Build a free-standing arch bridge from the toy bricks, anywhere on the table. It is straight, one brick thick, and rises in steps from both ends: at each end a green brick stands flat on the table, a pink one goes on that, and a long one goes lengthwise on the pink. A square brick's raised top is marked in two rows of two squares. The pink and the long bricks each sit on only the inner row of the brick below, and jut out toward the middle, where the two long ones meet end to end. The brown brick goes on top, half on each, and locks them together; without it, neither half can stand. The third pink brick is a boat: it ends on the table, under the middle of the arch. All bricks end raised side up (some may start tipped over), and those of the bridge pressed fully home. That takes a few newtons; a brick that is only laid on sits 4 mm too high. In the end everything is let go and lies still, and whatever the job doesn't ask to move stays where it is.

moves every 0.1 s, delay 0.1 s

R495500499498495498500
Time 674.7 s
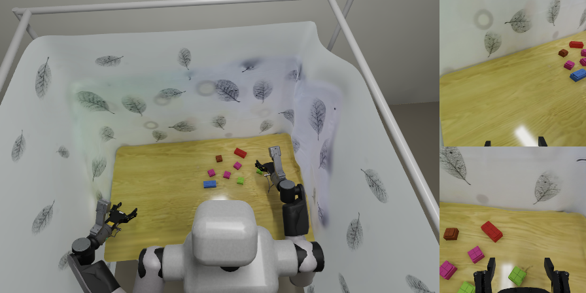C560 R555792404481559579598504521071e578786280 L400792348529557577593501463071e431766234

R490500499496490497500
R485500500494484494500
R482500499492479491500
R482498500492477490494
R484499501492476489494
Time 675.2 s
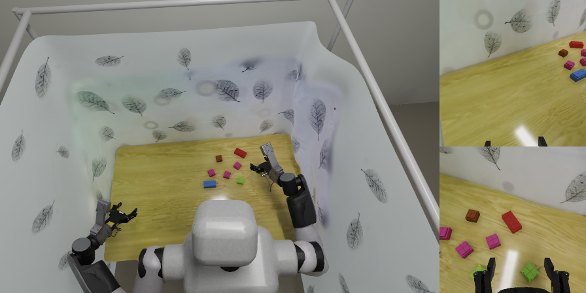C560 R545793401466569564588501547070e593780291 L400792348529557577593501463071e431766234

R487500502492476487494
R484499502492477489500
R482499502492477489500
R481501503493477489500e512448552
R477509504493477490495e499455550
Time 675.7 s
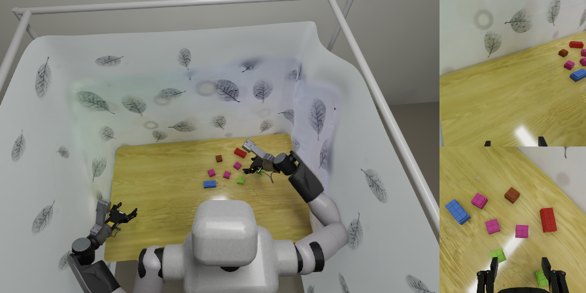C560 R533795398457584533558498581063e612757316 L400792348529557577593501463071e431766234

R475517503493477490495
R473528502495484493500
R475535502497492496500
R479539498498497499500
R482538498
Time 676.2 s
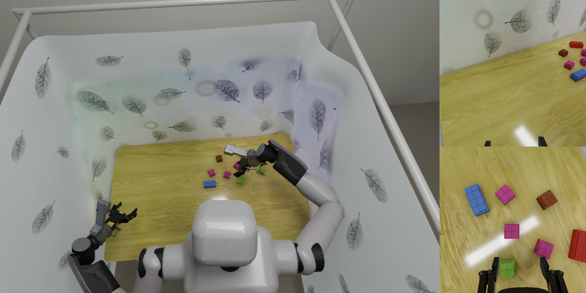C560 R520808399461591514533500594059e605747333 L400792348529557577593501463071e431766234

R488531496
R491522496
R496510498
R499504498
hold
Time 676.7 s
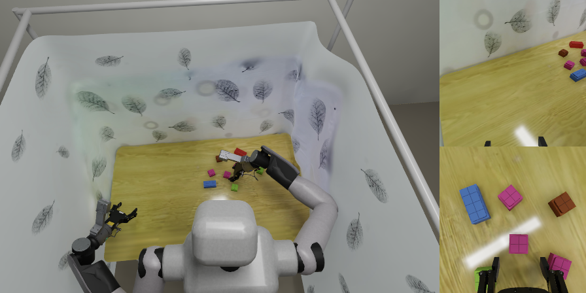C560 R516819397461591513533500595059e600753333 L400792348529557577593501463071e431766234

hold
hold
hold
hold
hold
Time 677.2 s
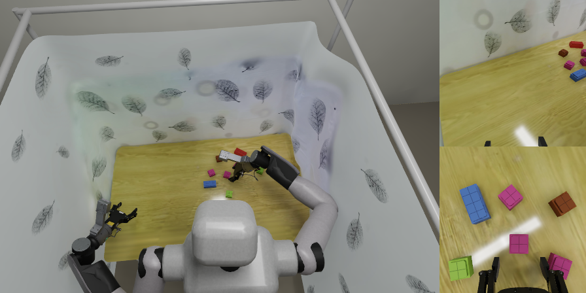C560 R516819397461591513533500595059e600753333 L400792348529557577593501463071e431766234

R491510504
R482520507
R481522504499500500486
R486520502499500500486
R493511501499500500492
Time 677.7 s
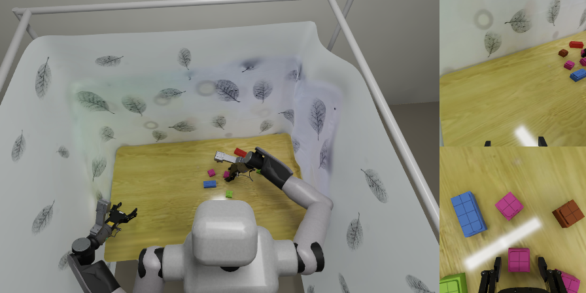C560 R510826400461591513533500594050e595756335 L400792348529557577593501463071e431766234

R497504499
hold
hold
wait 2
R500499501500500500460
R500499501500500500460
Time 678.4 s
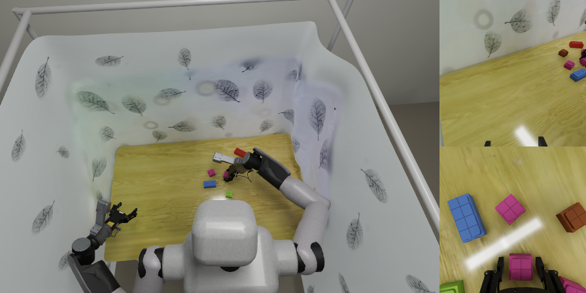C560 R509828399461591513533501594039e593757335 L400792348529557577593501463071e431766234

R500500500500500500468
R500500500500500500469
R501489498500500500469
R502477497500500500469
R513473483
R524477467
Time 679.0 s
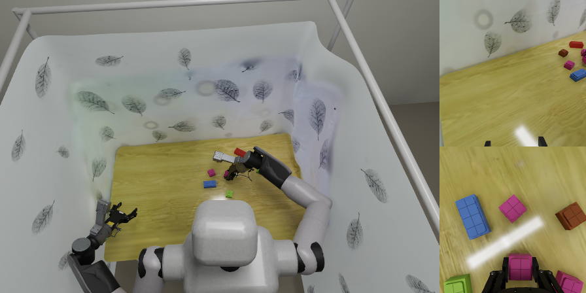C560 R510822397462592512533501594031e596755334 L400792348529557577593501463071e431766234

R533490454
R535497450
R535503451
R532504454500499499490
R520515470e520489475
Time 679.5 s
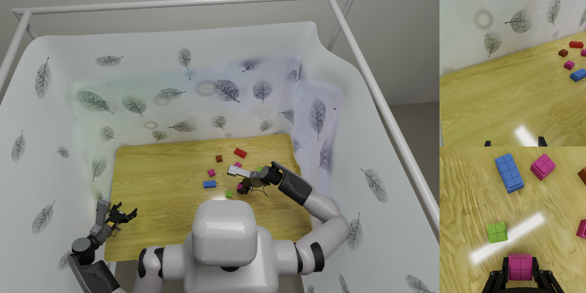C560 R526818376461591513533500594031e614752318 L400792348529557577593501463071e431766234

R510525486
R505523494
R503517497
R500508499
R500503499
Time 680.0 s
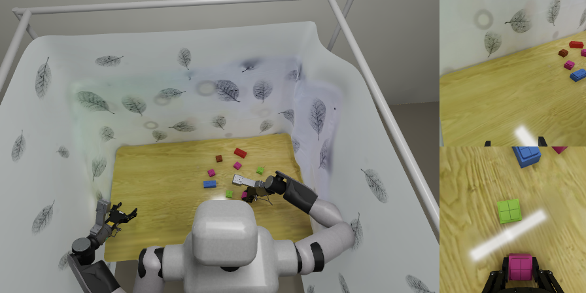C560 R531827371462592513532500595031e619751312 L400792348529557577593501463071e431766234

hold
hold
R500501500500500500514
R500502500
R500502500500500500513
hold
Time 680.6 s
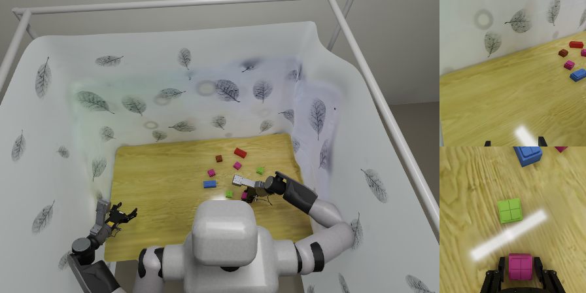C560 R531828371462592512532501595043e619751312 L400792348529557577593501463071e431766234

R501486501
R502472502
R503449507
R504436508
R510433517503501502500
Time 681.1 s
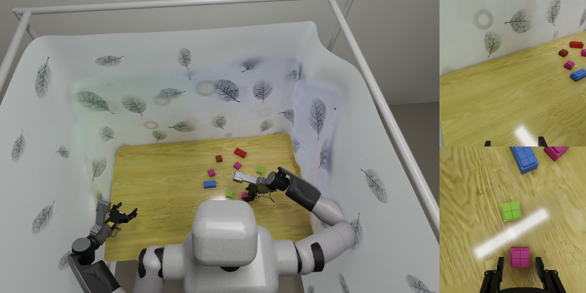C560 R532814370462592510532503595045e621747313 L400792348529557577593501463071e431766234

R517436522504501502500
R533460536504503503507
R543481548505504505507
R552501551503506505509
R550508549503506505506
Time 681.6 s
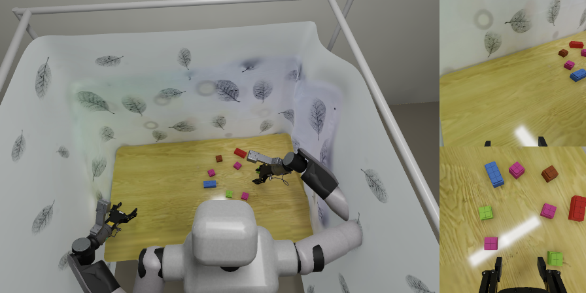C560 R544794386455588516535500594052e625737313 L400792348529557577593501463071e431766234

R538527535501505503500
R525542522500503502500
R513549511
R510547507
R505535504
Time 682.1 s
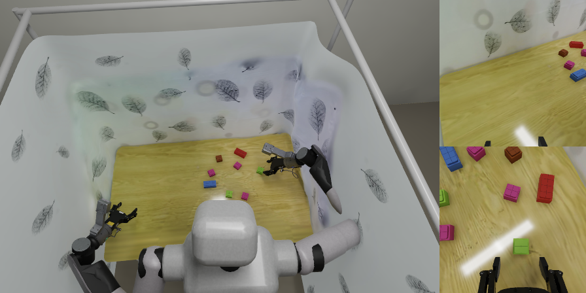C560 R559811402452585521539500592056e623740314 L400792348529557577593501463071e431766234

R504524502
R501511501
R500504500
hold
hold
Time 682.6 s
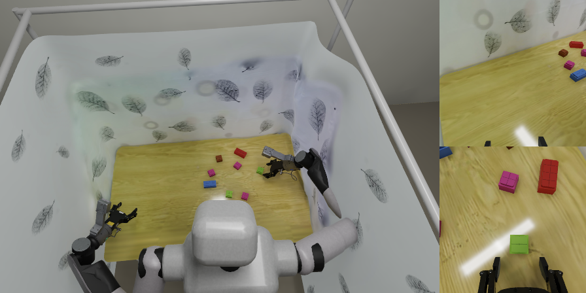C560 R560819403452586520540501592056e621744316 L400792348529557577593501463071e431766234

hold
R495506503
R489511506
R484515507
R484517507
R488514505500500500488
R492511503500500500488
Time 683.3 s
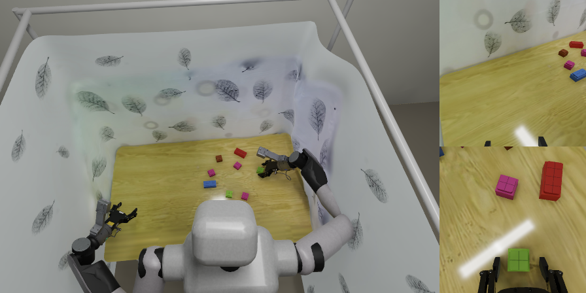C560 R554825405452586520540500592054e617747319 L400792348529557577593501463071e431766234

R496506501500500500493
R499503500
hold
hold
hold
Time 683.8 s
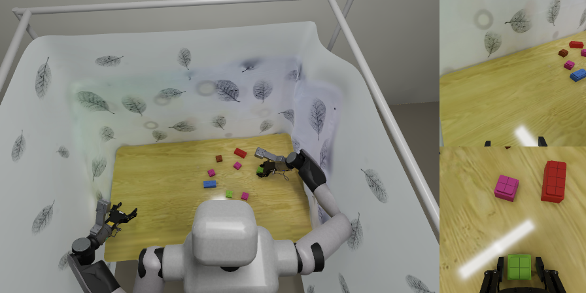C560 R553827406452586520540500592045e615749320 L400792348529557577593501463071e431766234

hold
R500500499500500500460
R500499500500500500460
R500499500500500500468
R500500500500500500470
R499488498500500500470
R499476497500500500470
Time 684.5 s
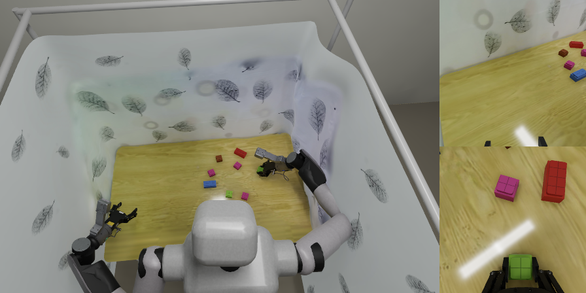C560 R553827405453586520540501592031e616748319 L400792348529557577593501463071e431766234

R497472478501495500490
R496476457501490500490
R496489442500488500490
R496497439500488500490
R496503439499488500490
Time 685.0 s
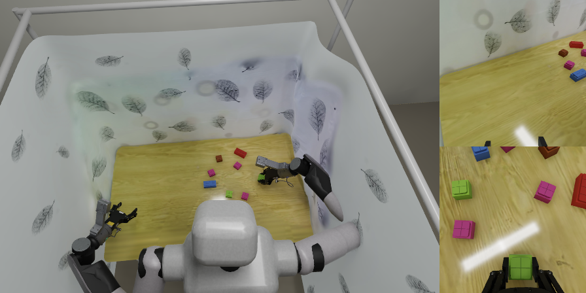C560 R551817387450585514527500596031e624741311 L400792348529557577593501463071e431766234

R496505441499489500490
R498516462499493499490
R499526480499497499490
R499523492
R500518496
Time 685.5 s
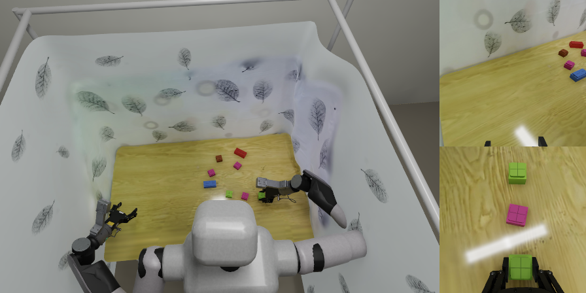C560 R550824368449586507514500599031e629736302 L400792348529557577593501463071e431766234

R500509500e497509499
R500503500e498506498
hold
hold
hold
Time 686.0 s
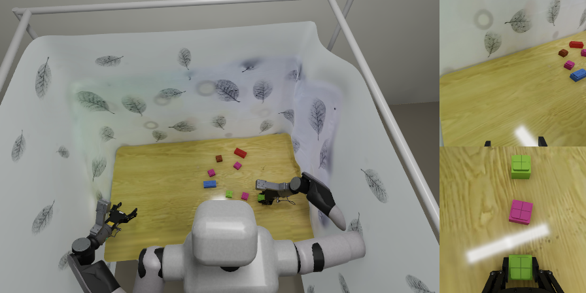C560 R550827368449586507514500599031e628739302 L400792348529557577593501463071e431766234

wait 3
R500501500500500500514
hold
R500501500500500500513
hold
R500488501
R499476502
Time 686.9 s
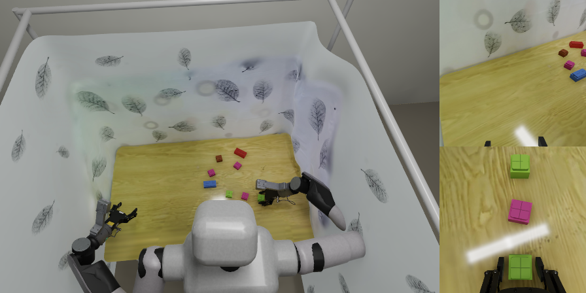C560 R550827367449586506514501599045e628739302 L400792348529557577593501463071e431766234

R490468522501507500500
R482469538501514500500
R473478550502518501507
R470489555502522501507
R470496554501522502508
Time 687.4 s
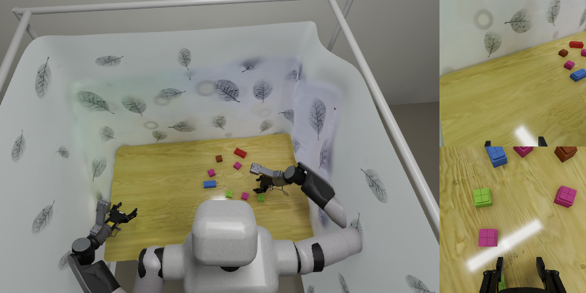C560 R543816383453586518537500593049e624743308 L400792348529557577593501463071e431766234

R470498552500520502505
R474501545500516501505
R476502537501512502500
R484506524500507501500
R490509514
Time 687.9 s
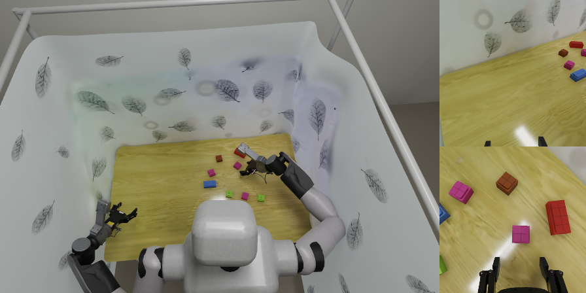C560 R531817405460586532563500577057e609758320 L400792348529557577593501463071e431766234

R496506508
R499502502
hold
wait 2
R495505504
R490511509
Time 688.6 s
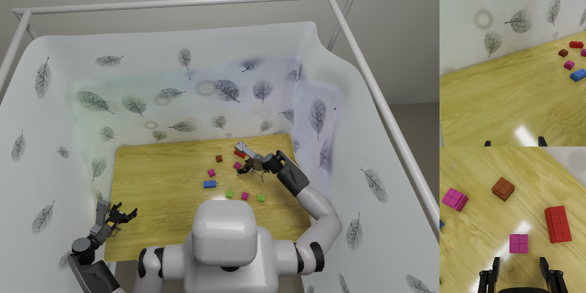C560 R529819408460586533564500577057e605760323 L400792348529557577593501463071e431766234

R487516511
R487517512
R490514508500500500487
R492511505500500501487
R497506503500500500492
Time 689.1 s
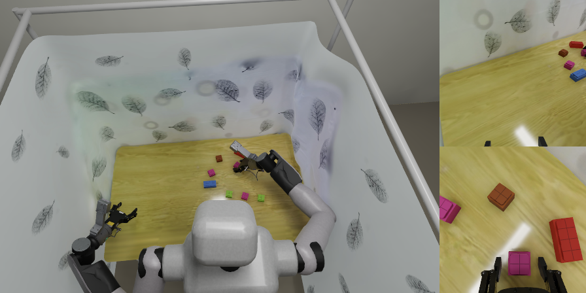C560 R524826413460586533564500577050e599762326 L400792348529557577593501463071e431766234

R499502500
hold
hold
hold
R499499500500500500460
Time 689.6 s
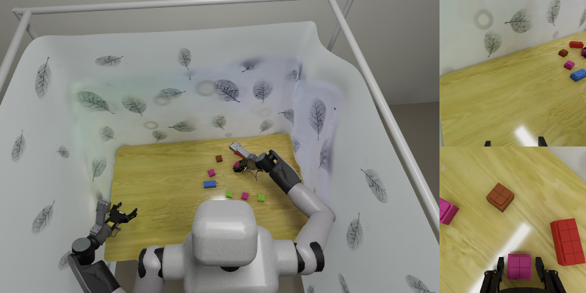C560 R523828413460586533564500577045e598762327 L400792348529557577593501463071e431766234

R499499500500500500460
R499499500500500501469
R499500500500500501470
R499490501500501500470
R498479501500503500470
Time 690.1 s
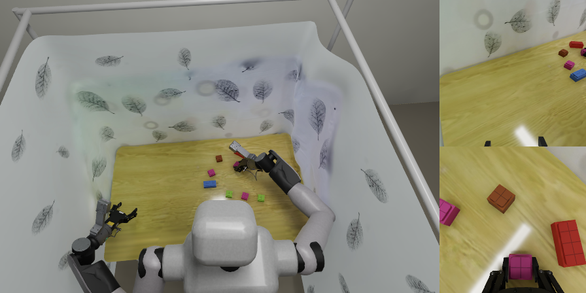C560 R523827413460586533564501576031e597763326 L400792348529557577593501463071e431766234

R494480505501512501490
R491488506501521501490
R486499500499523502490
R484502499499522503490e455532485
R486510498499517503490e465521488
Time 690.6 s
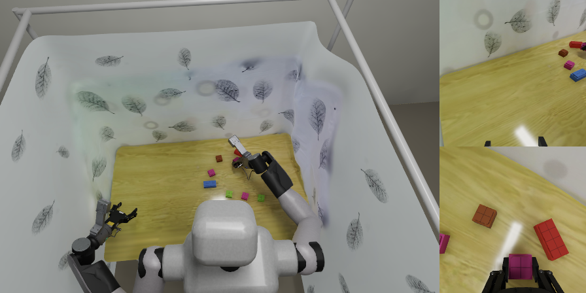C560 R522820416474586544585498553031e586773322 L400792348529557577593501463071e431766234

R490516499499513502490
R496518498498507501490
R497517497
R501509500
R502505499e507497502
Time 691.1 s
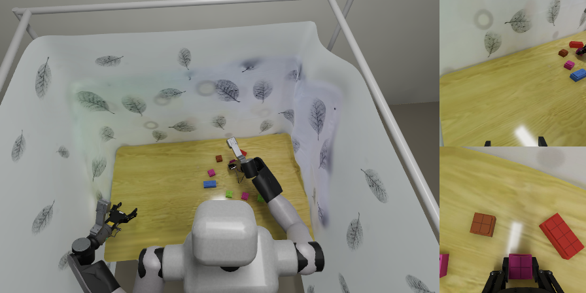C560 R518826416479586547592501540031e576779318 L400792348529557577593501463071e431766234

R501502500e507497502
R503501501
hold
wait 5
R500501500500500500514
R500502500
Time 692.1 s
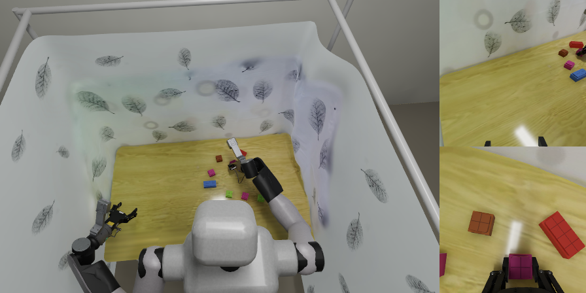C560 R519827416479586547592501540031e578778319 L400792348529557577593501463071e431766234

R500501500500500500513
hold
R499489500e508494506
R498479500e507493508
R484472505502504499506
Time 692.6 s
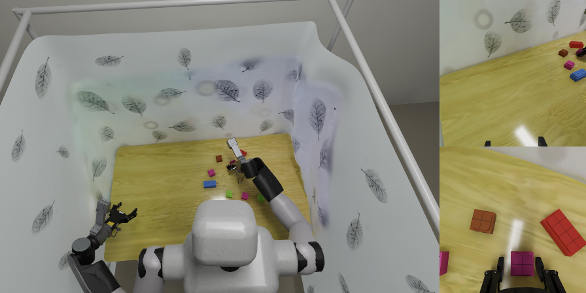C560 R519826415479586546592501539045e577777319 L400792348529557577593501463071e431766234

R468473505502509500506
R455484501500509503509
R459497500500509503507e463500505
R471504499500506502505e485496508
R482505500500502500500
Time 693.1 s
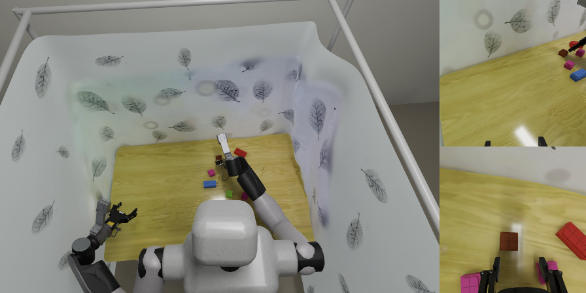C560 R505818416487585550597501525056e561779320 L400792348529557577593501463071e431766234

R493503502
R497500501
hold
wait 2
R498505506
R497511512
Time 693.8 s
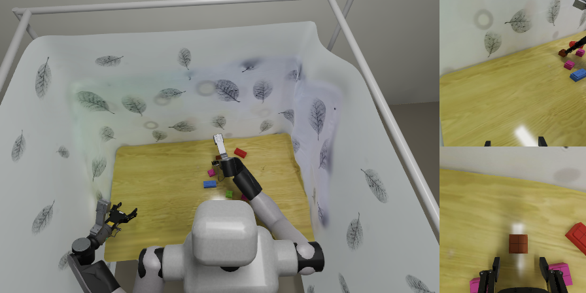C560 R501819417487585550597501523057e560777323 L400792348529557577593501463071e431766234

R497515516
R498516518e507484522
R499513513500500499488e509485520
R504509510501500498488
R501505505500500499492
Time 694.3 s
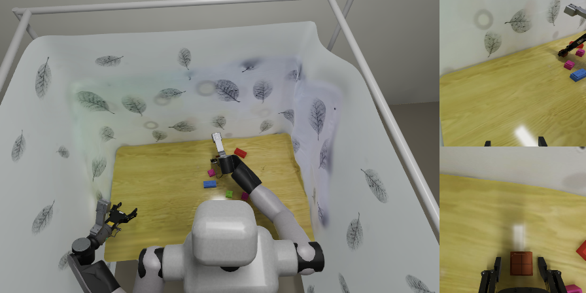C560 R499826423487585550597501523050e561773329 L400792348529557577593501463071e431766234

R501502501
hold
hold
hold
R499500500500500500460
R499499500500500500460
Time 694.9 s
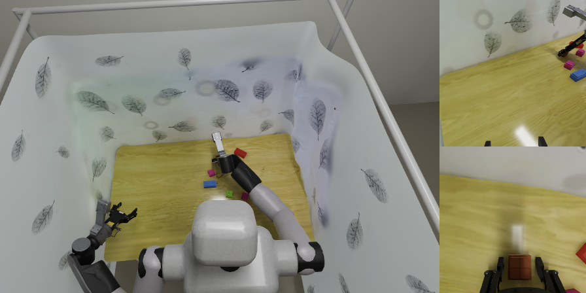C560 R500827424488586550597500523038e561772331 L400792348529557577593501463071e431766234

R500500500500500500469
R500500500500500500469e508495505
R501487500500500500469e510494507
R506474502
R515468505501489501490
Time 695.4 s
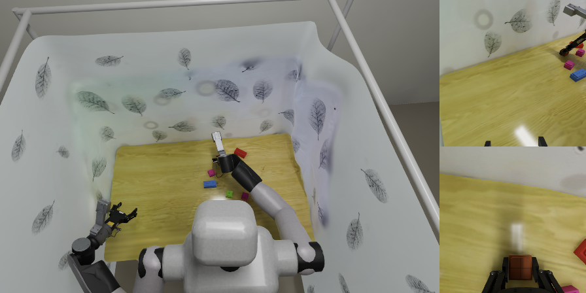C560 R500824424488586549597500523031e565769333 L400792348529557577593501463071e431766234

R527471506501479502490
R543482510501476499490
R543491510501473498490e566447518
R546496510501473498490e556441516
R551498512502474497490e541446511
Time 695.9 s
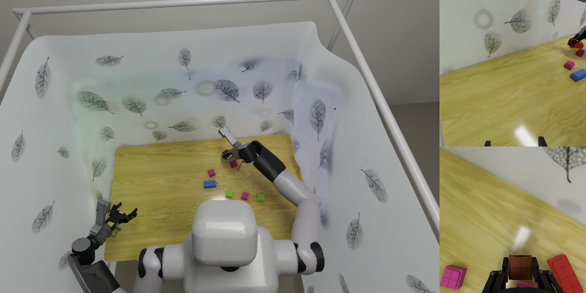C560 R511816426466585539579503562031e586756339 L400792348529557577593501463071e431766234

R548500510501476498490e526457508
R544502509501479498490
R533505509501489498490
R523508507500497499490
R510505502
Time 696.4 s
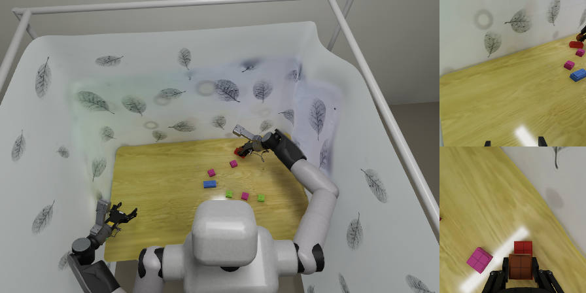C560 R528817430456586527553500585031e596740343 L400792348529557577593501463071e431766234

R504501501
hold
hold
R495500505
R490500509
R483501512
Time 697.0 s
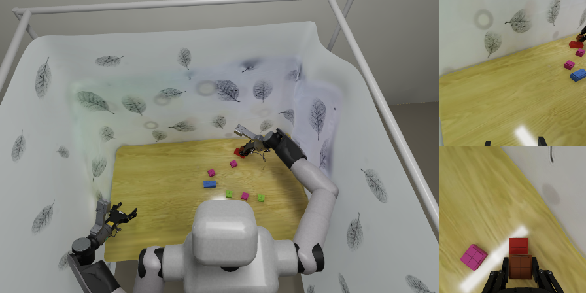C560 R529818432456586526553501585031e595740344 L400792348529557577593501463071e431766234

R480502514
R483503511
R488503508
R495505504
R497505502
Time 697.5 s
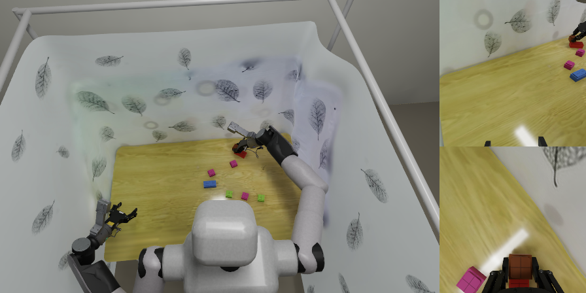C560 R521820436456586526552501585031e586741348 L400792348529557577593501463071e431766234

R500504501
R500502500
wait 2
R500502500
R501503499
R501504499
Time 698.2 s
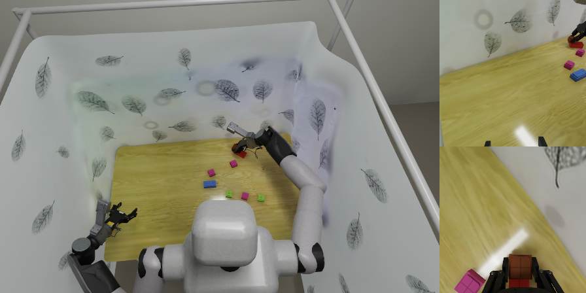C560 R521821436456586527552500585031e585741348 L400792348529557577593501463071e431766234

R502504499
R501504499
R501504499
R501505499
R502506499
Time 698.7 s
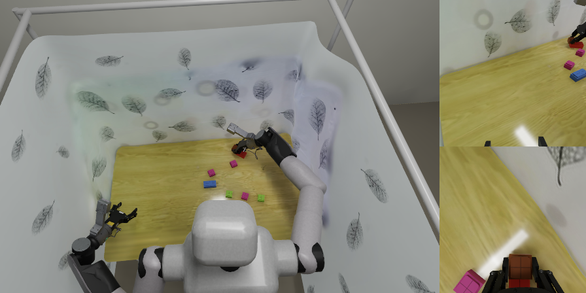C560 R521822436456586527552500585031e585742348 L400792348529557577593501463071e431766234

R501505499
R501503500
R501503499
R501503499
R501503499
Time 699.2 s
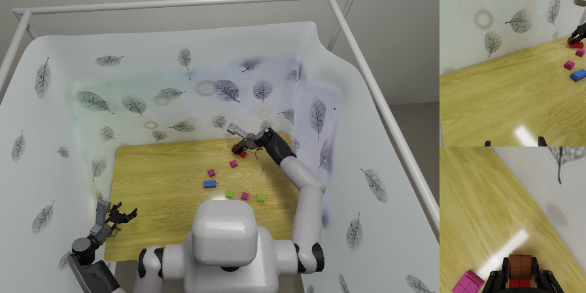C560 R521823436455585527552500585031e585742348 L400792348529557577593501463071e431766234

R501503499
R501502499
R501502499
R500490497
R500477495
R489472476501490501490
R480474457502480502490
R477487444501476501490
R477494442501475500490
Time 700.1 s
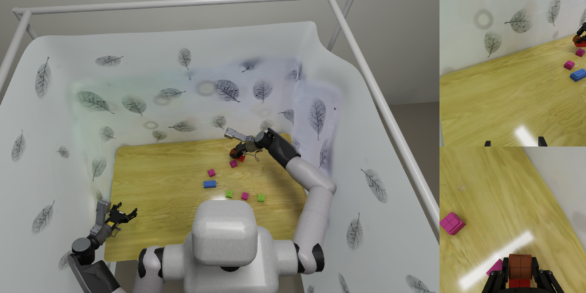C560 R516814422451585518536501593031e593738346 L400792348529557577593501463071e431766234

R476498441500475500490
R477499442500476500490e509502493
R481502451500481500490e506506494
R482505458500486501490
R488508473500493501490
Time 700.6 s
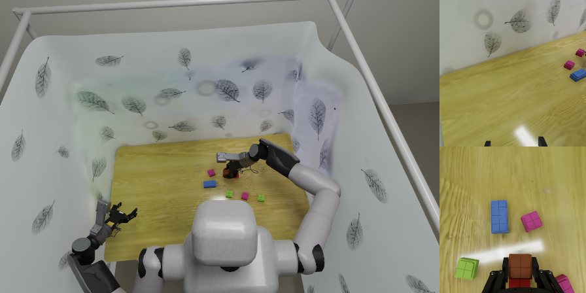C560 R506815394449586498497500600031e599738342 L400792348529557577593501463071e431766234

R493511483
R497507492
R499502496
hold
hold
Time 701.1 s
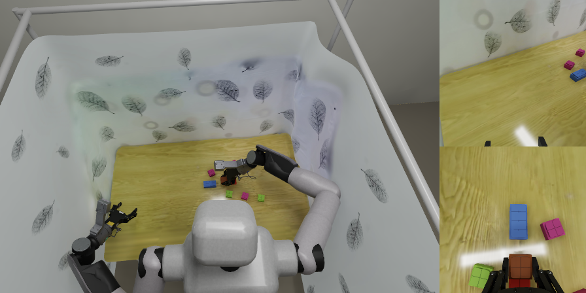C560 R504818388448585496493501600031e599740342 L400792348529557577593501463071e431766234

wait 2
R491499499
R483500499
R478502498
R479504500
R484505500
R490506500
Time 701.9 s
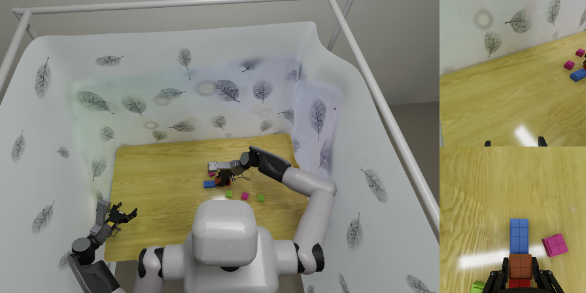C560 R496819387448585496492500600031e595741343 L400792348529557577593501463071e431766234

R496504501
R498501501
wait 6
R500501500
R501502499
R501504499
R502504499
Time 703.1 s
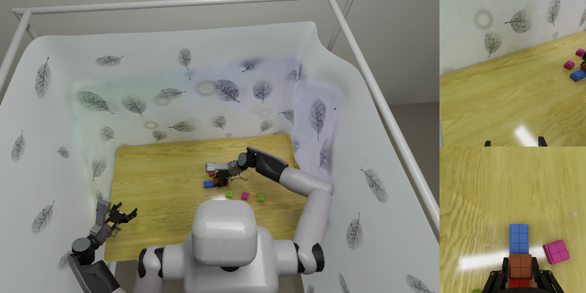C560 R494821387448585496493500600031e593742344 L400792348529557577593501463071e431766234

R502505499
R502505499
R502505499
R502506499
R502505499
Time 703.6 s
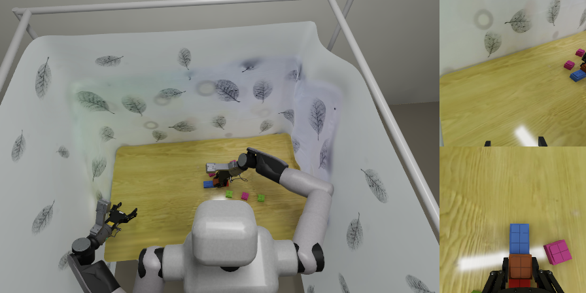C560 R494822387447585496493500600031e593743344 L400792348529557577593501463071e431766234

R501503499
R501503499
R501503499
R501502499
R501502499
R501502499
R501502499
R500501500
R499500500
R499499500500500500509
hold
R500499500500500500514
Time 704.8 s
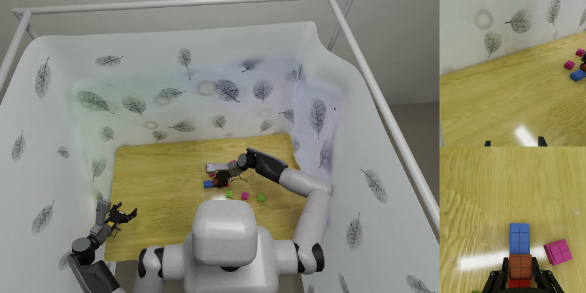C560 R494823387448585496493500600031e593743344 L400792348529557577593501463071e431766234

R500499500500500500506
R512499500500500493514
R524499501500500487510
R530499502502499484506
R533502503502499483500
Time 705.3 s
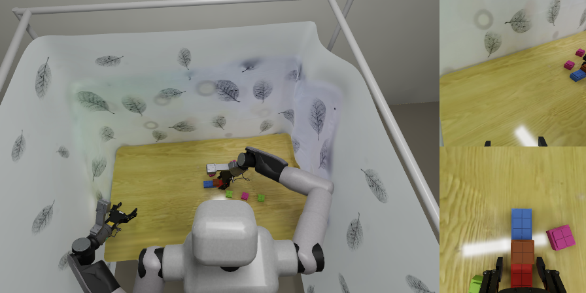C560 R501824387460591496493501600049e593741345 L400792348529557577593501463071e431766234

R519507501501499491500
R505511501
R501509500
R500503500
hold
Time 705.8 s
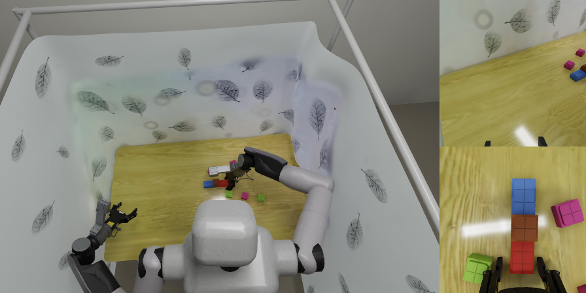C560 R509828388471596498492500600049e592738346 L400792348529557577593501463071e431766234

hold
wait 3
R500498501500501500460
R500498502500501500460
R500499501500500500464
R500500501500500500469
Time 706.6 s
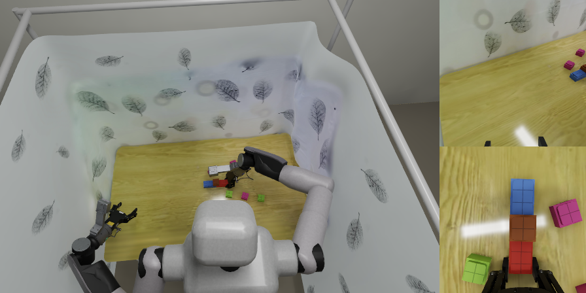C560 R508827388471596498493500600031e592737346 L400792348529557577593501463071e431766234

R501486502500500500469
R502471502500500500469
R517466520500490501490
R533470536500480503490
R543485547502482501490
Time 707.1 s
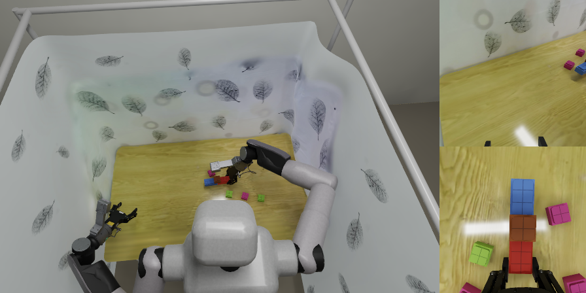C560 R512817391469595492480502598031e593732348 L400792348529557577593501463071e431766234

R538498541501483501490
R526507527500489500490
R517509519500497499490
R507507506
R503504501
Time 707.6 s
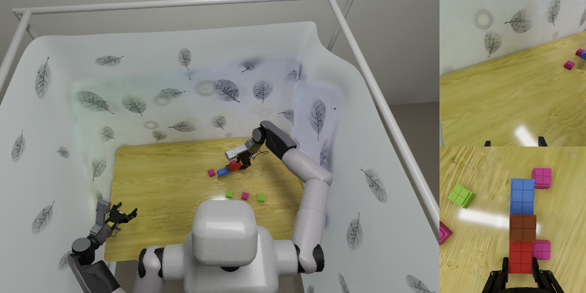C560 R525816407470594487460500592031e587729351 L400792348529557577593501463071e431766234

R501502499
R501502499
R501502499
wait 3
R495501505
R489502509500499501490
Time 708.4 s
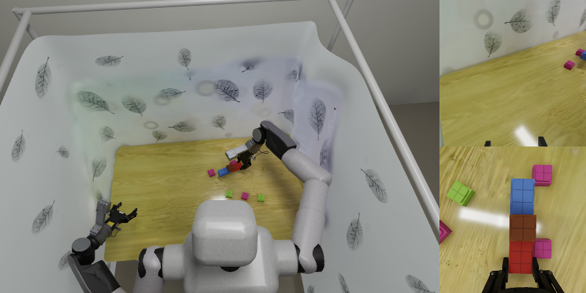C560 R525817408470594486460501592031e585730351 L400792348529557577593501463071e431766234

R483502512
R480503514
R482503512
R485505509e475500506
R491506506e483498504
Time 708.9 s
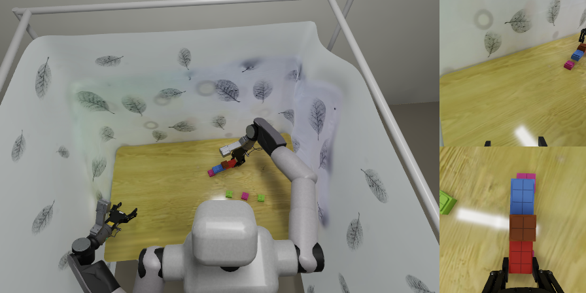C560 R517819413469594486459500591031e574732354 L400792348529557577593501463071e431766234

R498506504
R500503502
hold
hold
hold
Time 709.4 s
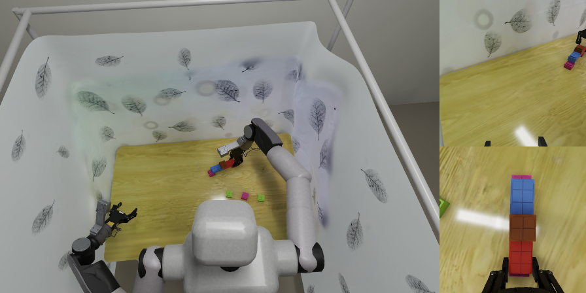C560 R516821414469594486459500591031e569732354 L400792348529557577593501463071e431766234

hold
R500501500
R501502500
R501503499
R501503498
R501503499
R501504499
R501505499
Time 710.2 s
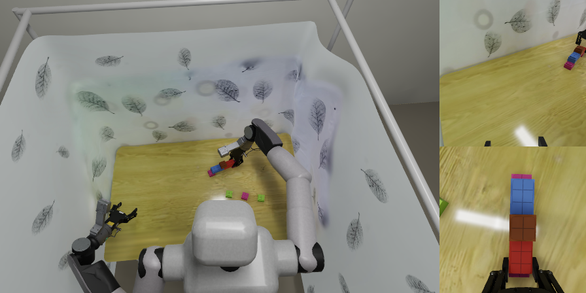C560 R516822414469594486459500591031e569733354 L400792348529557577593501463071e431766234

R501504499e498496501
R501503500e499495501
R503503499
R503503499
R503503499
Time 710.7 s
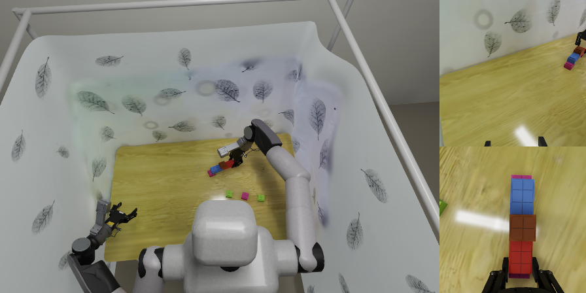C560 R516823414468594486459500591031e568732355 L400792348529557577593501463071e431766234

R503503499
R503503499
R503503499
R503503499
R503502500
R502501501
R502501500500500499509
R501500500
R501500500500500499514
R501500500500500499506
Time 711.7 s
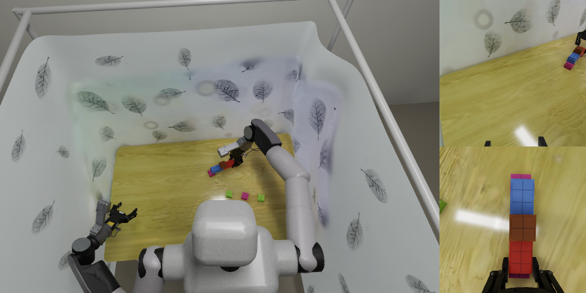C560 R516823414469594486459500591034e568731355 L400792348529557577593501463071e431766234

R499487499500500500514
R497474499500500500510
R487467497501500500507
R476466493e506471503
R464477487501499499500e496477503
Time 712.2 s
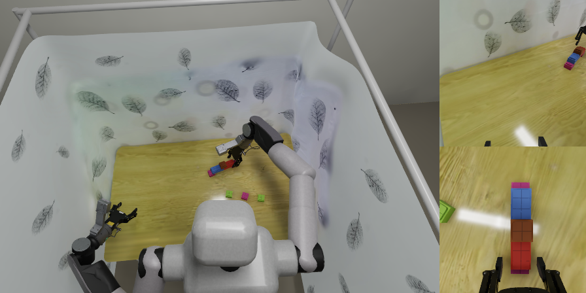C560 R513814412470594486460501592049e571726355 L400792348529557577593501463071e431766234

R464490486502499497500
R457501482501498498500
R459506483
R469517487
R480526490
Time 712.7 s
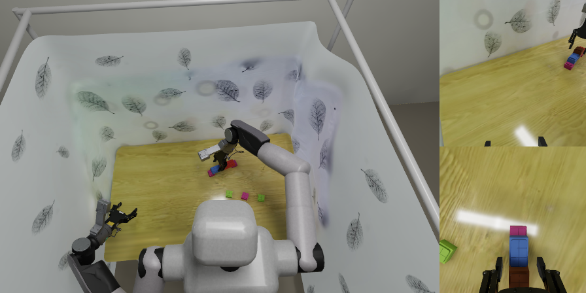C560 R495813405473596488460500592049e565722356 L400792348529557577593501463071e431766234

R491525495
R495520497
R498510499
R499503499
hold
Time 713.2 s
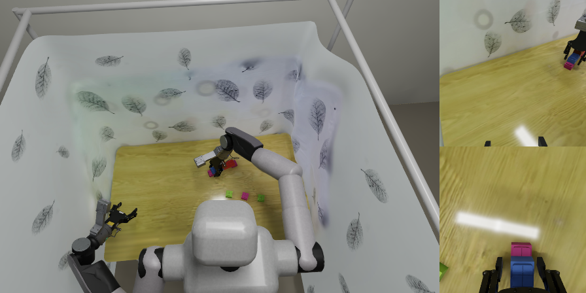C560 R491822402473595487459500591049e560728356 L400792348529557577593501463071e431766234

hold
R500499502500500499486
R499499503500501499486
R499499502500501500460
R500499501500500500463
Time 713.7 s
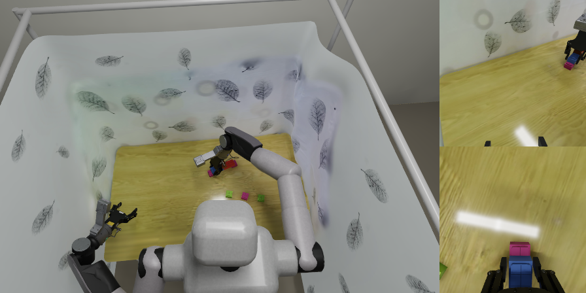C560 R491822403474596488460501592034e560728356 L400792348529557577593501463071e431766234

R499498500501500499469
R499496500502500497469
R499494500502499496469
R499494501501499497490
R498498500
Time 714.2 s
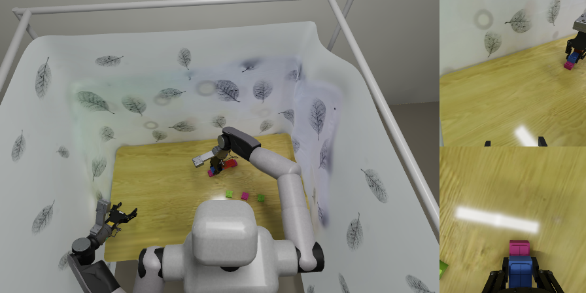C560 R491821403477597490460501592031e559726356 L400792348529557577593501463071e431766234

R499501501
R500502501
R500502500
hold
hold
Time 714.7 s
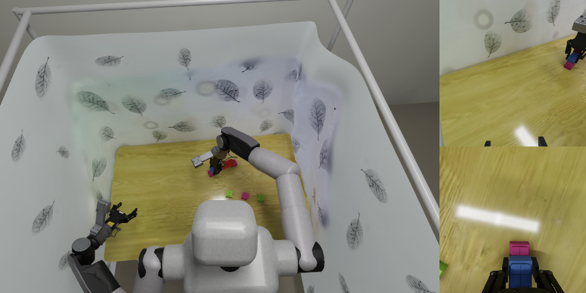C560 R491821403478597490460501591031e558726356 L400792348529557577593501463071e431766234

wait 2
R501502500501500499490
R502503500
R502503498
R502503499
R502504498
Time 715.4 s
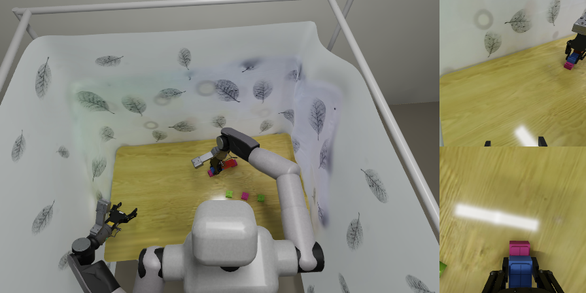C560 R491822403479597491460500591031e558726356 L400792348529557577593501463071e431766234

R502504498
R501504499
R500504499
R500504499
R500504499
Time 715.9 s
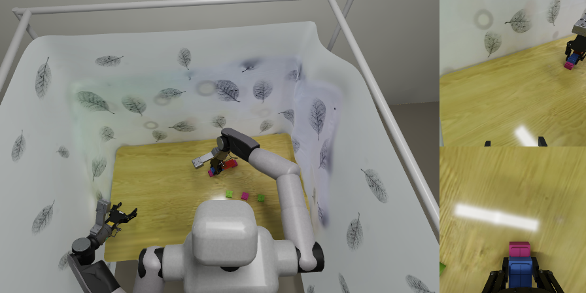C560 R491823403479597491459500591031e558727356 L400792348529557577593501463071e431766234

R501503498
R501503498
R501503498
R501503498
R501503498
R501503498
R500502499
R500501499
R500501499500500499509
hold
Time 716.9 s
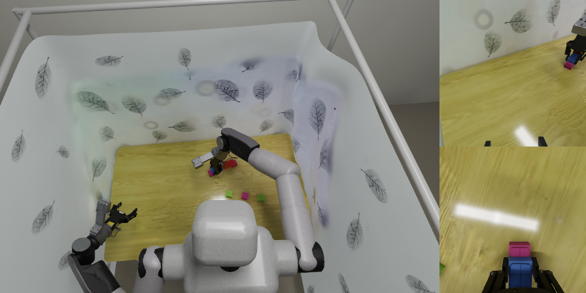C560 R491823403479597491460500591031e558727356 L400792348529557577593501463071e431766234

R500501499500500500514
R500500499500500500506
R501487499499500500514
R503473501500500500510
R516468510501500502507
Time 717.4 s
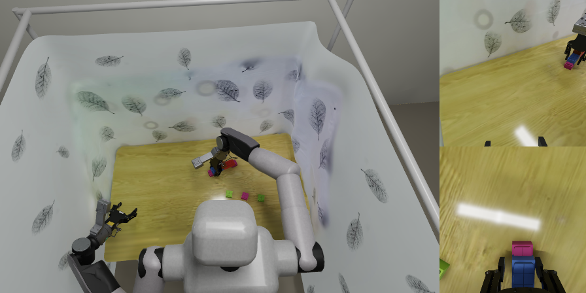C560 R492821402480597490459501591046e559726356 L400792348529557577593501463071e431766234

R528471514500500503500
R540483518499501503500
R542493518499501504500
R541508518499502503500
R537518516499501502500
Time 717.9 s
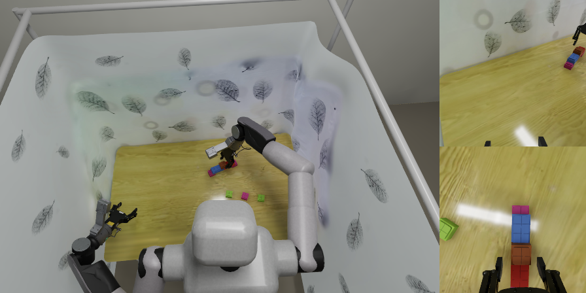C560 R507812410475596489459500591049e569721356 L400792348529557577593501463071e431766234

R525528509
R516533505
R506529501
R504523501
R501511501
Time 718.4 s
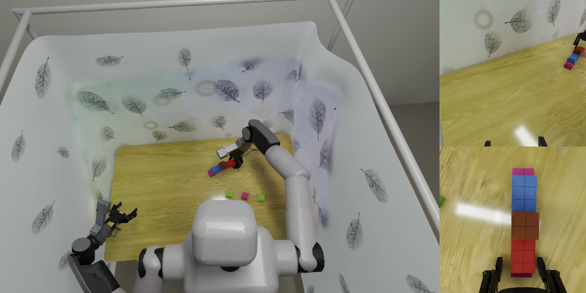C560 R517825414474596488459500591049e567730355 L400792348529557577593501463071e431766234

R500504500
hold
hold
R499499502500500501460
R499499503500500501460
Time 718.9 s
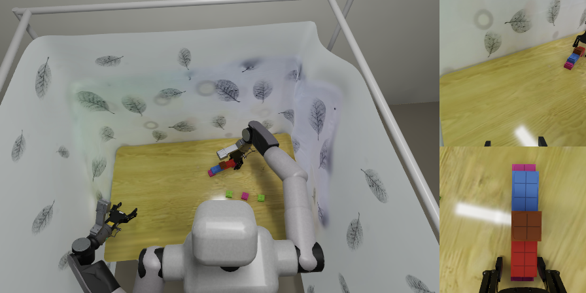C560 R517827414474596488459500591043e566732355 L400792348529557577593501463071e431766234

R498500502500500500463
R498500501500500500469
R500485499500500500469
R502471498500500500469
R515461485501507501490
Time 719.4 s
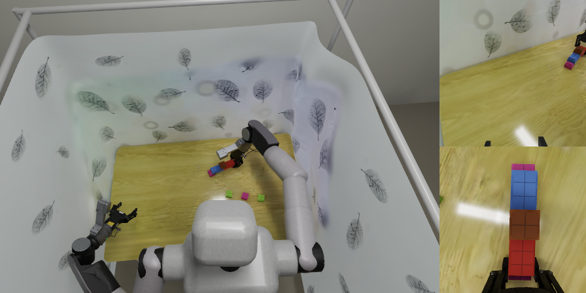C560 R517824414474596487459501591031e569730354 L400792348529557577593501463071e431766234

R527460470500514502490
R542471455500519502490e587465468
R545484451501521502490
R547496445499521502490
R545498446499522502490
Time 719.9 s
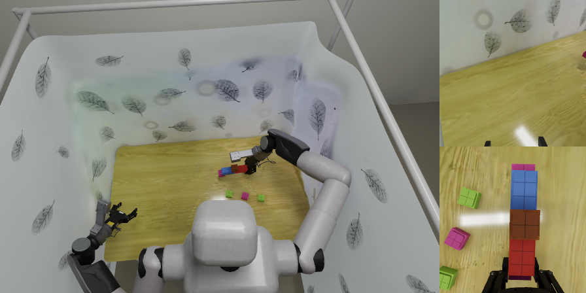C560 R535812397470595497489500599031e603716343 L400792348529557577593501463071e431766234

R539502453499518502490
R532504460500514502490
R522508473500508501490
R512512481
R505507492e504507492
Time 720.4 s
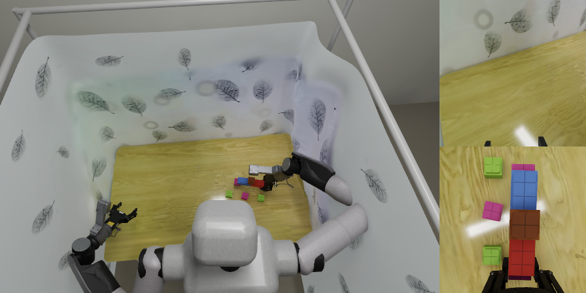C560 R553815379469595504514500599031e623716323 L400792348529557577593501463071e431766234

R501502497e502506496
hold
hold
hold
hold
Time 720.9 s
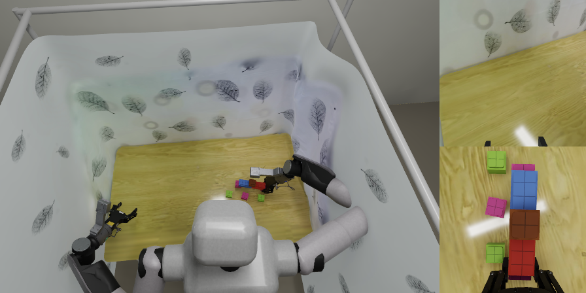C560 R554817378468595504514500599031e624718321 L400792348529557577593501463071e431766234

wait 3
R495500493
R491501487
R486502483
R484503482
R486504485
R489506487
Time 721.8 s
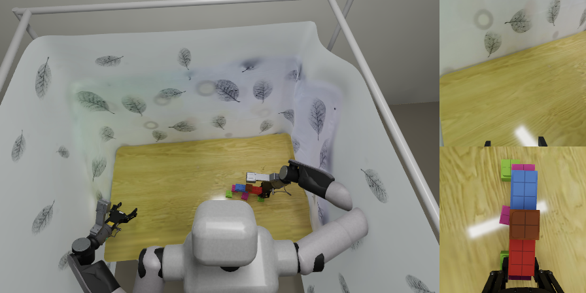C560 R548817371469595504514500599031e625719320 L400792348529557577593501463071e431766234

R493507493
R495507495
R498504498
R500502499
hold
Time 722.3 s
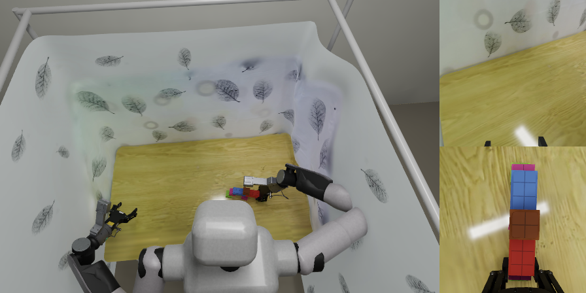C560 R546820368468595504514500599031e624720320 L400792348529557577593501463071e431766234

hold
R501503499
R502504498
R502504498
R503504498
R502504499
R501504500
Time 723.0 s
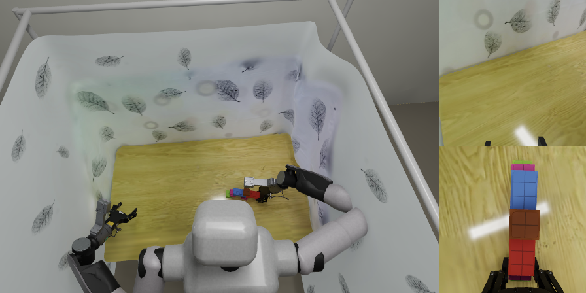C560 R546821368468595504513500599031e624720320 L400792348529557577593501463071e431766234

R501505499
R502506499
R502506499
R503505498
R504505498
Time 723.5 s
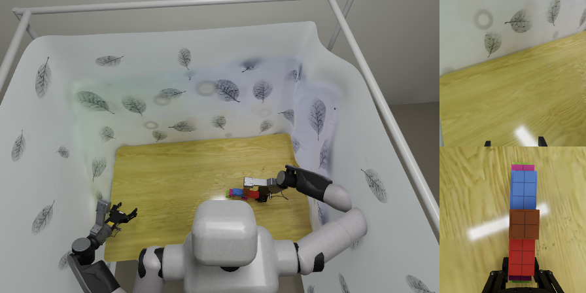C560 R546821368467594505513500599031e624720320 L400792348529557577593501463071e431766234

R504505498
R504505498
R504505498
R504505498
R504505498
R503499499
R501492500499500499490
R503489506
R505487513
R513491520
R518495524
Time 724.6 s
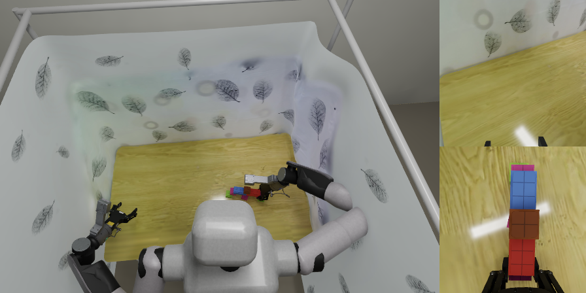C560 R548818370468595503513501599031e624719320 L400792348529557577593501463071e431766234

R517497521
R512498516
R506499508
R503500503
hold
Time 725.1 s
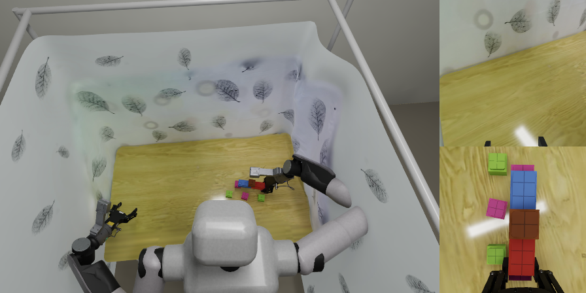C560 R553816377468595504513501599031e624718321 L400792348529557577593501463071e431766234

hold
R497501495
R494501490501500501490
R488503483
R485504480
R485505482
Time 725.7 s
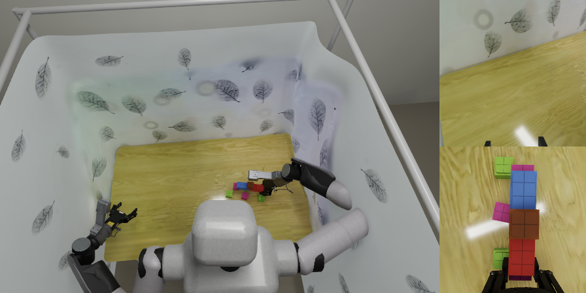C560 R550817374468594505513499599031e625718320 L400792348529557577593501463071e431766234

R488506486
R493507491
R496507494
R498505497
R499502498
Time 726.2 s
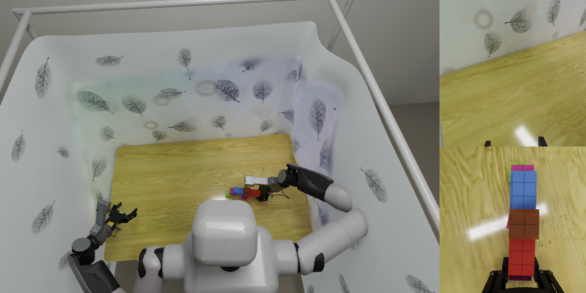C560 R547820369467594505513500599031e625720320 L400792348529557577593501463071e431766234

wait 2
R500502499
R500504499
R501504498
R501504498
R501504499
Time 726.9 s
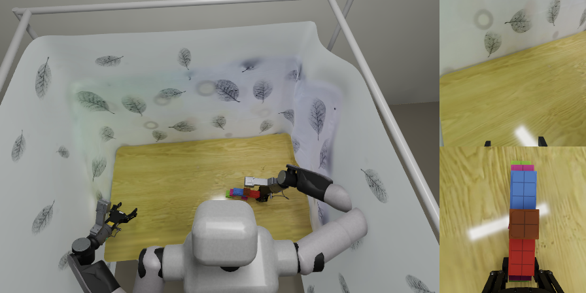C560 R547821368467594504513500599031e625720320 L400792348529557577593501463071e431766234

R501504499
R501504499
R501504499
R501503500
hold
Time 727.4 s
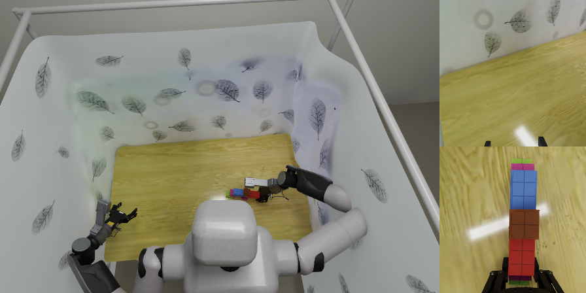C560 R547822368467594504513500599031e624720320 L400792348529557577593501463071e431766234

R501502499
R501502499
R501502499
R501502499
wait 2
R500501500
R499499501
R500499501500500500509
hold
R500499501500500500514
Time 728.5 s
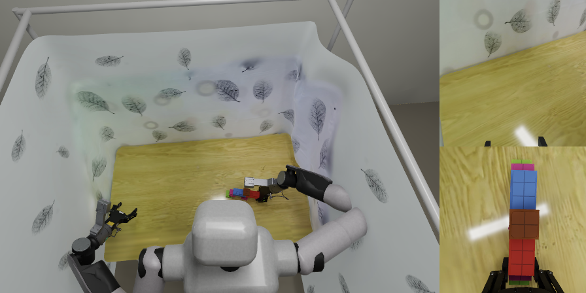C560 R546822368467594504513500599032e624720320 L400792348529557577593501463071e431766234

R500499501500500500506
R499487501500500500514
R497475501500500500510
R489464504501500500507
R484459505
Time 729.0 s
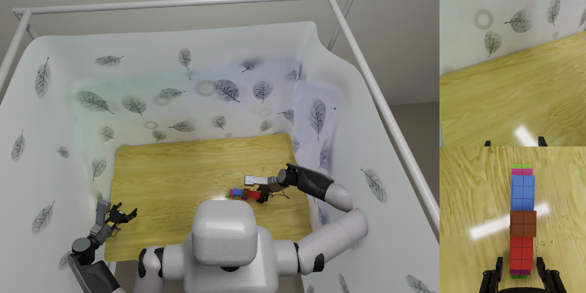C560 R546816368468595503514501599049e624719320 L400792348529557577593501463071e431766234

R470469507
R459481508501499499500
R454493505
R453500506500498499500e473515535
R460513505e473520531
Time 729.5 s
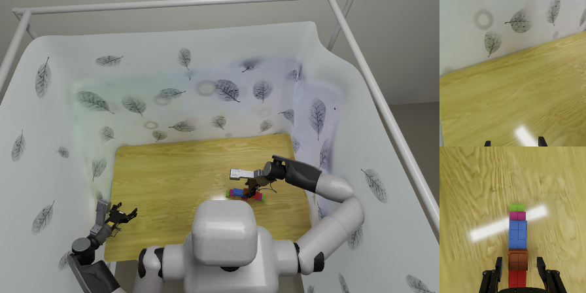C560 R529806371470595505514500599049e618718330 L400792348529557577593501463071e431766234

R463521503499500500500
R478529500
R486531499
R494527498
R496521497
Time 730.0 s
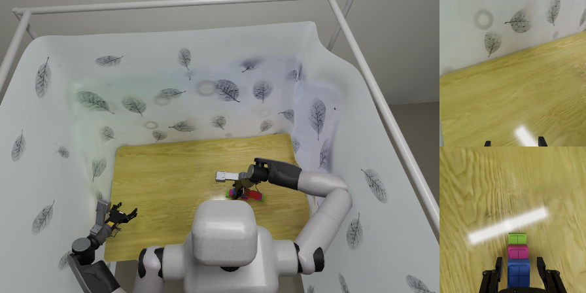C560 R517817373470595504514500599049e607727339 L400792348529557577593501463071e431766234

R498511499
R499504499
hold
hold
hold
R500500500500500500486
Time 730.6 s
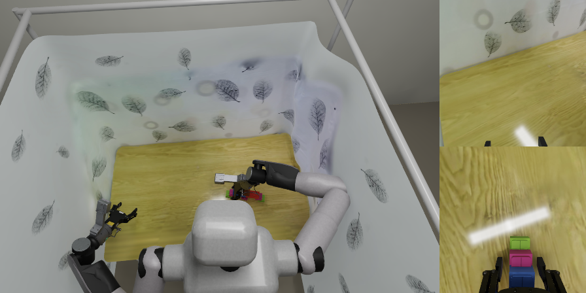C560 R516821372471595504514500599049e606729340 L400792348529557577593501463071e431766234

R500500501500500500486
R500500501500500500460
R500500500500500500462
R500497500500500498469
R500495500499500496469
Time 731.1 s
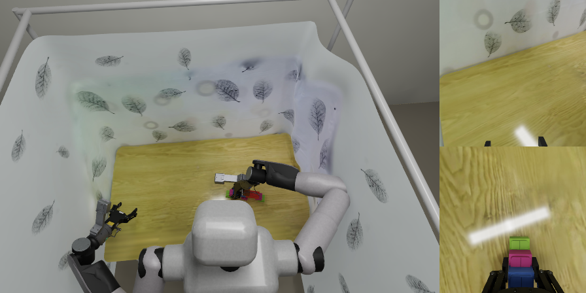C560 R516821372471596504514500599032e605729340 L400792348529557577593501463071e431766234

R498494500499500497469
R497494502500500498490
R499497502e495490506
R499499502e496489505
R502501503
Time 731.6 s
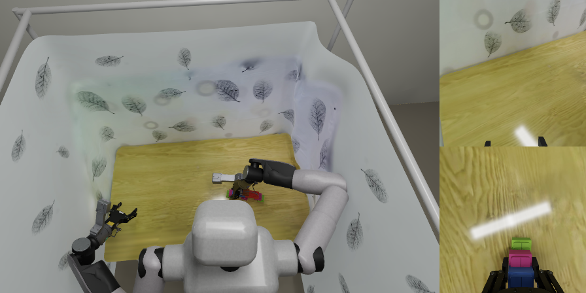C560 R516820372475597503514501599032e603727343 L400792348529557577593501463071e431766234

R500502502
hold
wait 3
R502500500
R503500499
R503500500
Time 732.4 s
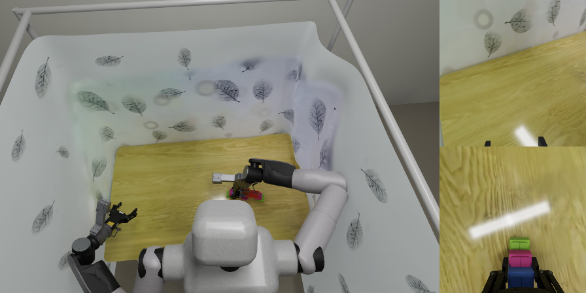C560 R516820372475597503514501599032e603725343 L400792348529557577593501463071e431766234

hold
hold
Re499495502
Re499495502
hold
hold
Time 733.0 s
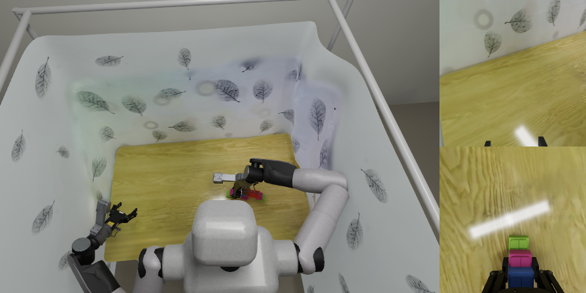C560 R517820373476597503514500599032e603724343 L400792348529557577593501463071e431766234

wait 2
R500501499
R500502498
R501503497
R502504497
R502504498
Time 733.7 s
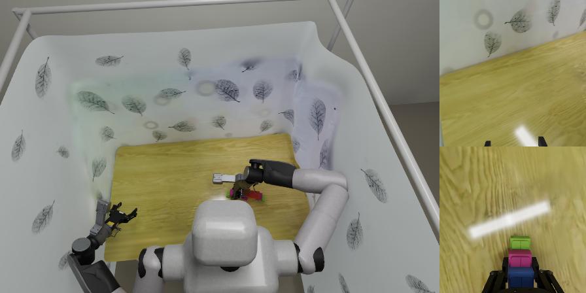C560 R516821372475597503514500599032e603724343 L400792348529557577593501463071e431766234

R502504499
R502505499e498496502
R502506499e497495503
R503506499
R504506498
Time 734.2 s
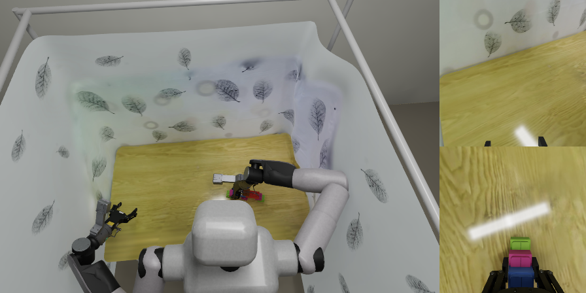C560 R516821372474597504514500599032e602723344 L400792348529557577593501463071e431766234

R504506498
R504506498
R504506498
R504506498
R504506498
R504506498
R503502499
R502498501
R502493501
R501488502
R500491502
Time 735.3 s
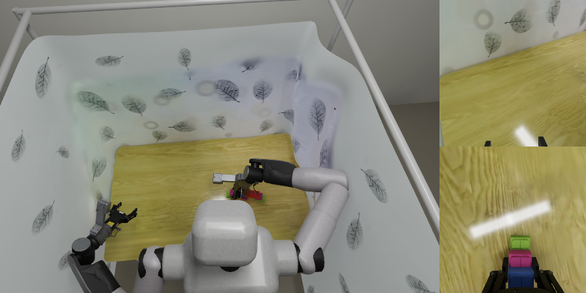C560 R516819372476597503514501599032e602722344 L400792348529557577593501463071e431766234

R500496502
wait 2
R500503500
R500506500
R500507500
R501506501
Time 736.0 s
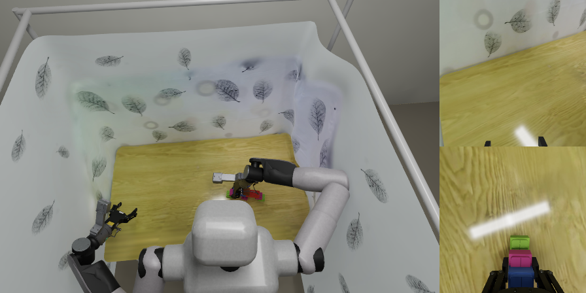C560 R516819372475597503514501599032e602722344 L400792348529557577593501463071e431766234

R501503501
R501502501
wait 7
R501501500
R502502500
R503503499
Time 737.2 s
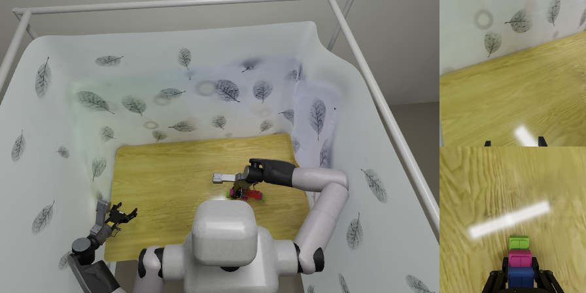C560 R516820372475597503514500599032e602722344 L400792348529557577593501463071e431766234

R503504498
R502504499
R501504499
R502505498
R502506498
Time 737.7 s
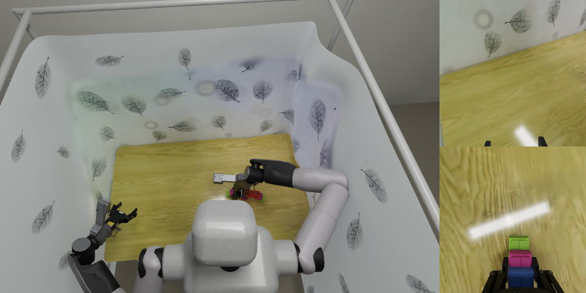C560 R517821372475597503514500599032e602723344 L400792348529557577593501463071e431766234

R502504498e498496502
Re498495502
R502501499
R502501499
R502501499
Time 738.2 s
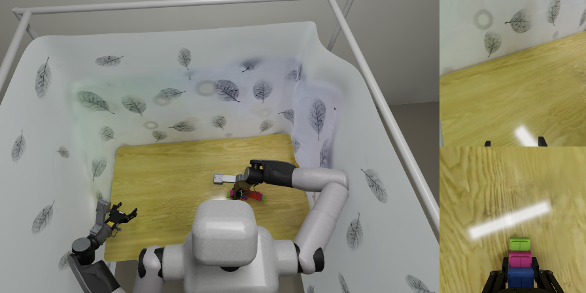C560 R517822372475597503514500599032e602722344 L400792348529557577593501463071e431766234

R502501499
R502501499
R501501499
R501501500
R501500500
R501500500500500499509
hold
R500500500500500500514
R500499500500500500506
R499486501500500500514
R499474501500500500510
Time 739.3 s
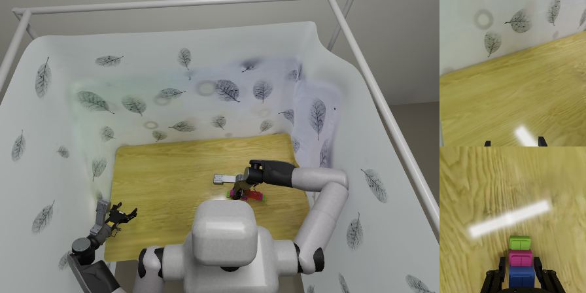C560 R518821371477597502514501599043e603720343 L400792348529557577593501463071e431766234

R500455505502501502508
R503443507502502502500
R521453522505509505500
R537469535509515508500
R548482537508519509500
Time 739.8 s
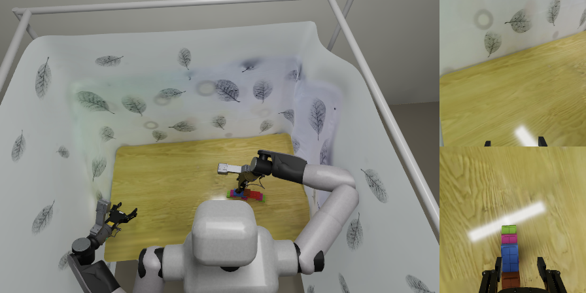C560 R523802377472596509523498597051e610713338 L400792348529557577593501463071e431766234

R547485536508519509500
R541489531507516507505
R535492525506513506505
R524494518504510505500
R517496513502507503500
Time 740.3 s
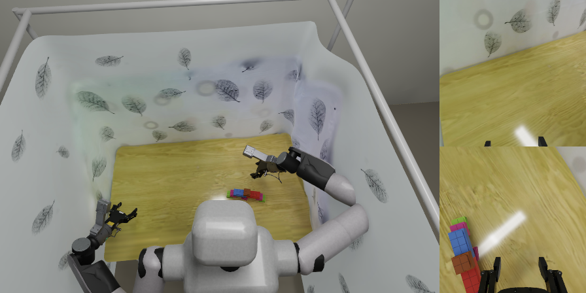C560 R543796394465589529549492587055e623715322 L400792348529557577593501463071e431766234

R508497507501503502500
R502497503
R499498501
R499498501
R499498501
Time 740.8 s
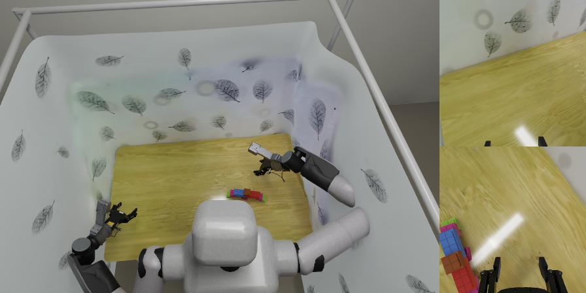C560 R546796396464588531553492584055e625715320 L400792348529557577593501463071e431766234

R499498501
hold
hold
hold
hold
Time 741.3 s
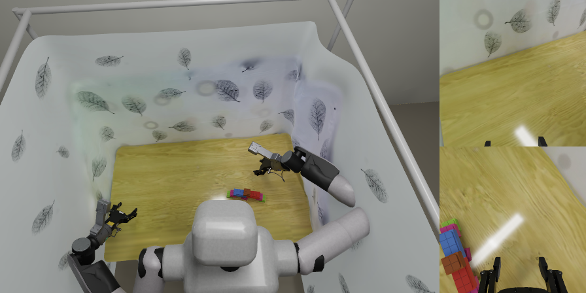C560 R546795396464588531554492584055e625715320 L400792348529557577593501463071e431766234

hold
hold
hold
hold
hold
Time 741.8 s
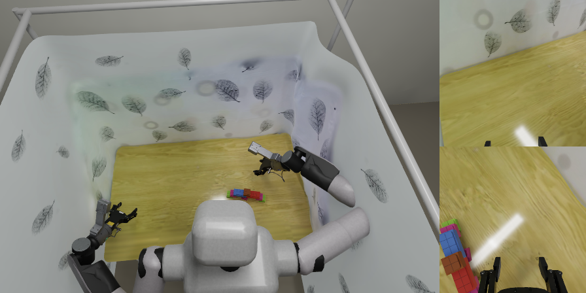C560 R546795396464588531554492584055e625715320 L400792348529557577593501463071e431766234

done
